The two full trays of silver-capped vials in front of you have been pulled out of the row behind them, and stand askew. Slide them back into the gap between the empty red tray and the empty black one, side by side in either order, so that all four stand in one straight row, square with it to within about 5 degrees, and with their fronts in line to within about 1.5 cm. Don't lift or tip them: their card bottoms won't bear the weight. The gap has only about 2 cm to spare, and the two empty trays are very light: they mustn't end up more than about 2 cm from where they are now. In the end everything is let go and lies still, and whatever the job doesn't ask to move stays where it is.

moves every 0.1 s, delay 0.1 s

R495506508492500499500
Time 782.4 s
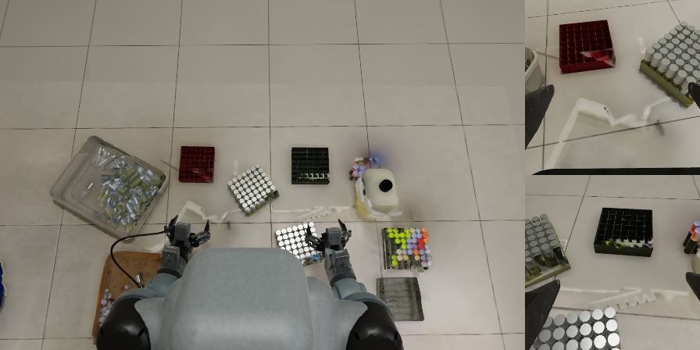C573 R546811311490559580599498514101e570732169 L440810314512559580599499486102e416734169

R490512516484499497500
R485507528483498497500
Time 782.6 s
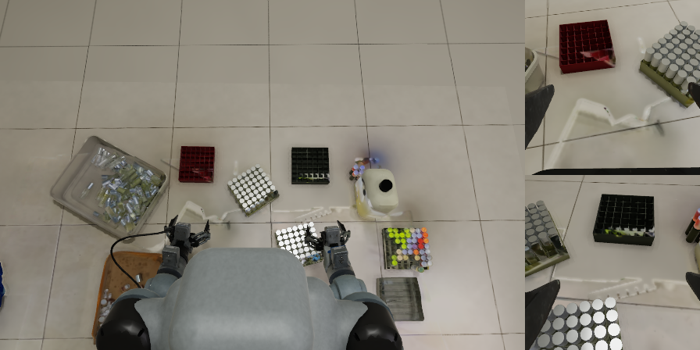C573 R546815311491567573599498514101e570735172 L440810314512559580599499486102e416734169

R485507528482498497500e575527589
R485508528482498497500e618502631
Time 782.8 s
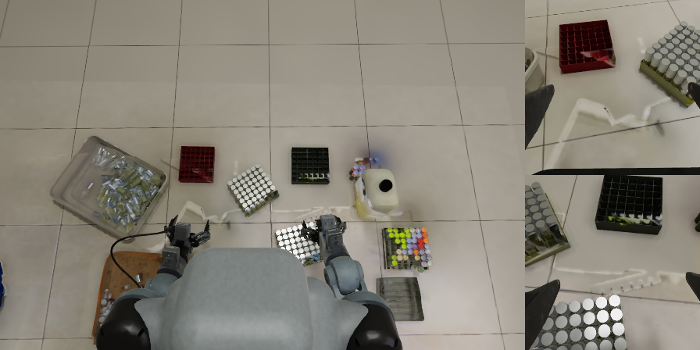C573 R543817316491576565599500515101e574743182 L440810314512559580599499486102e416734169

R489517523478495493500e617483660
R490525522474492490500e588472674
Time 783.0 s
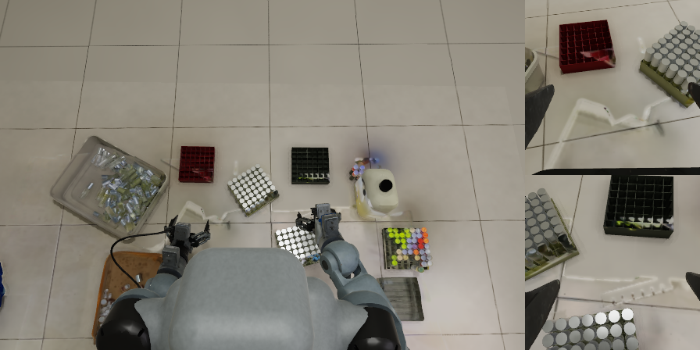C573 R538817322488580559599503515101e591745200 L440810314512559580599499486102e416734169

R498529525473490487500e559461676
R506529531476486485500e535449664
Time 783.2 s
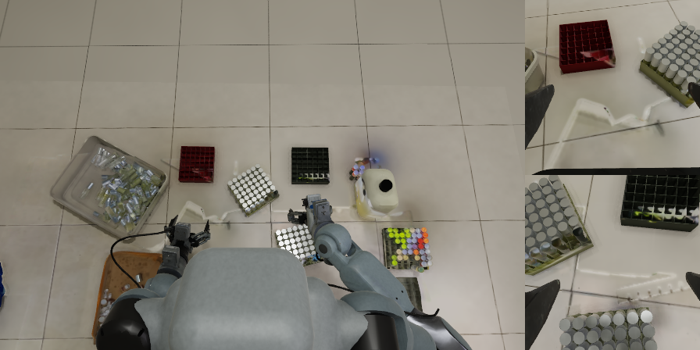C573 R531820325485587547598506520101e603743224 L440810314512559580599499486102e416734169

R509527537481484486500e514439648
R515517531488489489500e505448603
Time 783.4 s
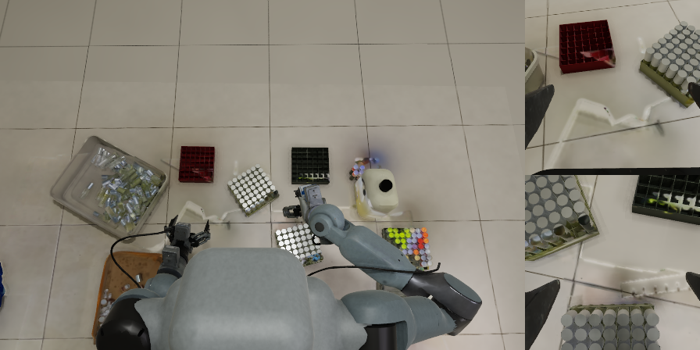C573 R528825328486593534596504528101e609737248 L440810314512559580599499486102e416734169

R513515532494486491500e498453578
R504514532498482494500
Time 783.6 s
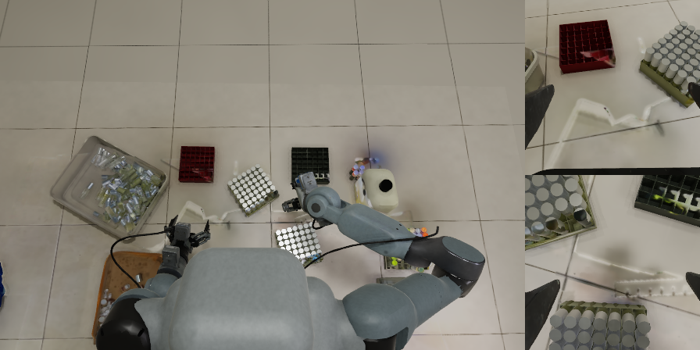C573 R529828333488596526593502537101e610728267 L440810314512559580599499486102e416734169

R493516523499480498500
R493513523501480500500
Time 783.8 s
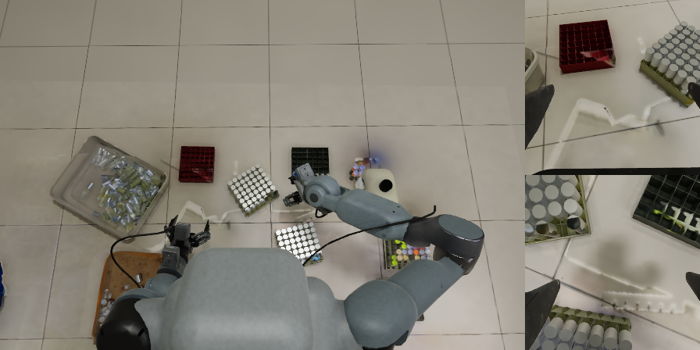C573 R528831338487596523587501549101e609721278 L440810314512559580599499486102e416734169

R496513521502481500500
R493513519502481501500e486482527
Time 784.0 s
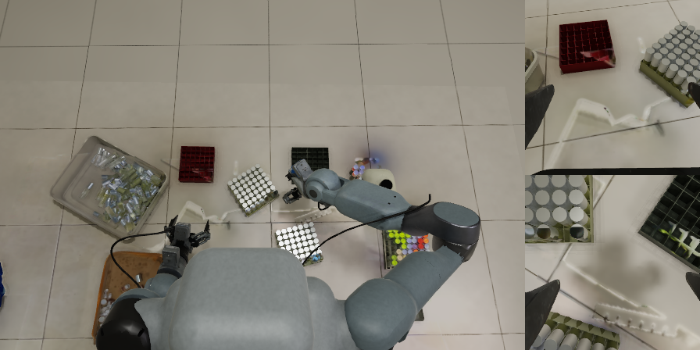C573 R527833343483596522579500562101e607717284 L440810314512559580599499486102e416734169

R493512518502481502500e485480529
R496511520503481501500
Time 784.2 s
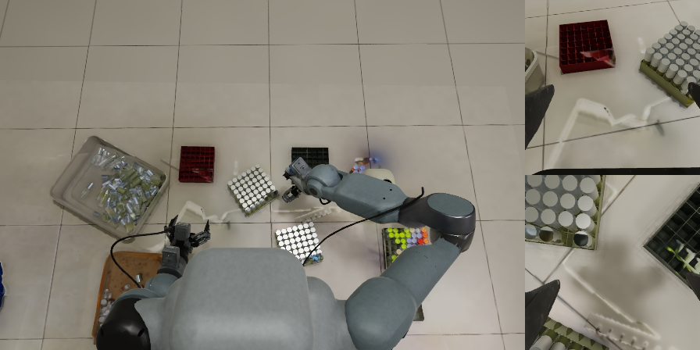C573 R524836346478595520569501572101e604714289 L440810314512559580599499486102e416734169

R496512519502481502500
R494512517502481503500
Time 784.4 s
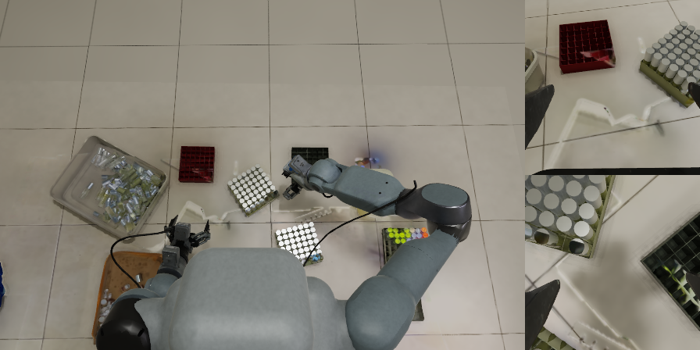C573 R522838350473595518558500581101e601711294 L440810314512559580599499486102e416734169

R496511519502481503500e480492520
R496511518502481503500e478495520
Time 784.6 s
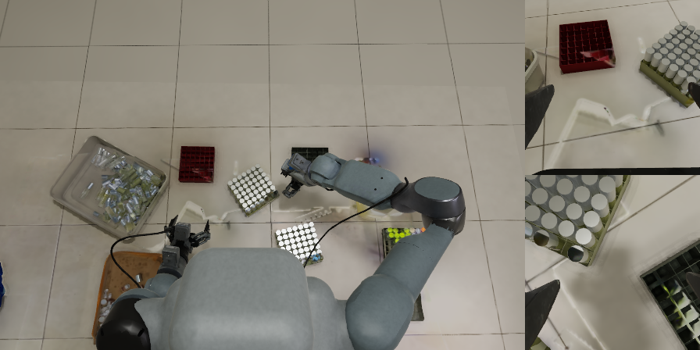C573 R520840353467593514543501590101e597710299 L440810314512559580599499486102e416734169

R500507514501489501500
R501506512501492501500
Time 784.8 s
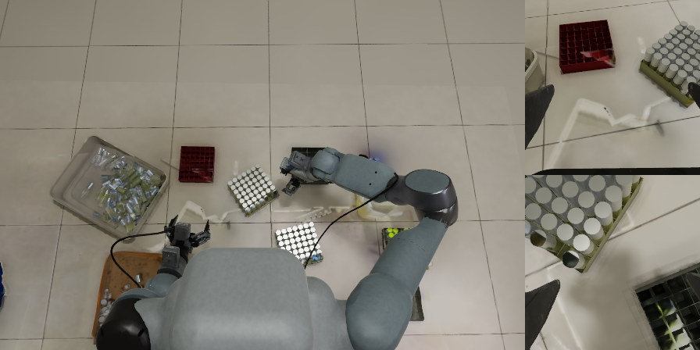C573 R519841356464593512535501594101e594709301 L440810314512559580599499486102e416734169

R496507511501489502500
R496507512501488502500
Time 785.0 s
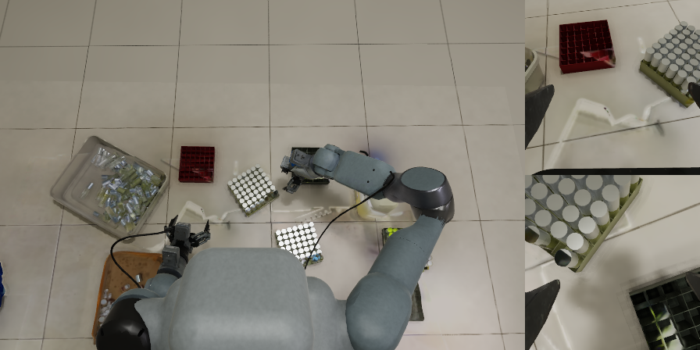C573 R518843357462592510528501596101e592710303 L440810314512559580599499486102e416734169

R501504509501494501500
R502503508500495501500
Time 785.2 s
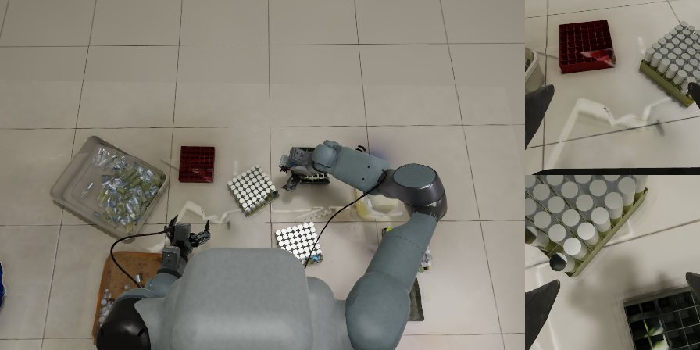C573 R517844359460591508521501598101e589711305 L440810314512559580599499486102e416734169

R498504505500494501500
R498505507501493501500
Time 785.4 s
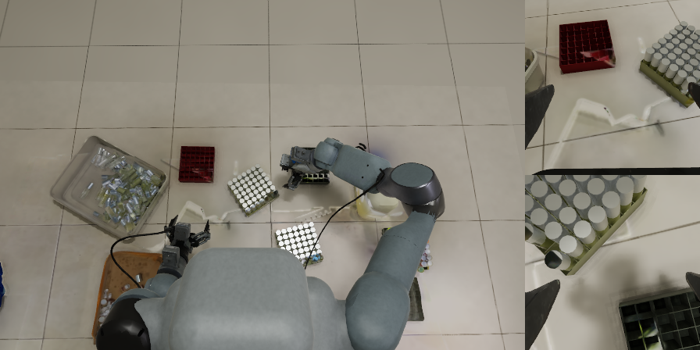C573 R517844360459591506517501599101e587711306 L440810314512559580599499486102e416734169

R499505505500493501500
R500505506500494501500
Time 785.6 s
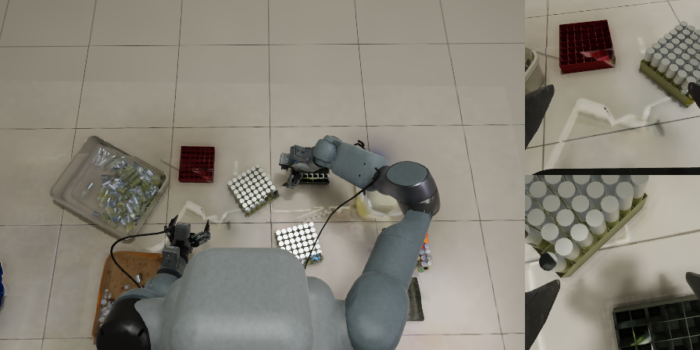C573 R516845361458590504512501599101e585712307 L440810314512559580599499486102e416734169

R499504506500495501500
R501503503
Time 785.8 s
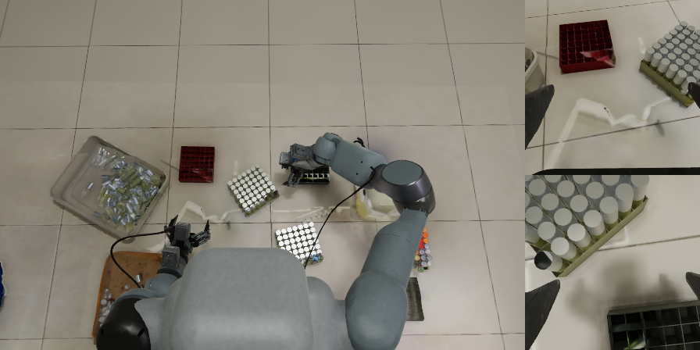C573 R516845363456590503507501600101e583713308 L440810314512559580599499486102e416734169

R501502501
hold
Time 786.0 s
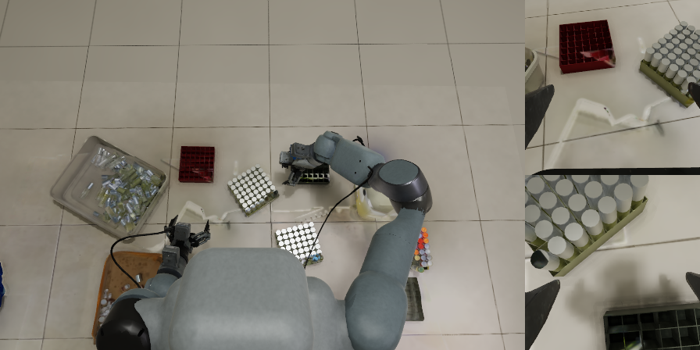C573 R516846363456590502506501600101e582713308 L440810314512559580599499486102e416734169

hold
hold
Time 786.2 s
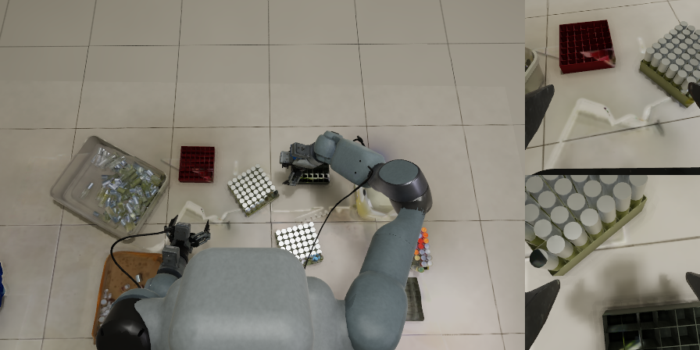C573 R516846363456590502506501600101e581713308 L440810314512559580599499486102e416734169

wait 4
R501511500
R501521499
R501532497 Le485498503
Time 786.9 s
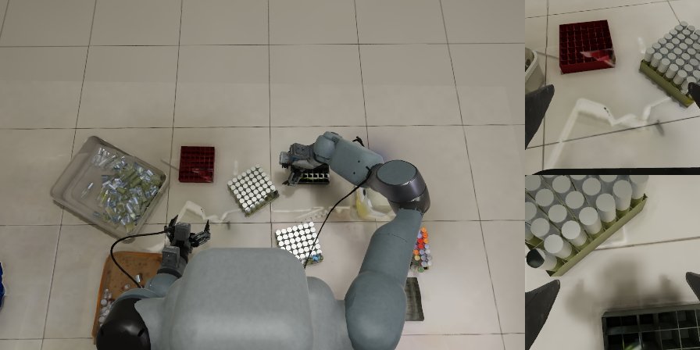C573 R515848363456590502506501600101e580715308 L440810314512559580599499486102e415733169

R502536498 Le482497504
R503528499
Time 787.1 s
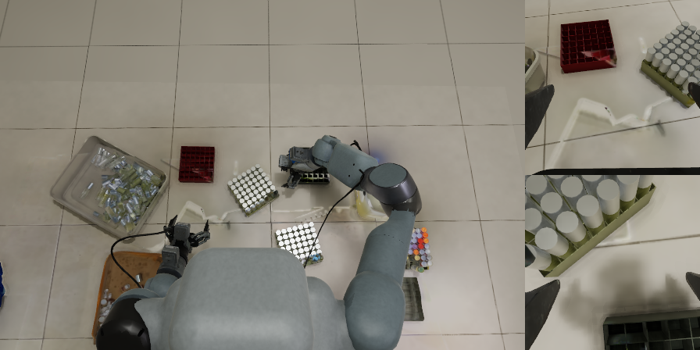C573 R515855362456590502505501600101e576720307 L439810314511559580599499487102e414733170

R500523498
R495521497
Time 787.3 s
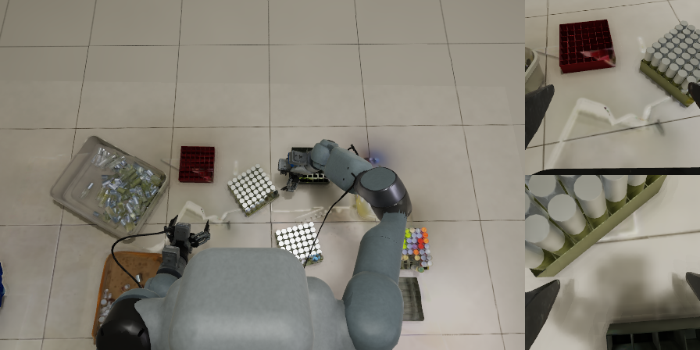C573 R515860362456590501505501600101e573724306 L440810313512559580599499486102e412733170

R489515491 Le486498504
R488506489 Le484498504
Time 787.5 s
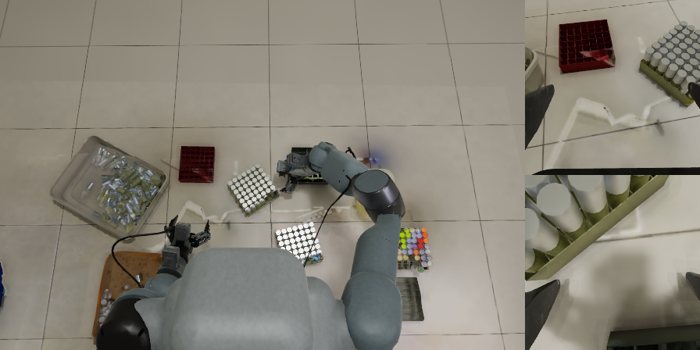C573 R513864360456590501505501600101e570727306 L440810313512559580599499486102e412733170

R488500489e508502496
R486499486e510502495
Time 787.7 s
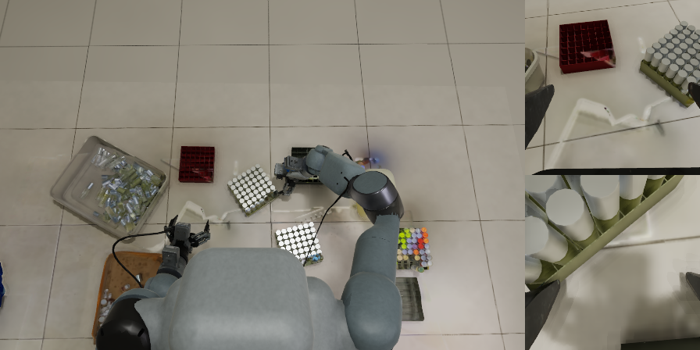C573 R512865359457590502506500600101e570728305 L440810314512559580599499486102e409733171

R479499480
R473500475
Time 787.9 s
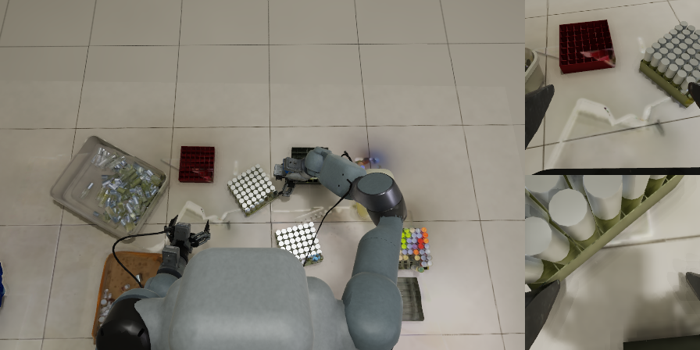C573 R512865358458591504507499600101e572728304 L440810313512559580599499486102e409733171

R468499473
R469498475 Le492499502
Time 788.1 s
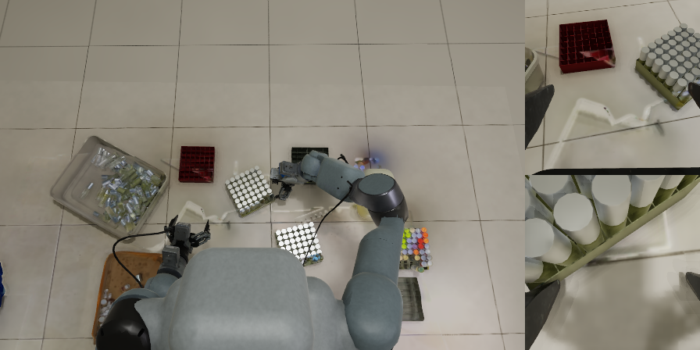C573 R508865354458591503507500600101e573728304 L440810313512559580599499486102e409732171

R468498478 Le492499502
R467498480
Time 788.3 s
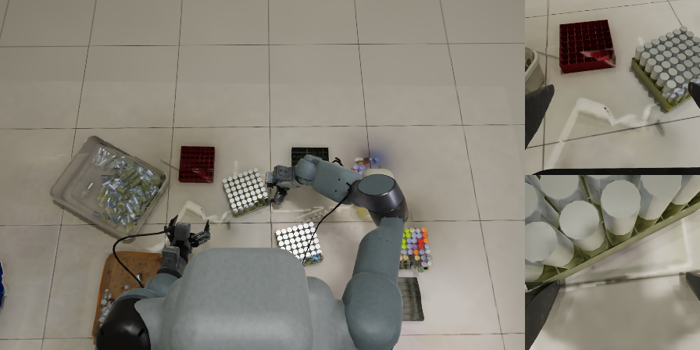C573 R503866351458591503507500600101e573728304 L440810313512559580599499486102e408732171

R465497482
R462497483
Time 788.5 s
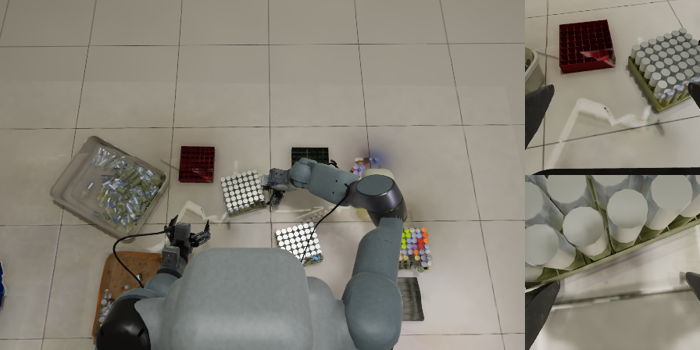C573 R499866348459591503507500600101e572729304 L440810313512559580599499486102e407732172

R462496485
R463496487e491510496
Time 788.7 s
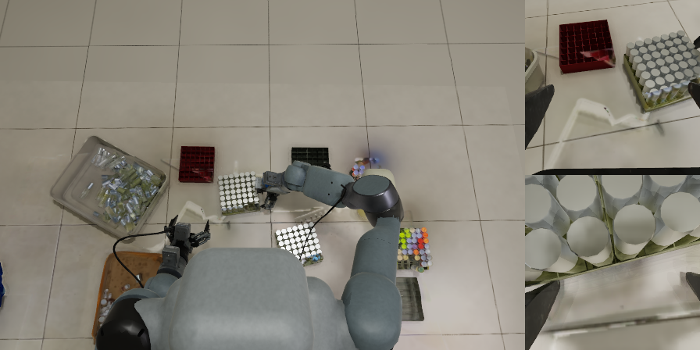C573 R494866345458591502506500600102e570730304 L440810313512559580599499486102e407732172

R468496492e491510496
R472496495
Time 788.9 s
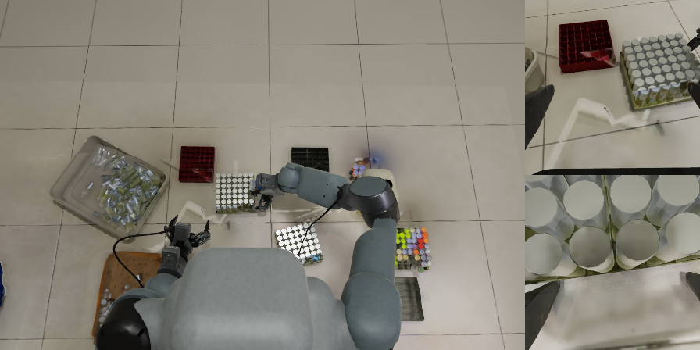C573 R487866343458591502506501600102e568732304 L440810313512559580599499486102e407732172

R490491497500501502500
R505485498500503502500
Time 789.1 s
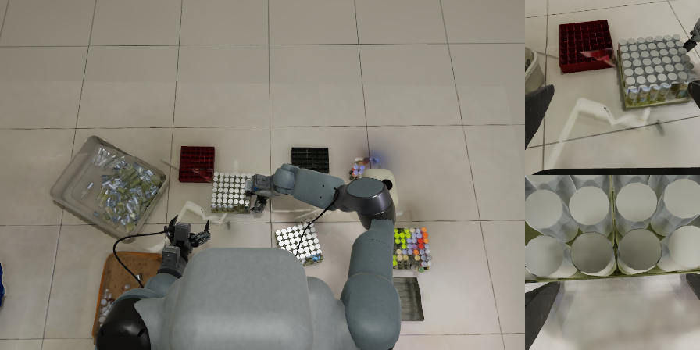C573 R485865343458591502506501600102e568732303 L440810313512559580599499486102e407732172

R515476495500506501500
R521472493500508499500
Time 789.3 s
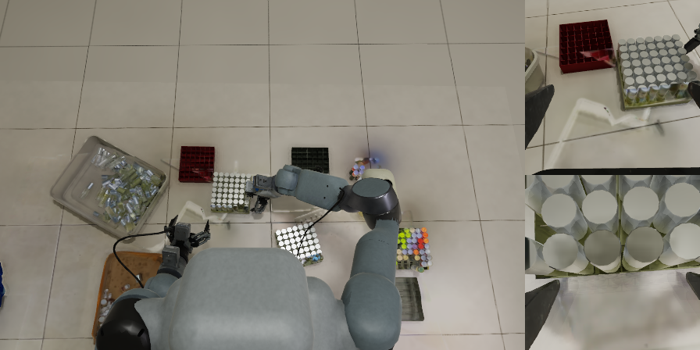C573 R487863342457590503509501600102e572730303 L440810313512559580599499486102e407732172

R517471489500508500500
R513471485500509501500
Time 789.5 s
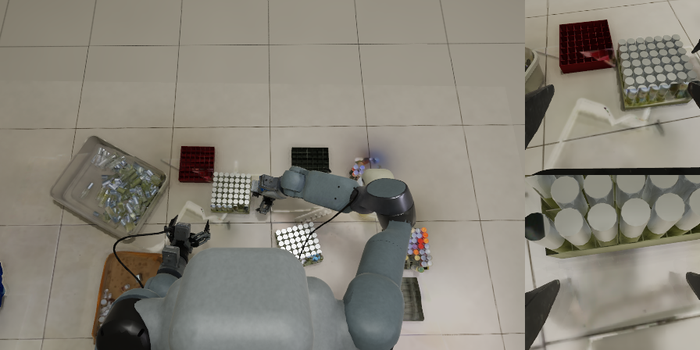C573 R492858340459591506515501599102e580727301 L440810313512559580599499486102e407732172

R515471481500511500500
R516472480500511500500
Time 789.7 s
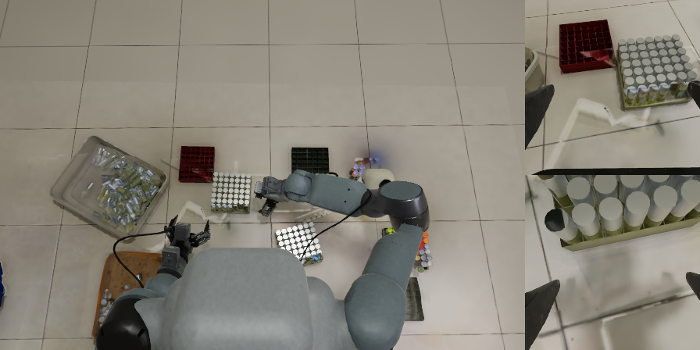C573 R496853338460591509523500597102e587725298 L440810313512559580599499486102e407732172

R513474476499511500500 L506509502498499500500
R514477473499513500500 L512518504495499501500
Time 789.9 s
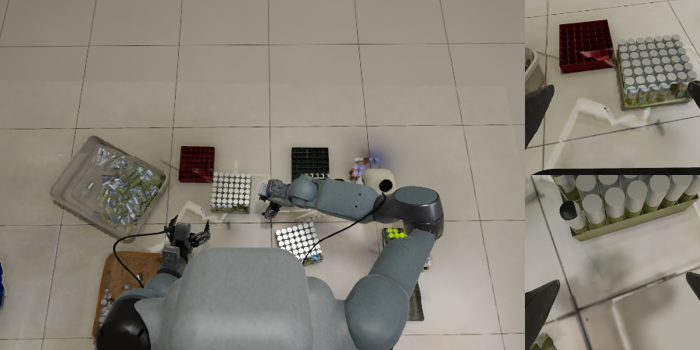C573 R500848334461591513531500595102e594723294 L440810314511559580599499487102e407733172

R512480475499511500500 L514520504495499500500e505518513
R513483472499511500500 L516523506494499500500e505520516
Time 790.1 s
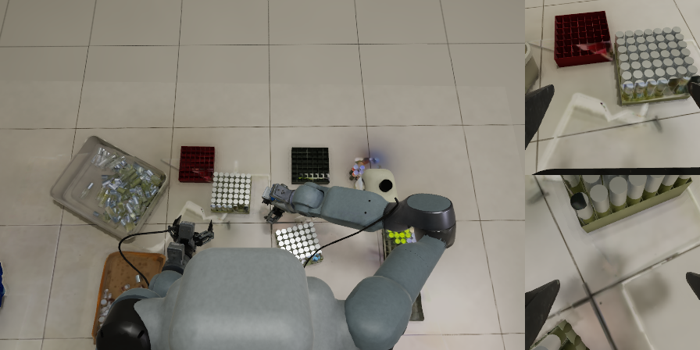C573 R504844329463592516539500592102e599722290 L443814314510562578599499488102e409736174

R514484473499513500500 L519530506492498501500
R513488472499512500500e517492486 L518526507494498500500
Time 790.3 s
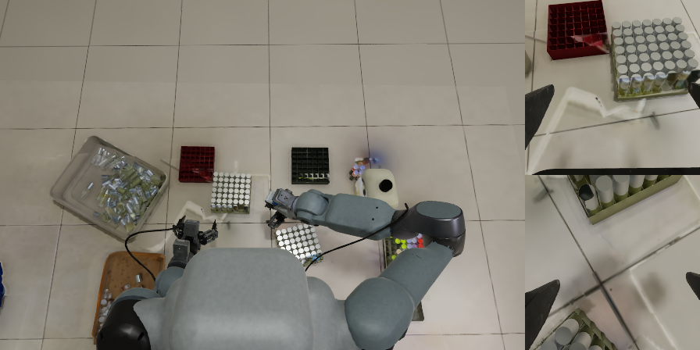C573 R507841324465592519547500588102e603721285 L445819315509566575599499489102e410740177

R513489472499512499500e514491489 L519526506494499500500e508521520
R516490471499512499500 L518530506492498501500e505522524
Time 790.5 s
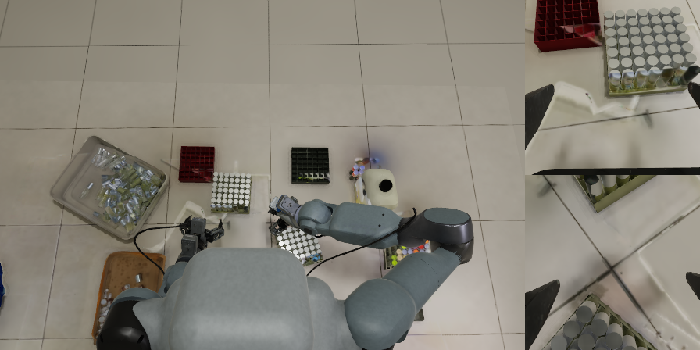C573 R509839319468592521555501583102e607720281 L449824316508569572600499490102e413745181

R514493472499511499500 L519527506493499501500
R513495470499511500500 L519526506494499500500
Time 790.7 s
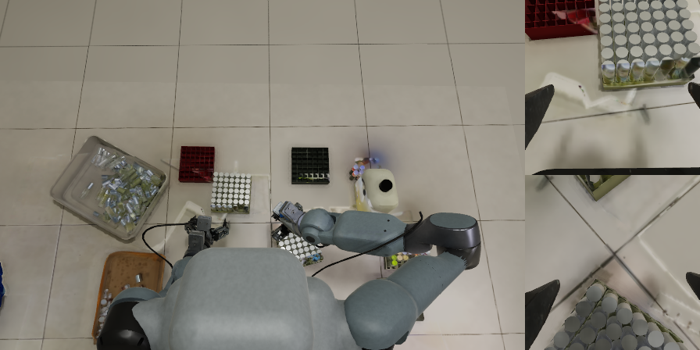C573 R513838313471593523562500578102e610720278 L453830317506573568600500491102e414749185

R514495470499513500500e511498484 L519530506493498500500
R516498470498512499500e509497487 L518527506493498500500e503518527
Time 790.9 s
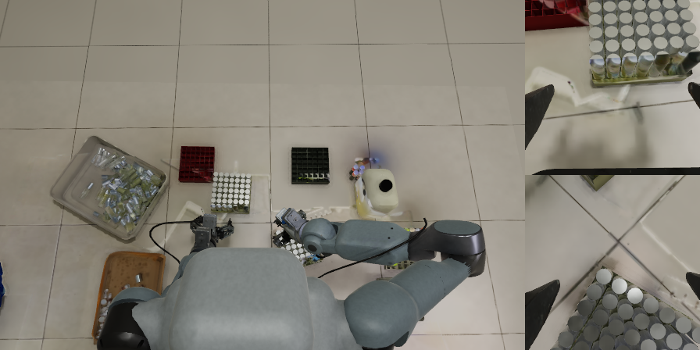C573 R517837306474593526571500570102e612720274 L457837319505577564600499493102e418754190

R514499469499511499500 L516524505494499500500e495516528
R516501468499513499500 L514523505494500501500
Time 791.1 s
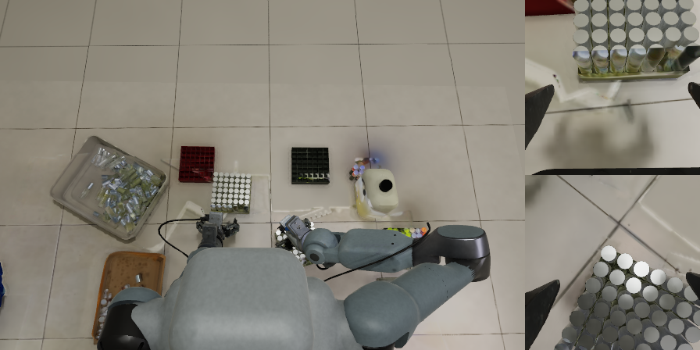C573 R519836303476593527575500566102e614719271 L460840319504579562600499495102e419756194

R516503467498512500500 L514521504494499501500
R515504468498511500500 L509512503497499500500e494507517
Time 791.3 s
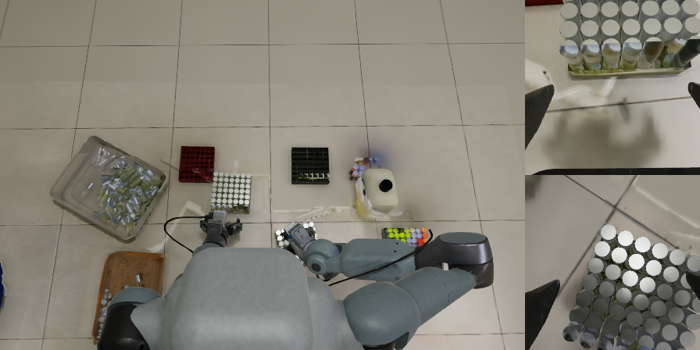C573 R522837295479594529582500558102e615720267 L463845321503582558600500495102e419759199

R518506468498512499500 L503504500e481502514
R517507467498512499500
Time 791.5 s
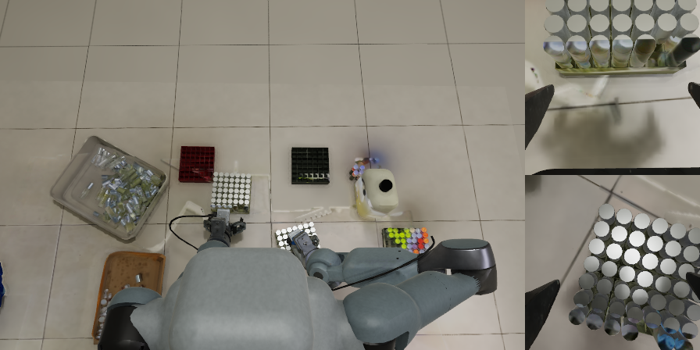C573 R525838291481594530585500552102e616721264 L464846321503582557600499496102e419760201

R517509468498512499500
R517510470498512499500 Le485500509
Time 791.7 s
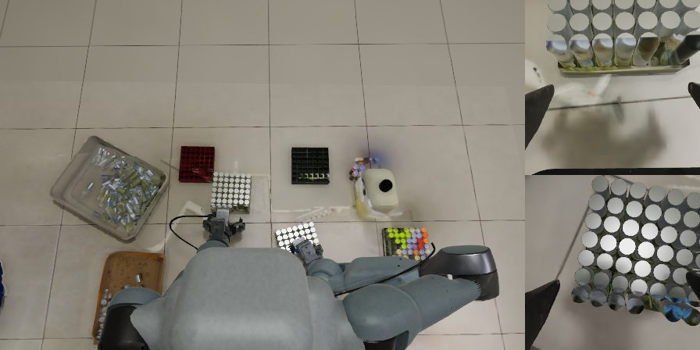C573 R528839284484594530589500545102e617721261 L464846320503582557600499495102e416760202

R516510473498510499500e504504481 Le481500512
R513508479498508499500e503503483
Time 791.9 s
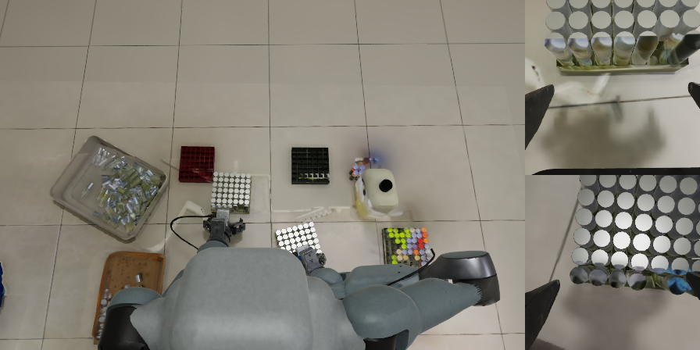C573 R530841278487594530593501537102e617723258 L464846320503582557600499496102e414760204

R511507486499506500500
R509506491500505500500
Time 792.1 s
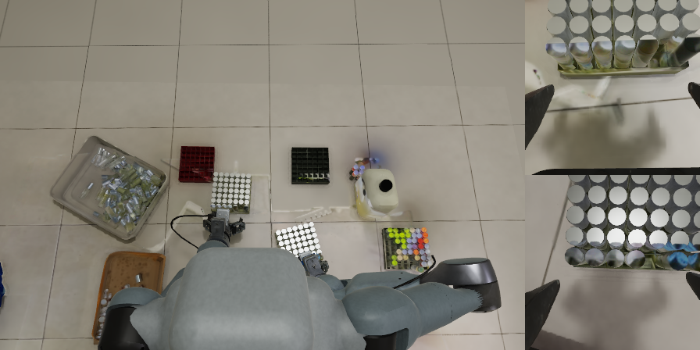C573 R532843274489595529594501533102e618723255 L464846321503582557600499495102e413760205

R509506492500504499500 Le482499512
R507505492500504499500 Le479498514
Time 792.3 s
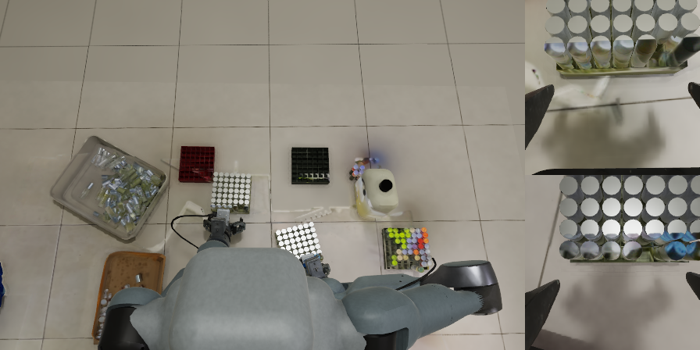C573 R534844273490595530596501530102e618724254 L464846320503582557600499496102e412760205

R505504494500503500500
R505503494499502500500
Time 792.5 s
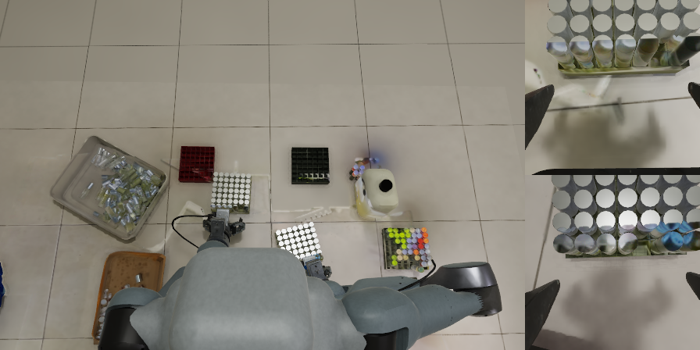C573 R535845271491595530596501527102e618724253 L464846321503582557600500495102e409760208

R505503495499502499500
R506504494500503499500 Le486499511
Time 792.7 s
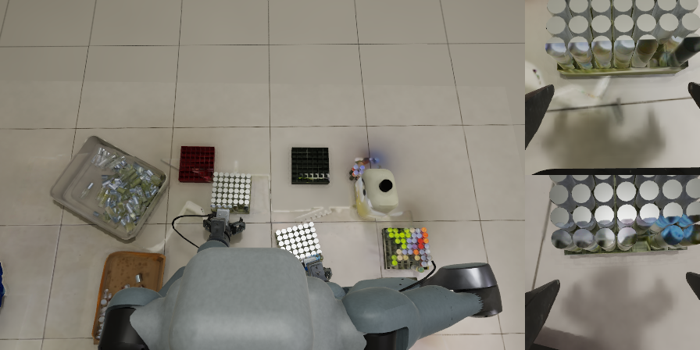C573 R536845270491595530597501526102e618724252 L464846320503582557600499495102e408759208

R504503496 Le485498512
R503502497
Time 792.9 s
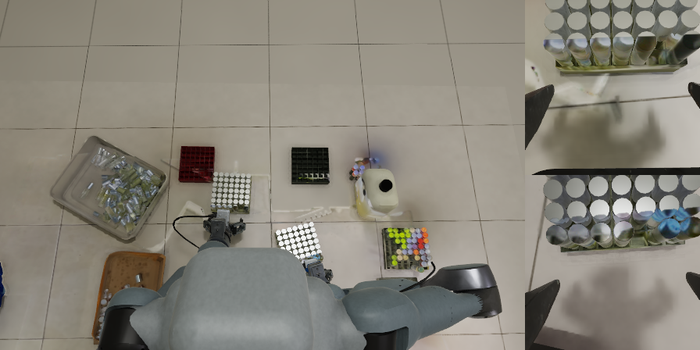C573 R536846269492595530597501524102e618724252 L464846320503582557600499495102e407759209

hold
hold
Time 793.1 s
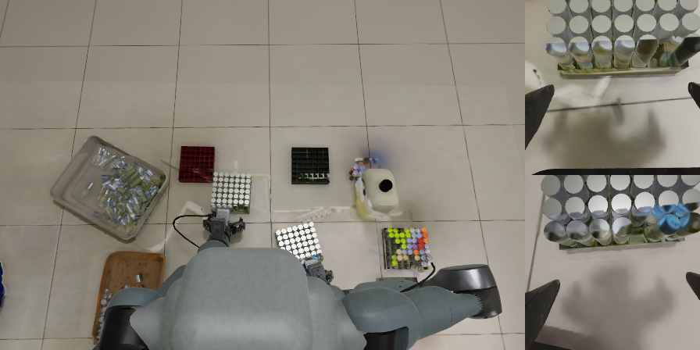C573 R536846269492595530597501524102e618725252 L464846321503582557600500495102e406759210

hold
hold
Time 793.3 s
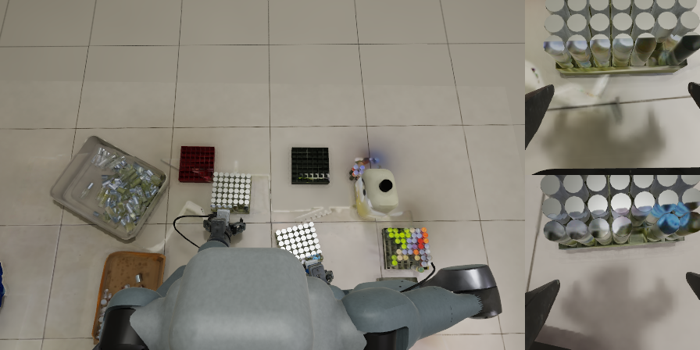C573 R536846269492595530597501524102e618725252 L464846320503582557600499495102e405759210

hold
hold
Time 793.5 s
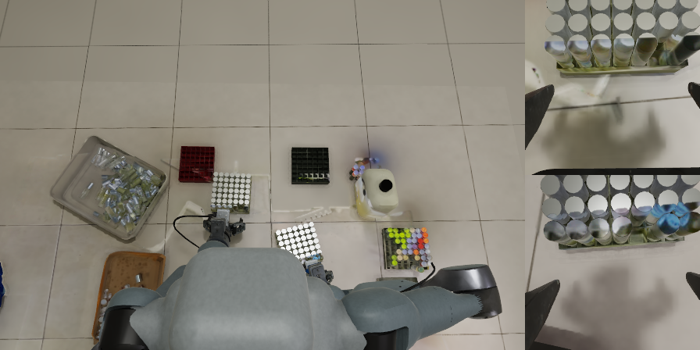C573 R536846269492595530597501524102e618725252 L464846320503582557600499495102e405759211

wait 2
L500506500
L501512500
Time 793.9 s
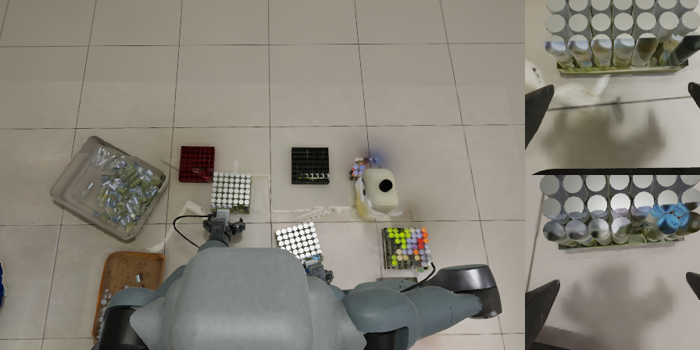C573 R536846269492595530597501524102e618725252 L464846321503582557600499495102e405759211

L502522499
L504527500
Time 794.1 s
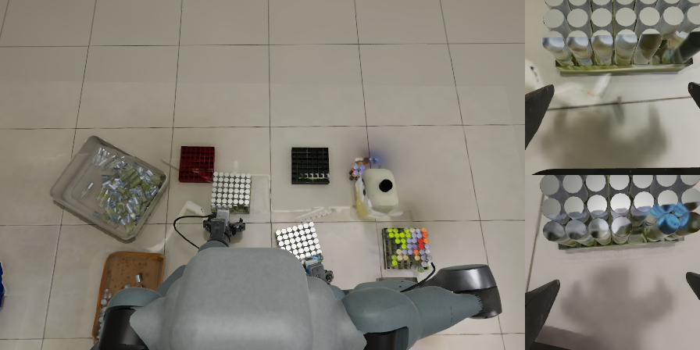C573 R536846269492595530597501524102e618725252 L464849321503582557600499496102e405760212

L503533502
L503537504e508508516
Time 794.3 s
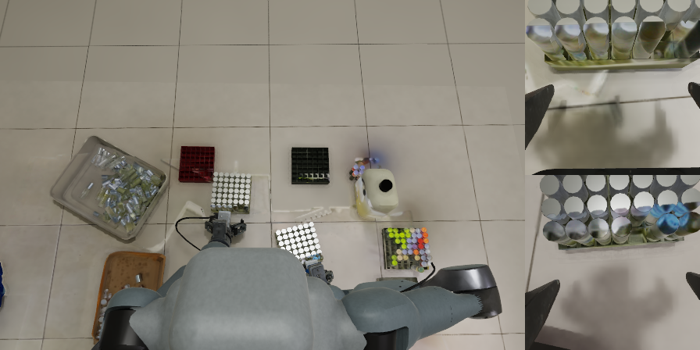C573 R536846269492595530597501524102e618725252 L465855321503582557600499496102e407761213

L501524502
R500510500 L501515508
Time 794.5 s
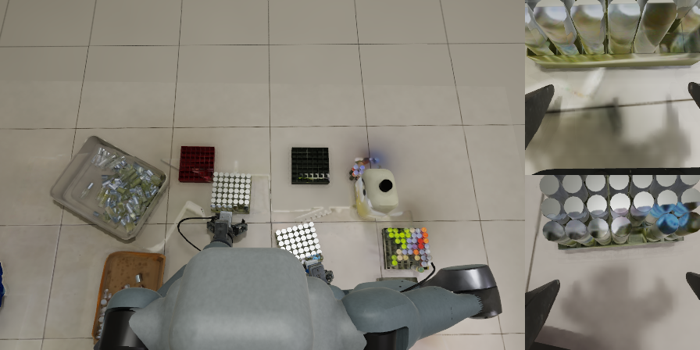C573 R537846269492595530597501524102e617725252 L465862322503582557600500495102e408762216

R500520500 L503511518
R499531501 L501507521
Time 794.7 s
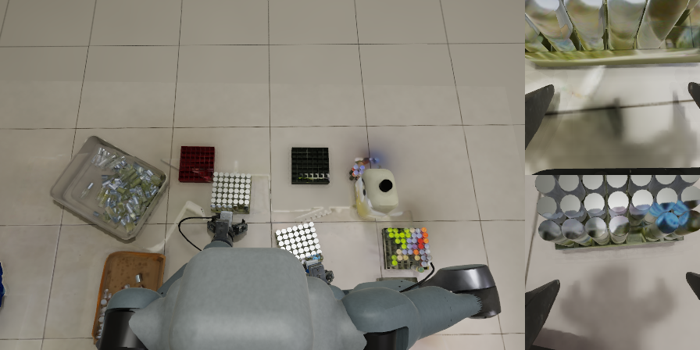C573 R537849269492595530597500524102e617726252 L465863324503582557600500495102e409763218

R500536502 L499504517
R501528503 L500501511500501500500
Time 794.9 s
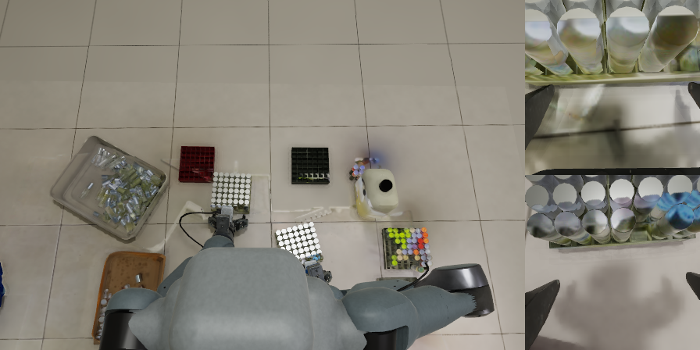C573 R536855269492595530597501524102e615729252 L465865328503582557600500495102e410764221

R499522510 L501500516e500503515
R495521516 L502498524501499500500e503504520
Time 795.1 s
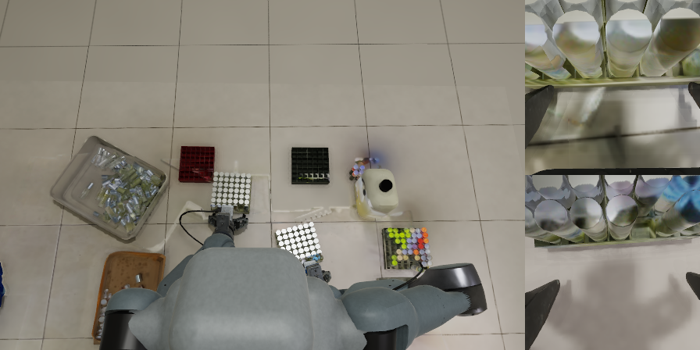C573 R537860269492595530597500524102e613732253 L466866329503583556600500495102e411764223

R494514521500499500500e493508501 L502496532501496500500
R496506521500498500500e497503501 L503495535502494500500
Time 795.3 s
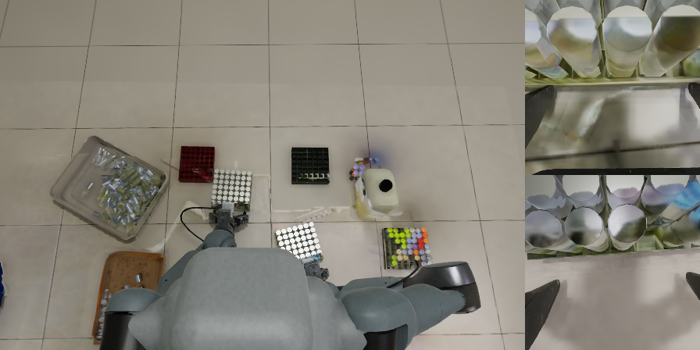C573 R536864272492595530597500524102e611734254 L466866332503583556600500496102e412765226

R497500522500494501500 L501495535502495500500
R497500523500489501500 L499496535501496500500
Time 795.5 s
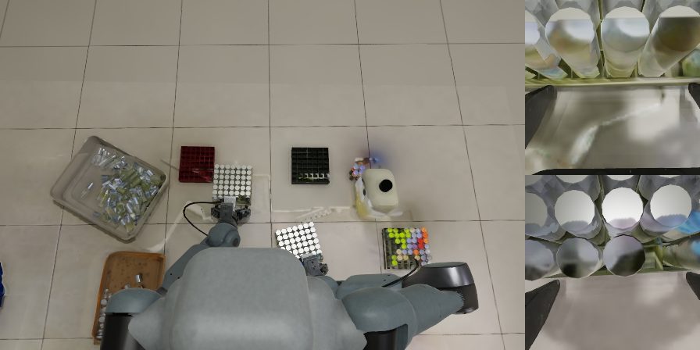C573 R535865276491596528596501528102e611734255 L468866339501583556600500500102e416767231

R498498531502487500500 L497496535501497500500e504502529
R496497537503485500500 L497495536502497500500e501500531
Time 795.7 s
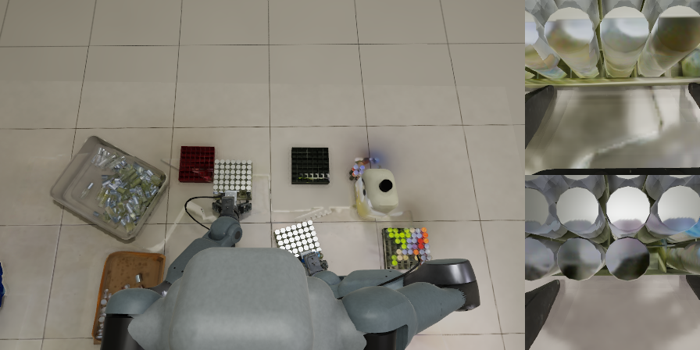C573 R536866280488596527593501537102e611732257 L468866344500583555600499502102e417767236

R493497536502485501500 L496495536
R492498535501486501500 L496496534
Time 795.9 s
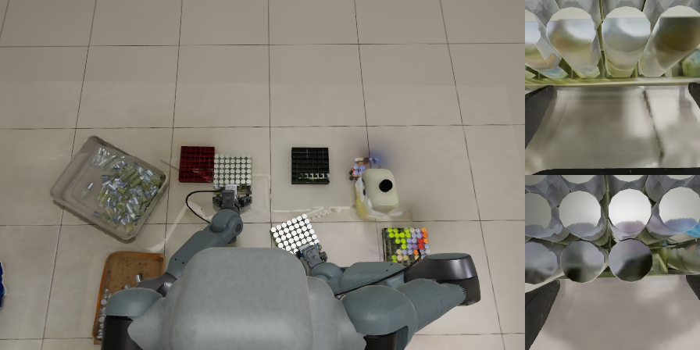C573 R535865284486596526589501545102e611731259 L468866349499583556600499503102e418767240

R490497534501488501500 L497497529501501500500
R486497534502490501500e494501511 L497497525501502500500
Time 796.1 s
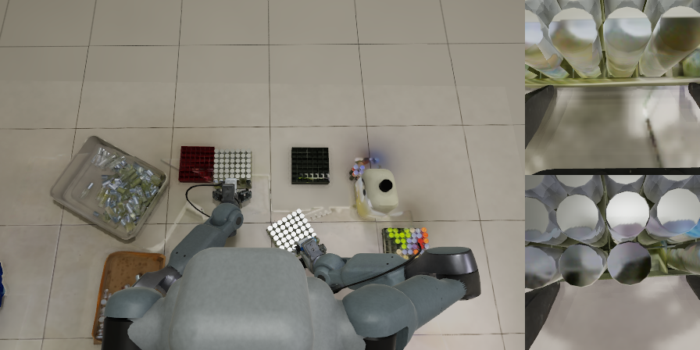C573 R534866290483596523583501555102e611730263 L467866355499583556600500502102e419767245

R482497532502494501500e492506509 L497496518e492496518
R479497531502498501500 L498496512501501500500e490496515
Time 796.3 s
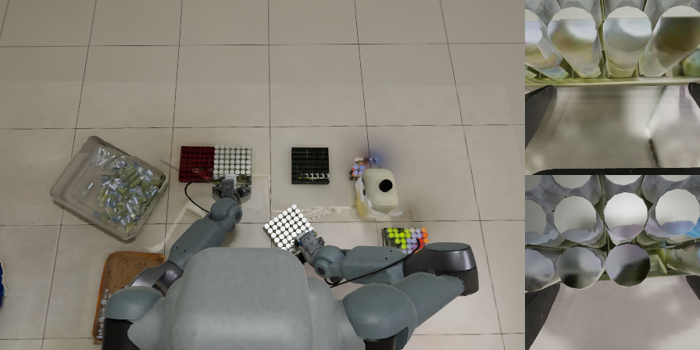C573 R533866294482596523581501559102e610730265 L467866358500583556600499501102e418767248

R476496530502502501500 L495492500
R475495529502505501500 L492489490502501500500
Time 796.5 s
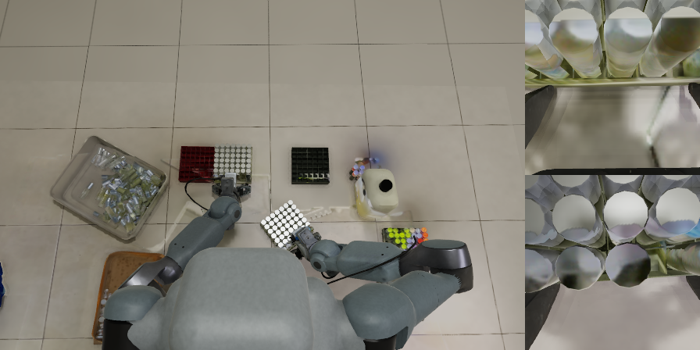C573 R530866298483596523581501559102e608732266 L467865359500583556600499500102e416766249

R476495527502507501500 L486485481503500500500
R478496524501509502500 L482484475503500500500
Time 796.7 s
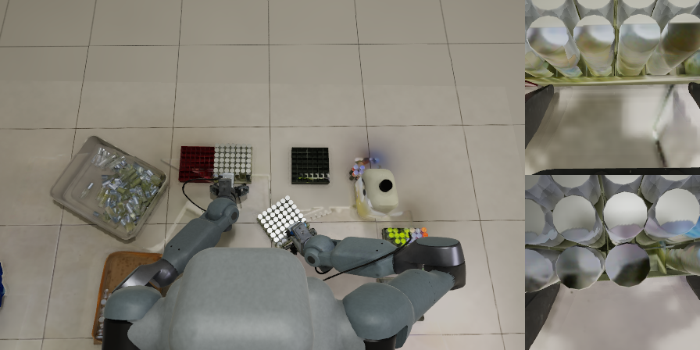C573 R526866302484596524583500556102e605734268 L464863357500582558600500500102e413765247

R482497519501508502500 L484484479503500500500
R483497518502509501500 L483482482504500500500
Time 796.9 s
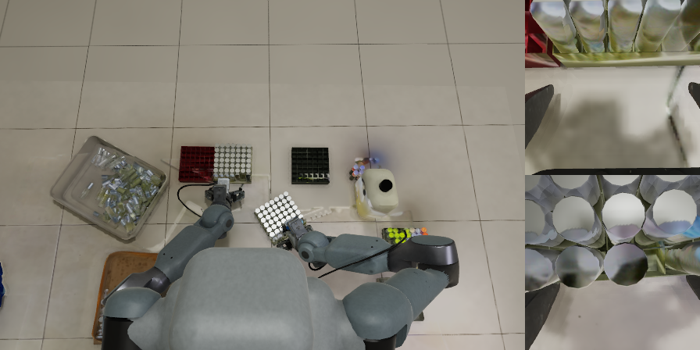C573 R522866306485596525587501550102e602737269 L459859351500580559600500500102e407764240

R482497519502511501500 L481479482504500500500
R481496519501511501500 L479480483
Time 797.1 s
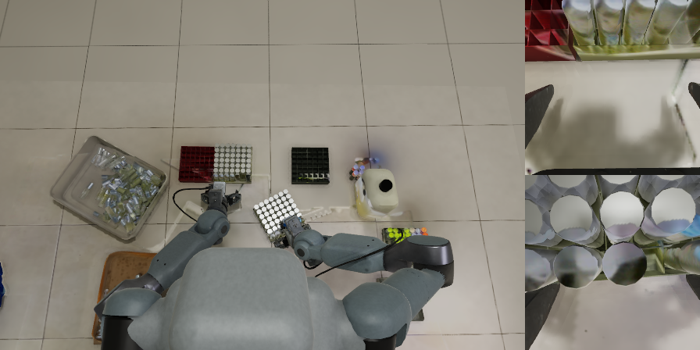C573 R521866307486596526589500545102e601739269 L457857349500579561600500500102e403763237

R483496520501511501500 L481477485503500499500
R484497520501511501500 L480474486503500499500
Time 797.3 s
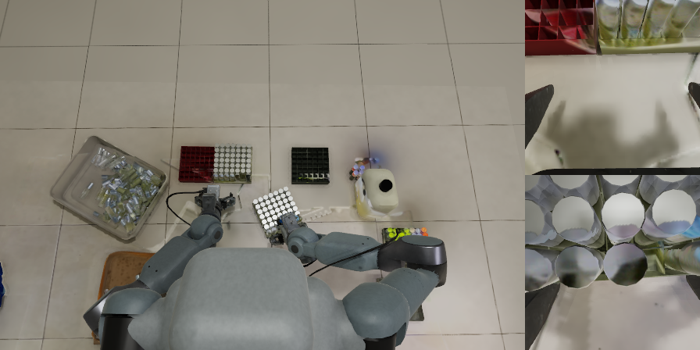C573 R518866310488596527592500538102e598741269 L452852346500578563600500500102e398760233

R486497519502510501500 L481478486503500500500
R491497514502505501500 L485475489
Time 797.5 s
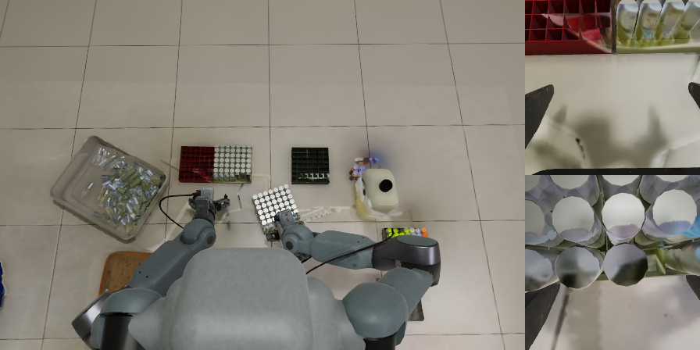C573 R516866313490596528595500531102e595743270 L448848343500577564600500500102e393757229

R495497508 L487476489
R498497505 L488476492502500499500
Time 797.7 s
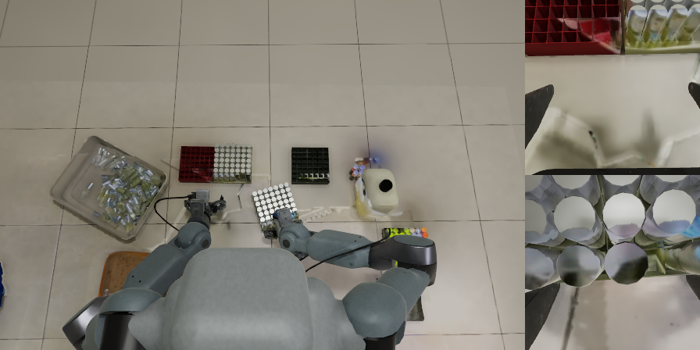C573 R515865314491595529596500529102e594744270 L445843341500576565600500500102e389754226

R498497505 L491481494
R497497506 L493486495
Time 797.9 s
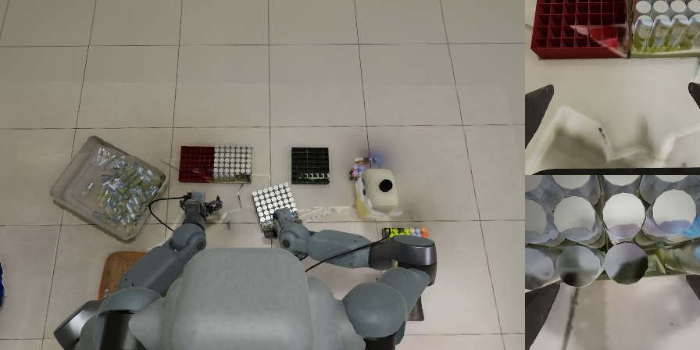C573 R515865314491595529596500529102e594744270 L442839339500575566600500500102e386752225

R498498506 L495487497
R498498505 L496489498
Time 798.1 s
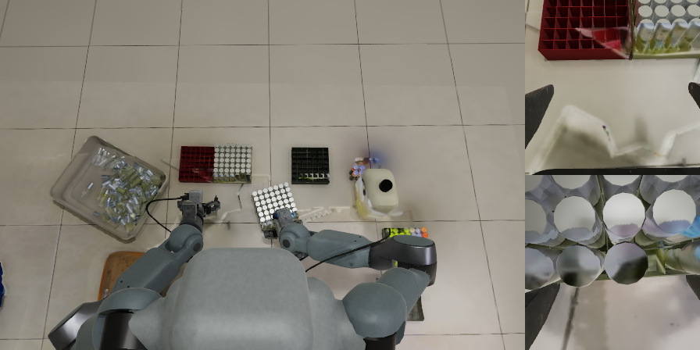C573 R514865314491595529596501529102e594744270 L441836339501575566600499500102e384750223

R498498504 L497491498
R498498503 L497492498
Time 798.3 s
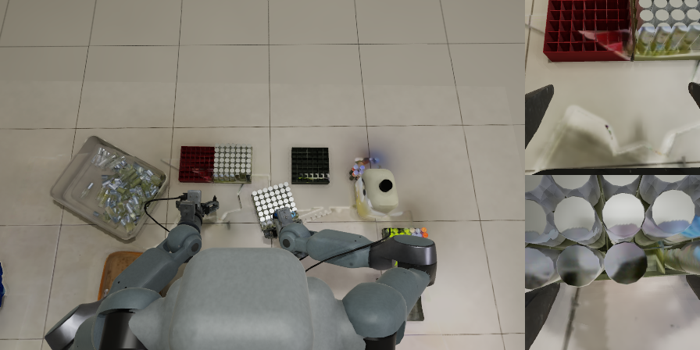C573 R514865314491595529596501529102e594744270 L441834338501575566600499500102e383749223

R498498503 L496493498
R499499502 L497493498
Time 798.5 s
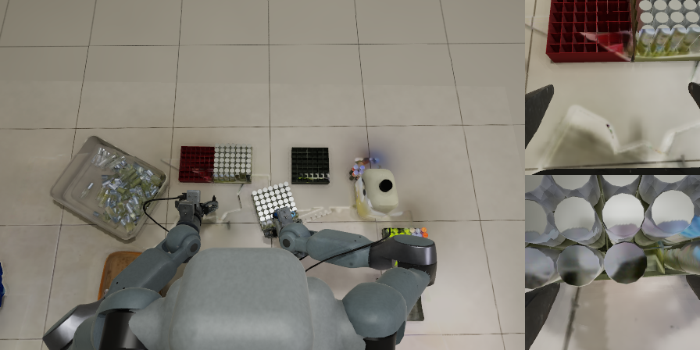C573 R514865315491595529596501529102e594744270 L440833338501575566600499500102e382748222

L497493498
L498495499
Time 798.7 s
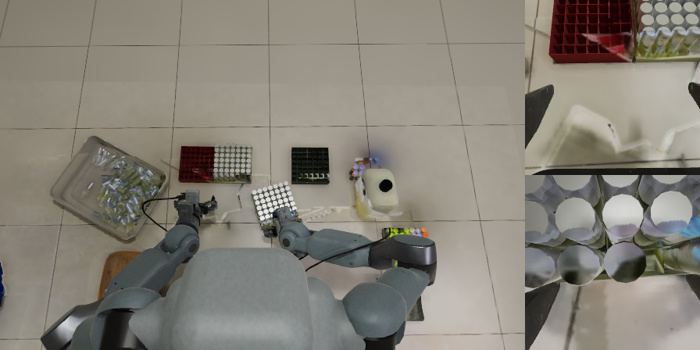C573 R514865315491595529596501529102e594744270 L439831337501575566600499500102e382748222

L498498500
hold
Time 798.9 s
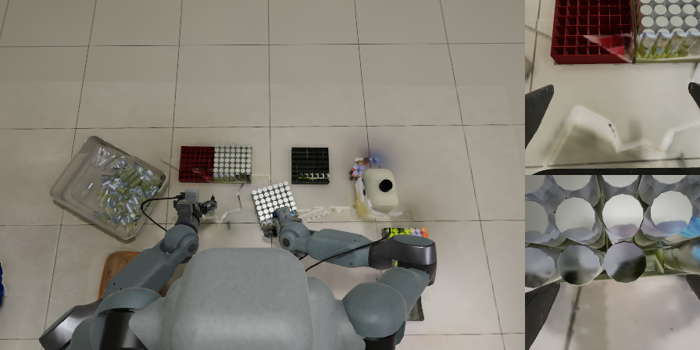C573 R514865315491595529596501529102e594744270 L439831338501575566600499500102e381747222

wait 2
R496500504500504500500
R493500508500508500500
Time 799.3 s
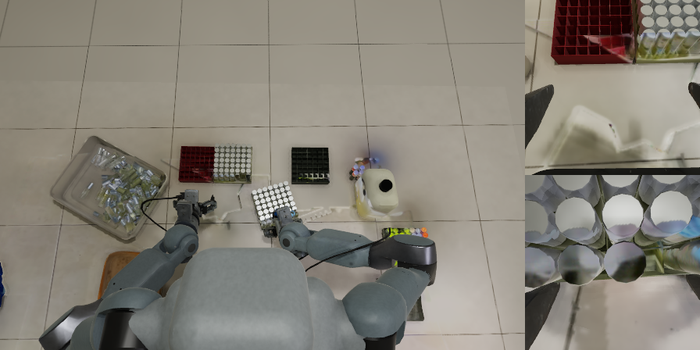C573 R514865316491595530596501527102e593745270 L439831338501575566600499500102e381747222

R489500514500512500500
R489501516499515500500
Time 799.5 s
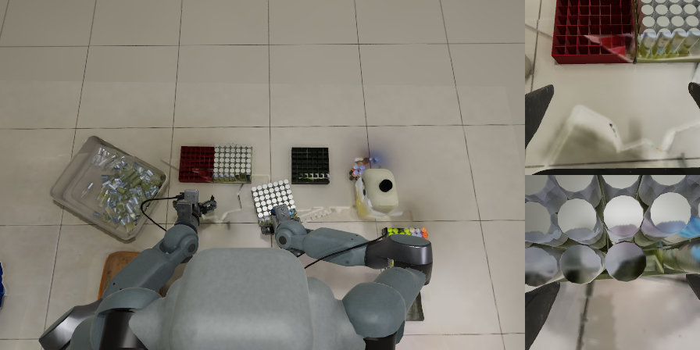C573 R512864318493595530598501522102e591746270 L439831338501575566600499500102e381747222

R491502521499512500500
R495502524500508500500
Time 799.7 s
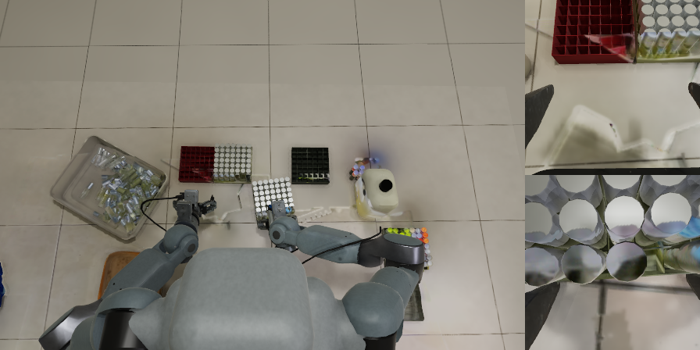C573 R508864323495595530599502510102e586749271 L439831338501575566600499500102e381747222

R499502526500505499500
R501501529500503499500
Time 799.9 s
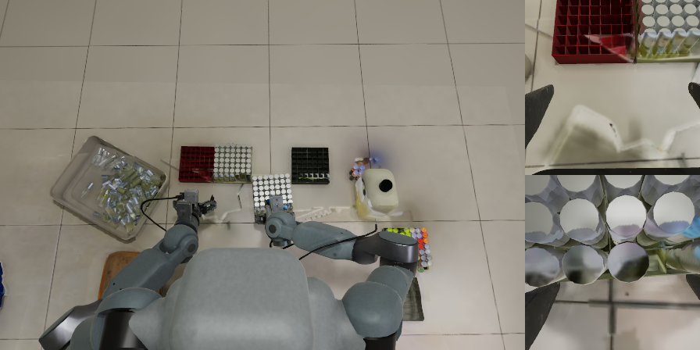C573 R507865326496595530600502508102e584750273 L439831338501575566600499500102e381747222

R501501530500503499500e487504506
R501501529500503499500e487504504
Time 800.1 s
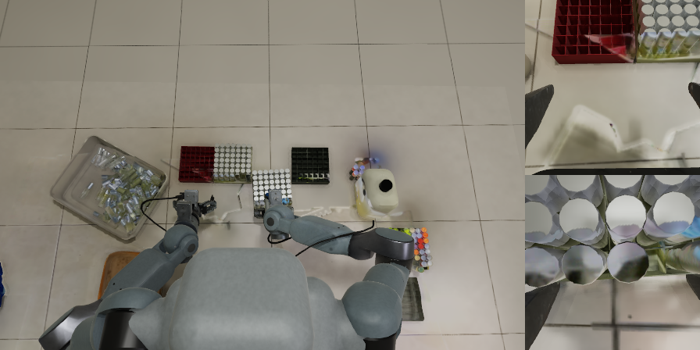C573 R507864333497595531600501505102e581751275 L439831338501575566600499500102e381747222

R500502527500503499500
R501502526500503499500
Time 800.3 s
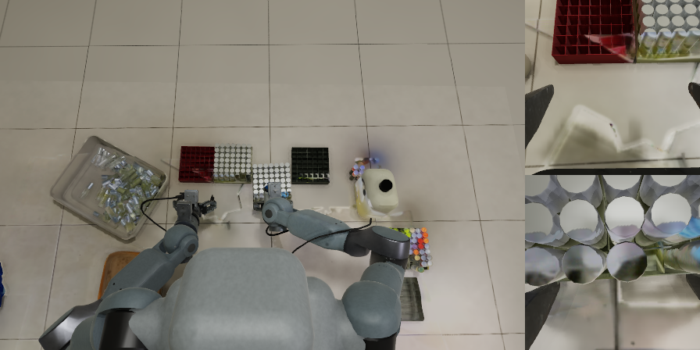C573 R506864337498595531600501504102e579751276 L439831338501575566600499500102e381747222

R501501528500503500500
R502501529
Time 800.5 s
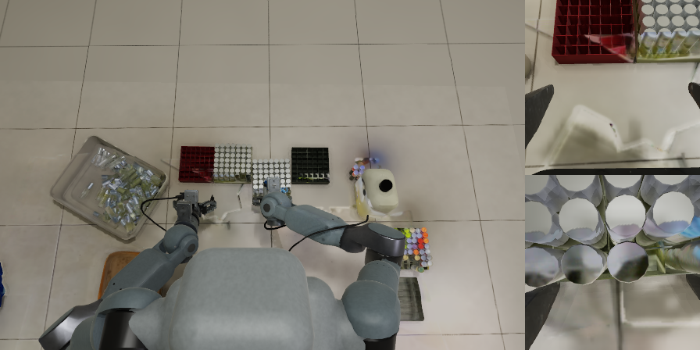C573 R506865342498595531600501502102e576751278 L439831338501575566600499500102e381747222

R503501528500502499500
R503501527
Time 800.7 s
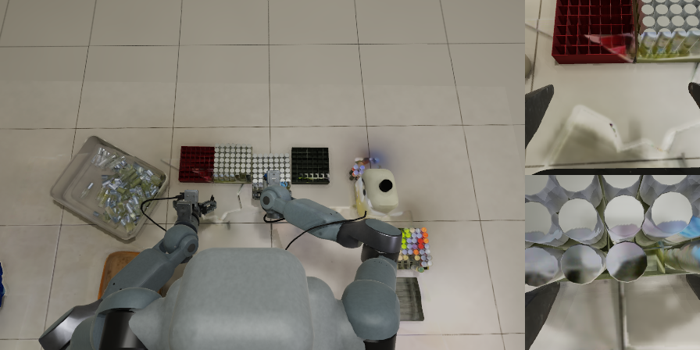C573 R505864348498595531600501501102e573751280 L439831338501575566600499500102e381747222

R503502522499502499500
R504502517
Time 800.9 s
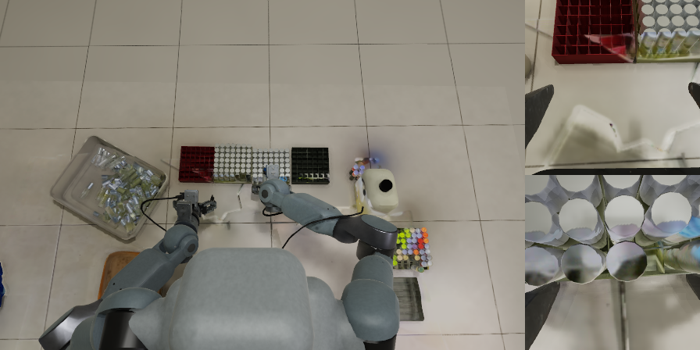C573 R505864353499595531600501500102e571751283 L439831338501575566600499500102e381747222

R504502510
R504502505500501500500
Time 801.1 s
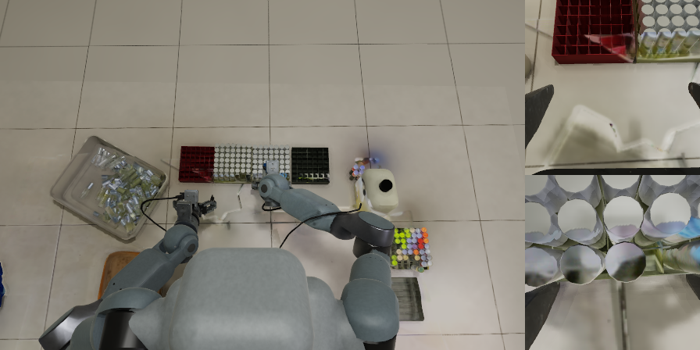C573 R505864356499595531600501499102e569750284 L439831338501575566600499500102e381747222

R506497492502501500500
R507492481504501500500
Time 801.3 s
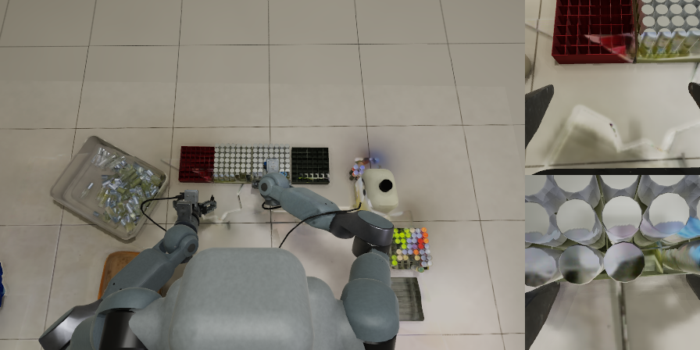C573 R505864357500595532600501499102e569750284 L439831338501575566600499500102e381747222

R511484467510500500500
R511478457514499501500
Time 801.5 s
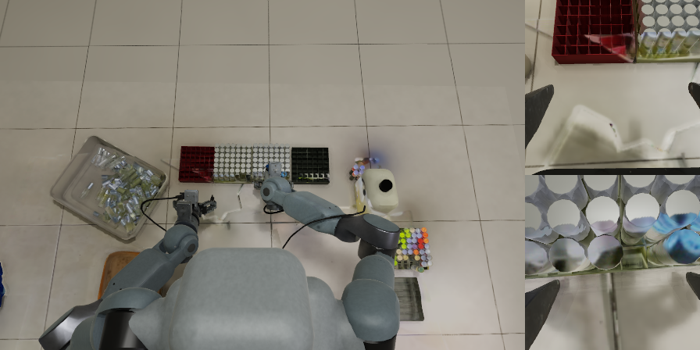C573 R508860356501592538600500497102e574750281 L439831338501575566600499500102e381747222

R512473452515498501500
R511467456515498501500
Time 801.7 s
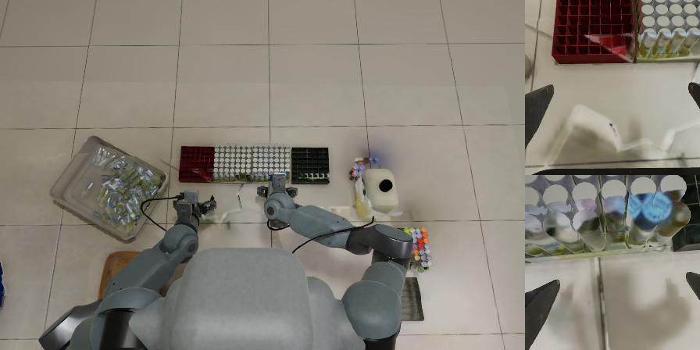C573 R512855350501587550600500497102e582750274 L439831338501575566600499500102e381747222

R510461462513498501500
R510459464510499501500e530493468
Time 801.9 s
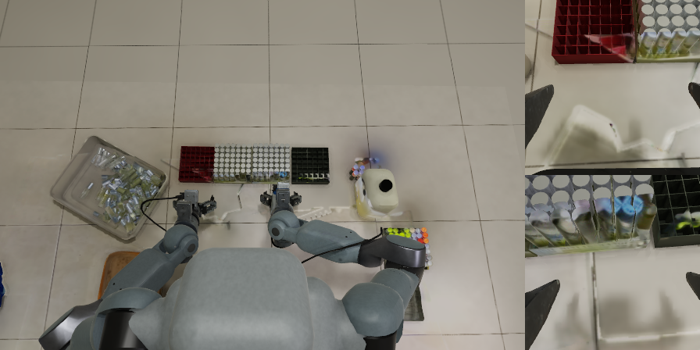C573 R514847344501580560600500497102e590749268 L439831338501575566600499500102e381747222

R507460473506499501500e524493475
R505465478502499501500
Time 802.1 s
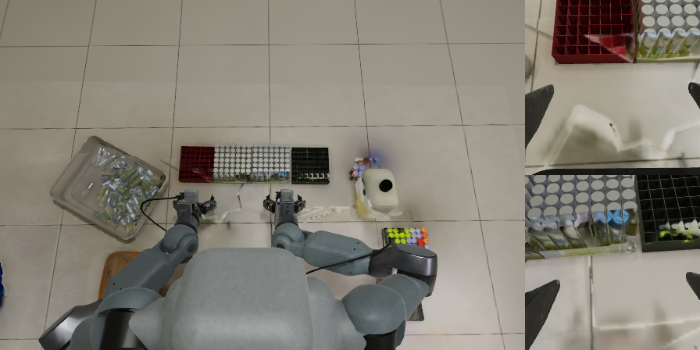C573 R516838339501575566600501498102e595747263 L439831338501575566600499500102e381747222

R502479488
R500495491
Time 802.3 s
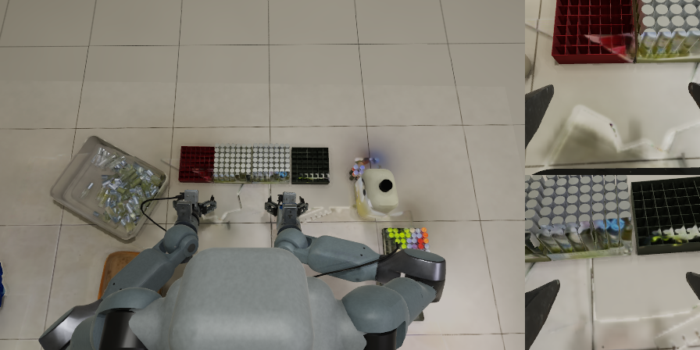C573 R517831337500573568600501498102e598745261 L439831338501575566600499500102e381747222

R501504493
R502506493
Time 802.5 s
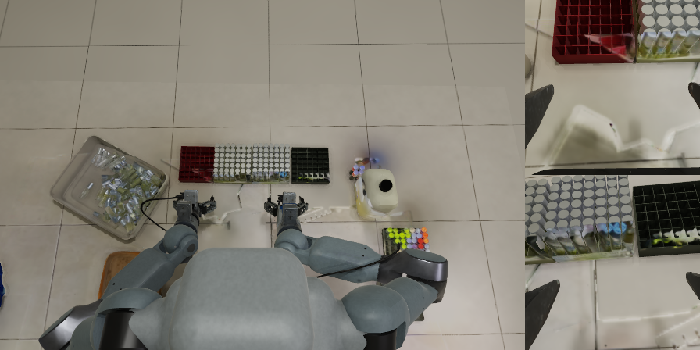C573 R517829336500573568600502499102e599745260 L439831338501575566600499500102e381747222

R502506493
R502504494
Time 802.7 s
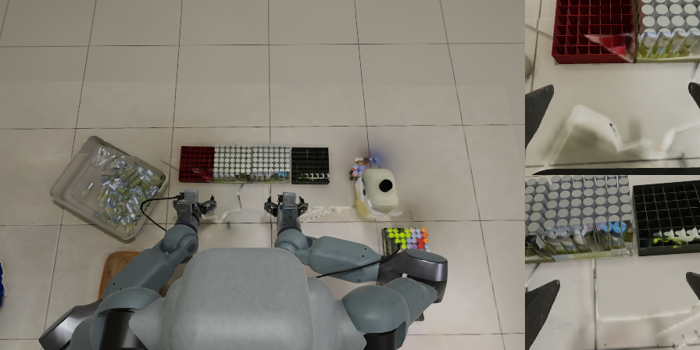C573 R517830336500573568600502499102e599745260 L439831338501575566600499500102e381747222

R502503496
R501502498
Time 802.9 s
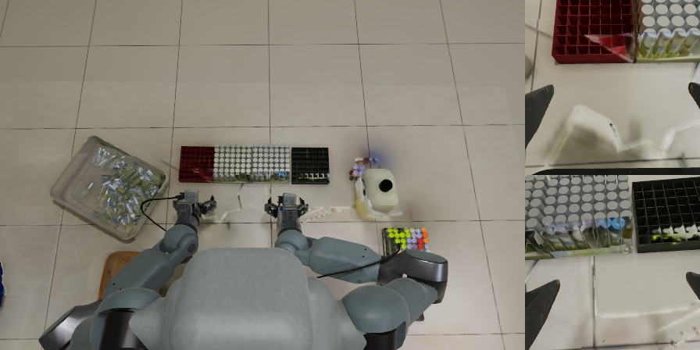C573 R517830335500574567600501499102e599745260 L439831338501575566600499500102e381747222

hold
hold
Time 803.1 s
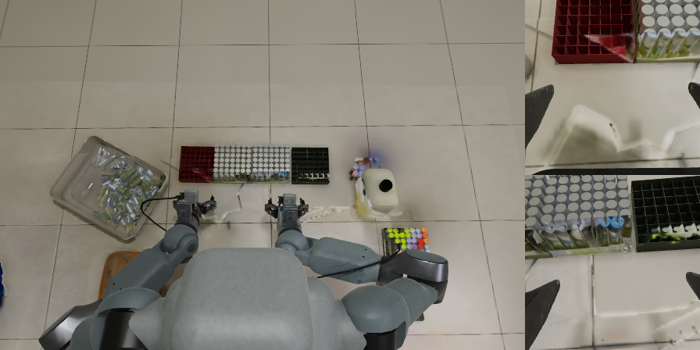C573 R517830335500574567600501499102e599745260 L439831338501575566600499500102e381747222

hold
hold
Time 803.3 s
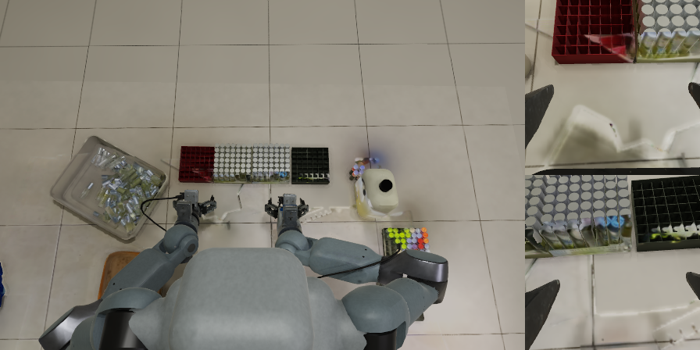C573 R517831335500574567600501499102e599745260 L439831338501575566600499500102e381747222

hold
hold
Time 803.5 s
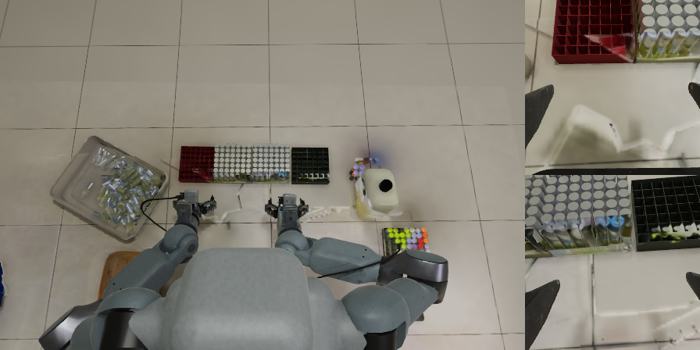C573 R517831335500574567600501499102e599745260 L439831338501575566600499500102e381747222

hold
hold
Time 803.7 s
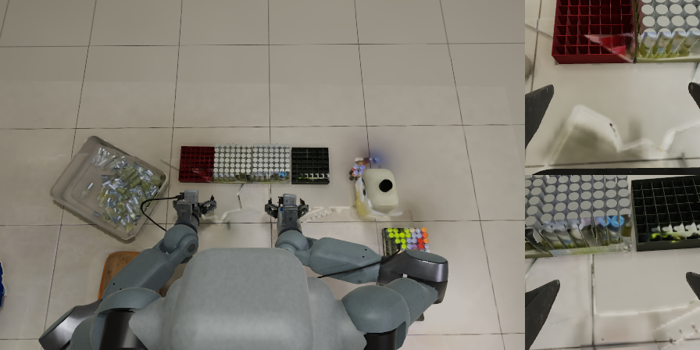C573 R517831335500574567600501499102e599745260 L439831338501575566600499500102e381747222

hold
hold
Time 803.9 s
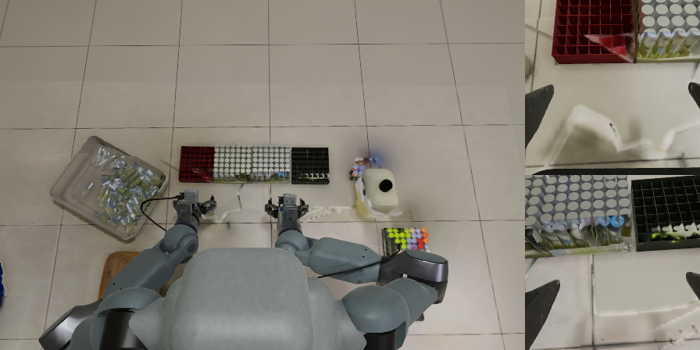C573 R517831335500574567600501499102e599745260 L439831338501575566600499500102e381747222

hold
hold
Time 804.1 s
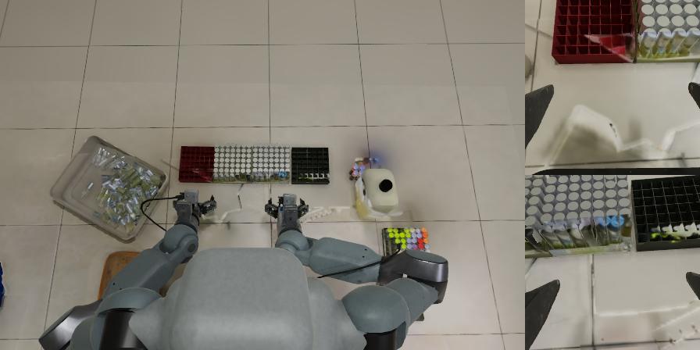C573 R517831335500574567600501499102e599745260 L439831338501575566600499500102e381747222

hold
hold
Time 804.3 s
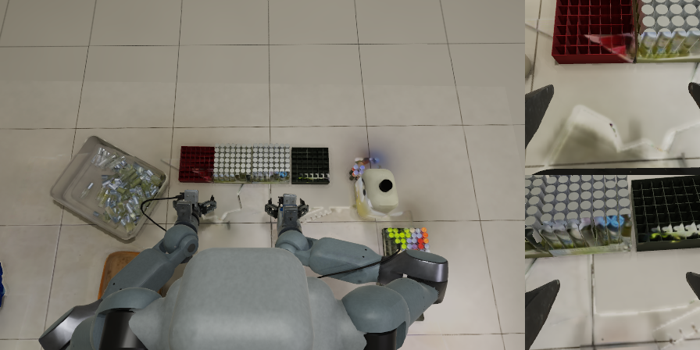C573 R517831335500574567600501499102e599745260 L439831338501575566600499500102e381747222

done
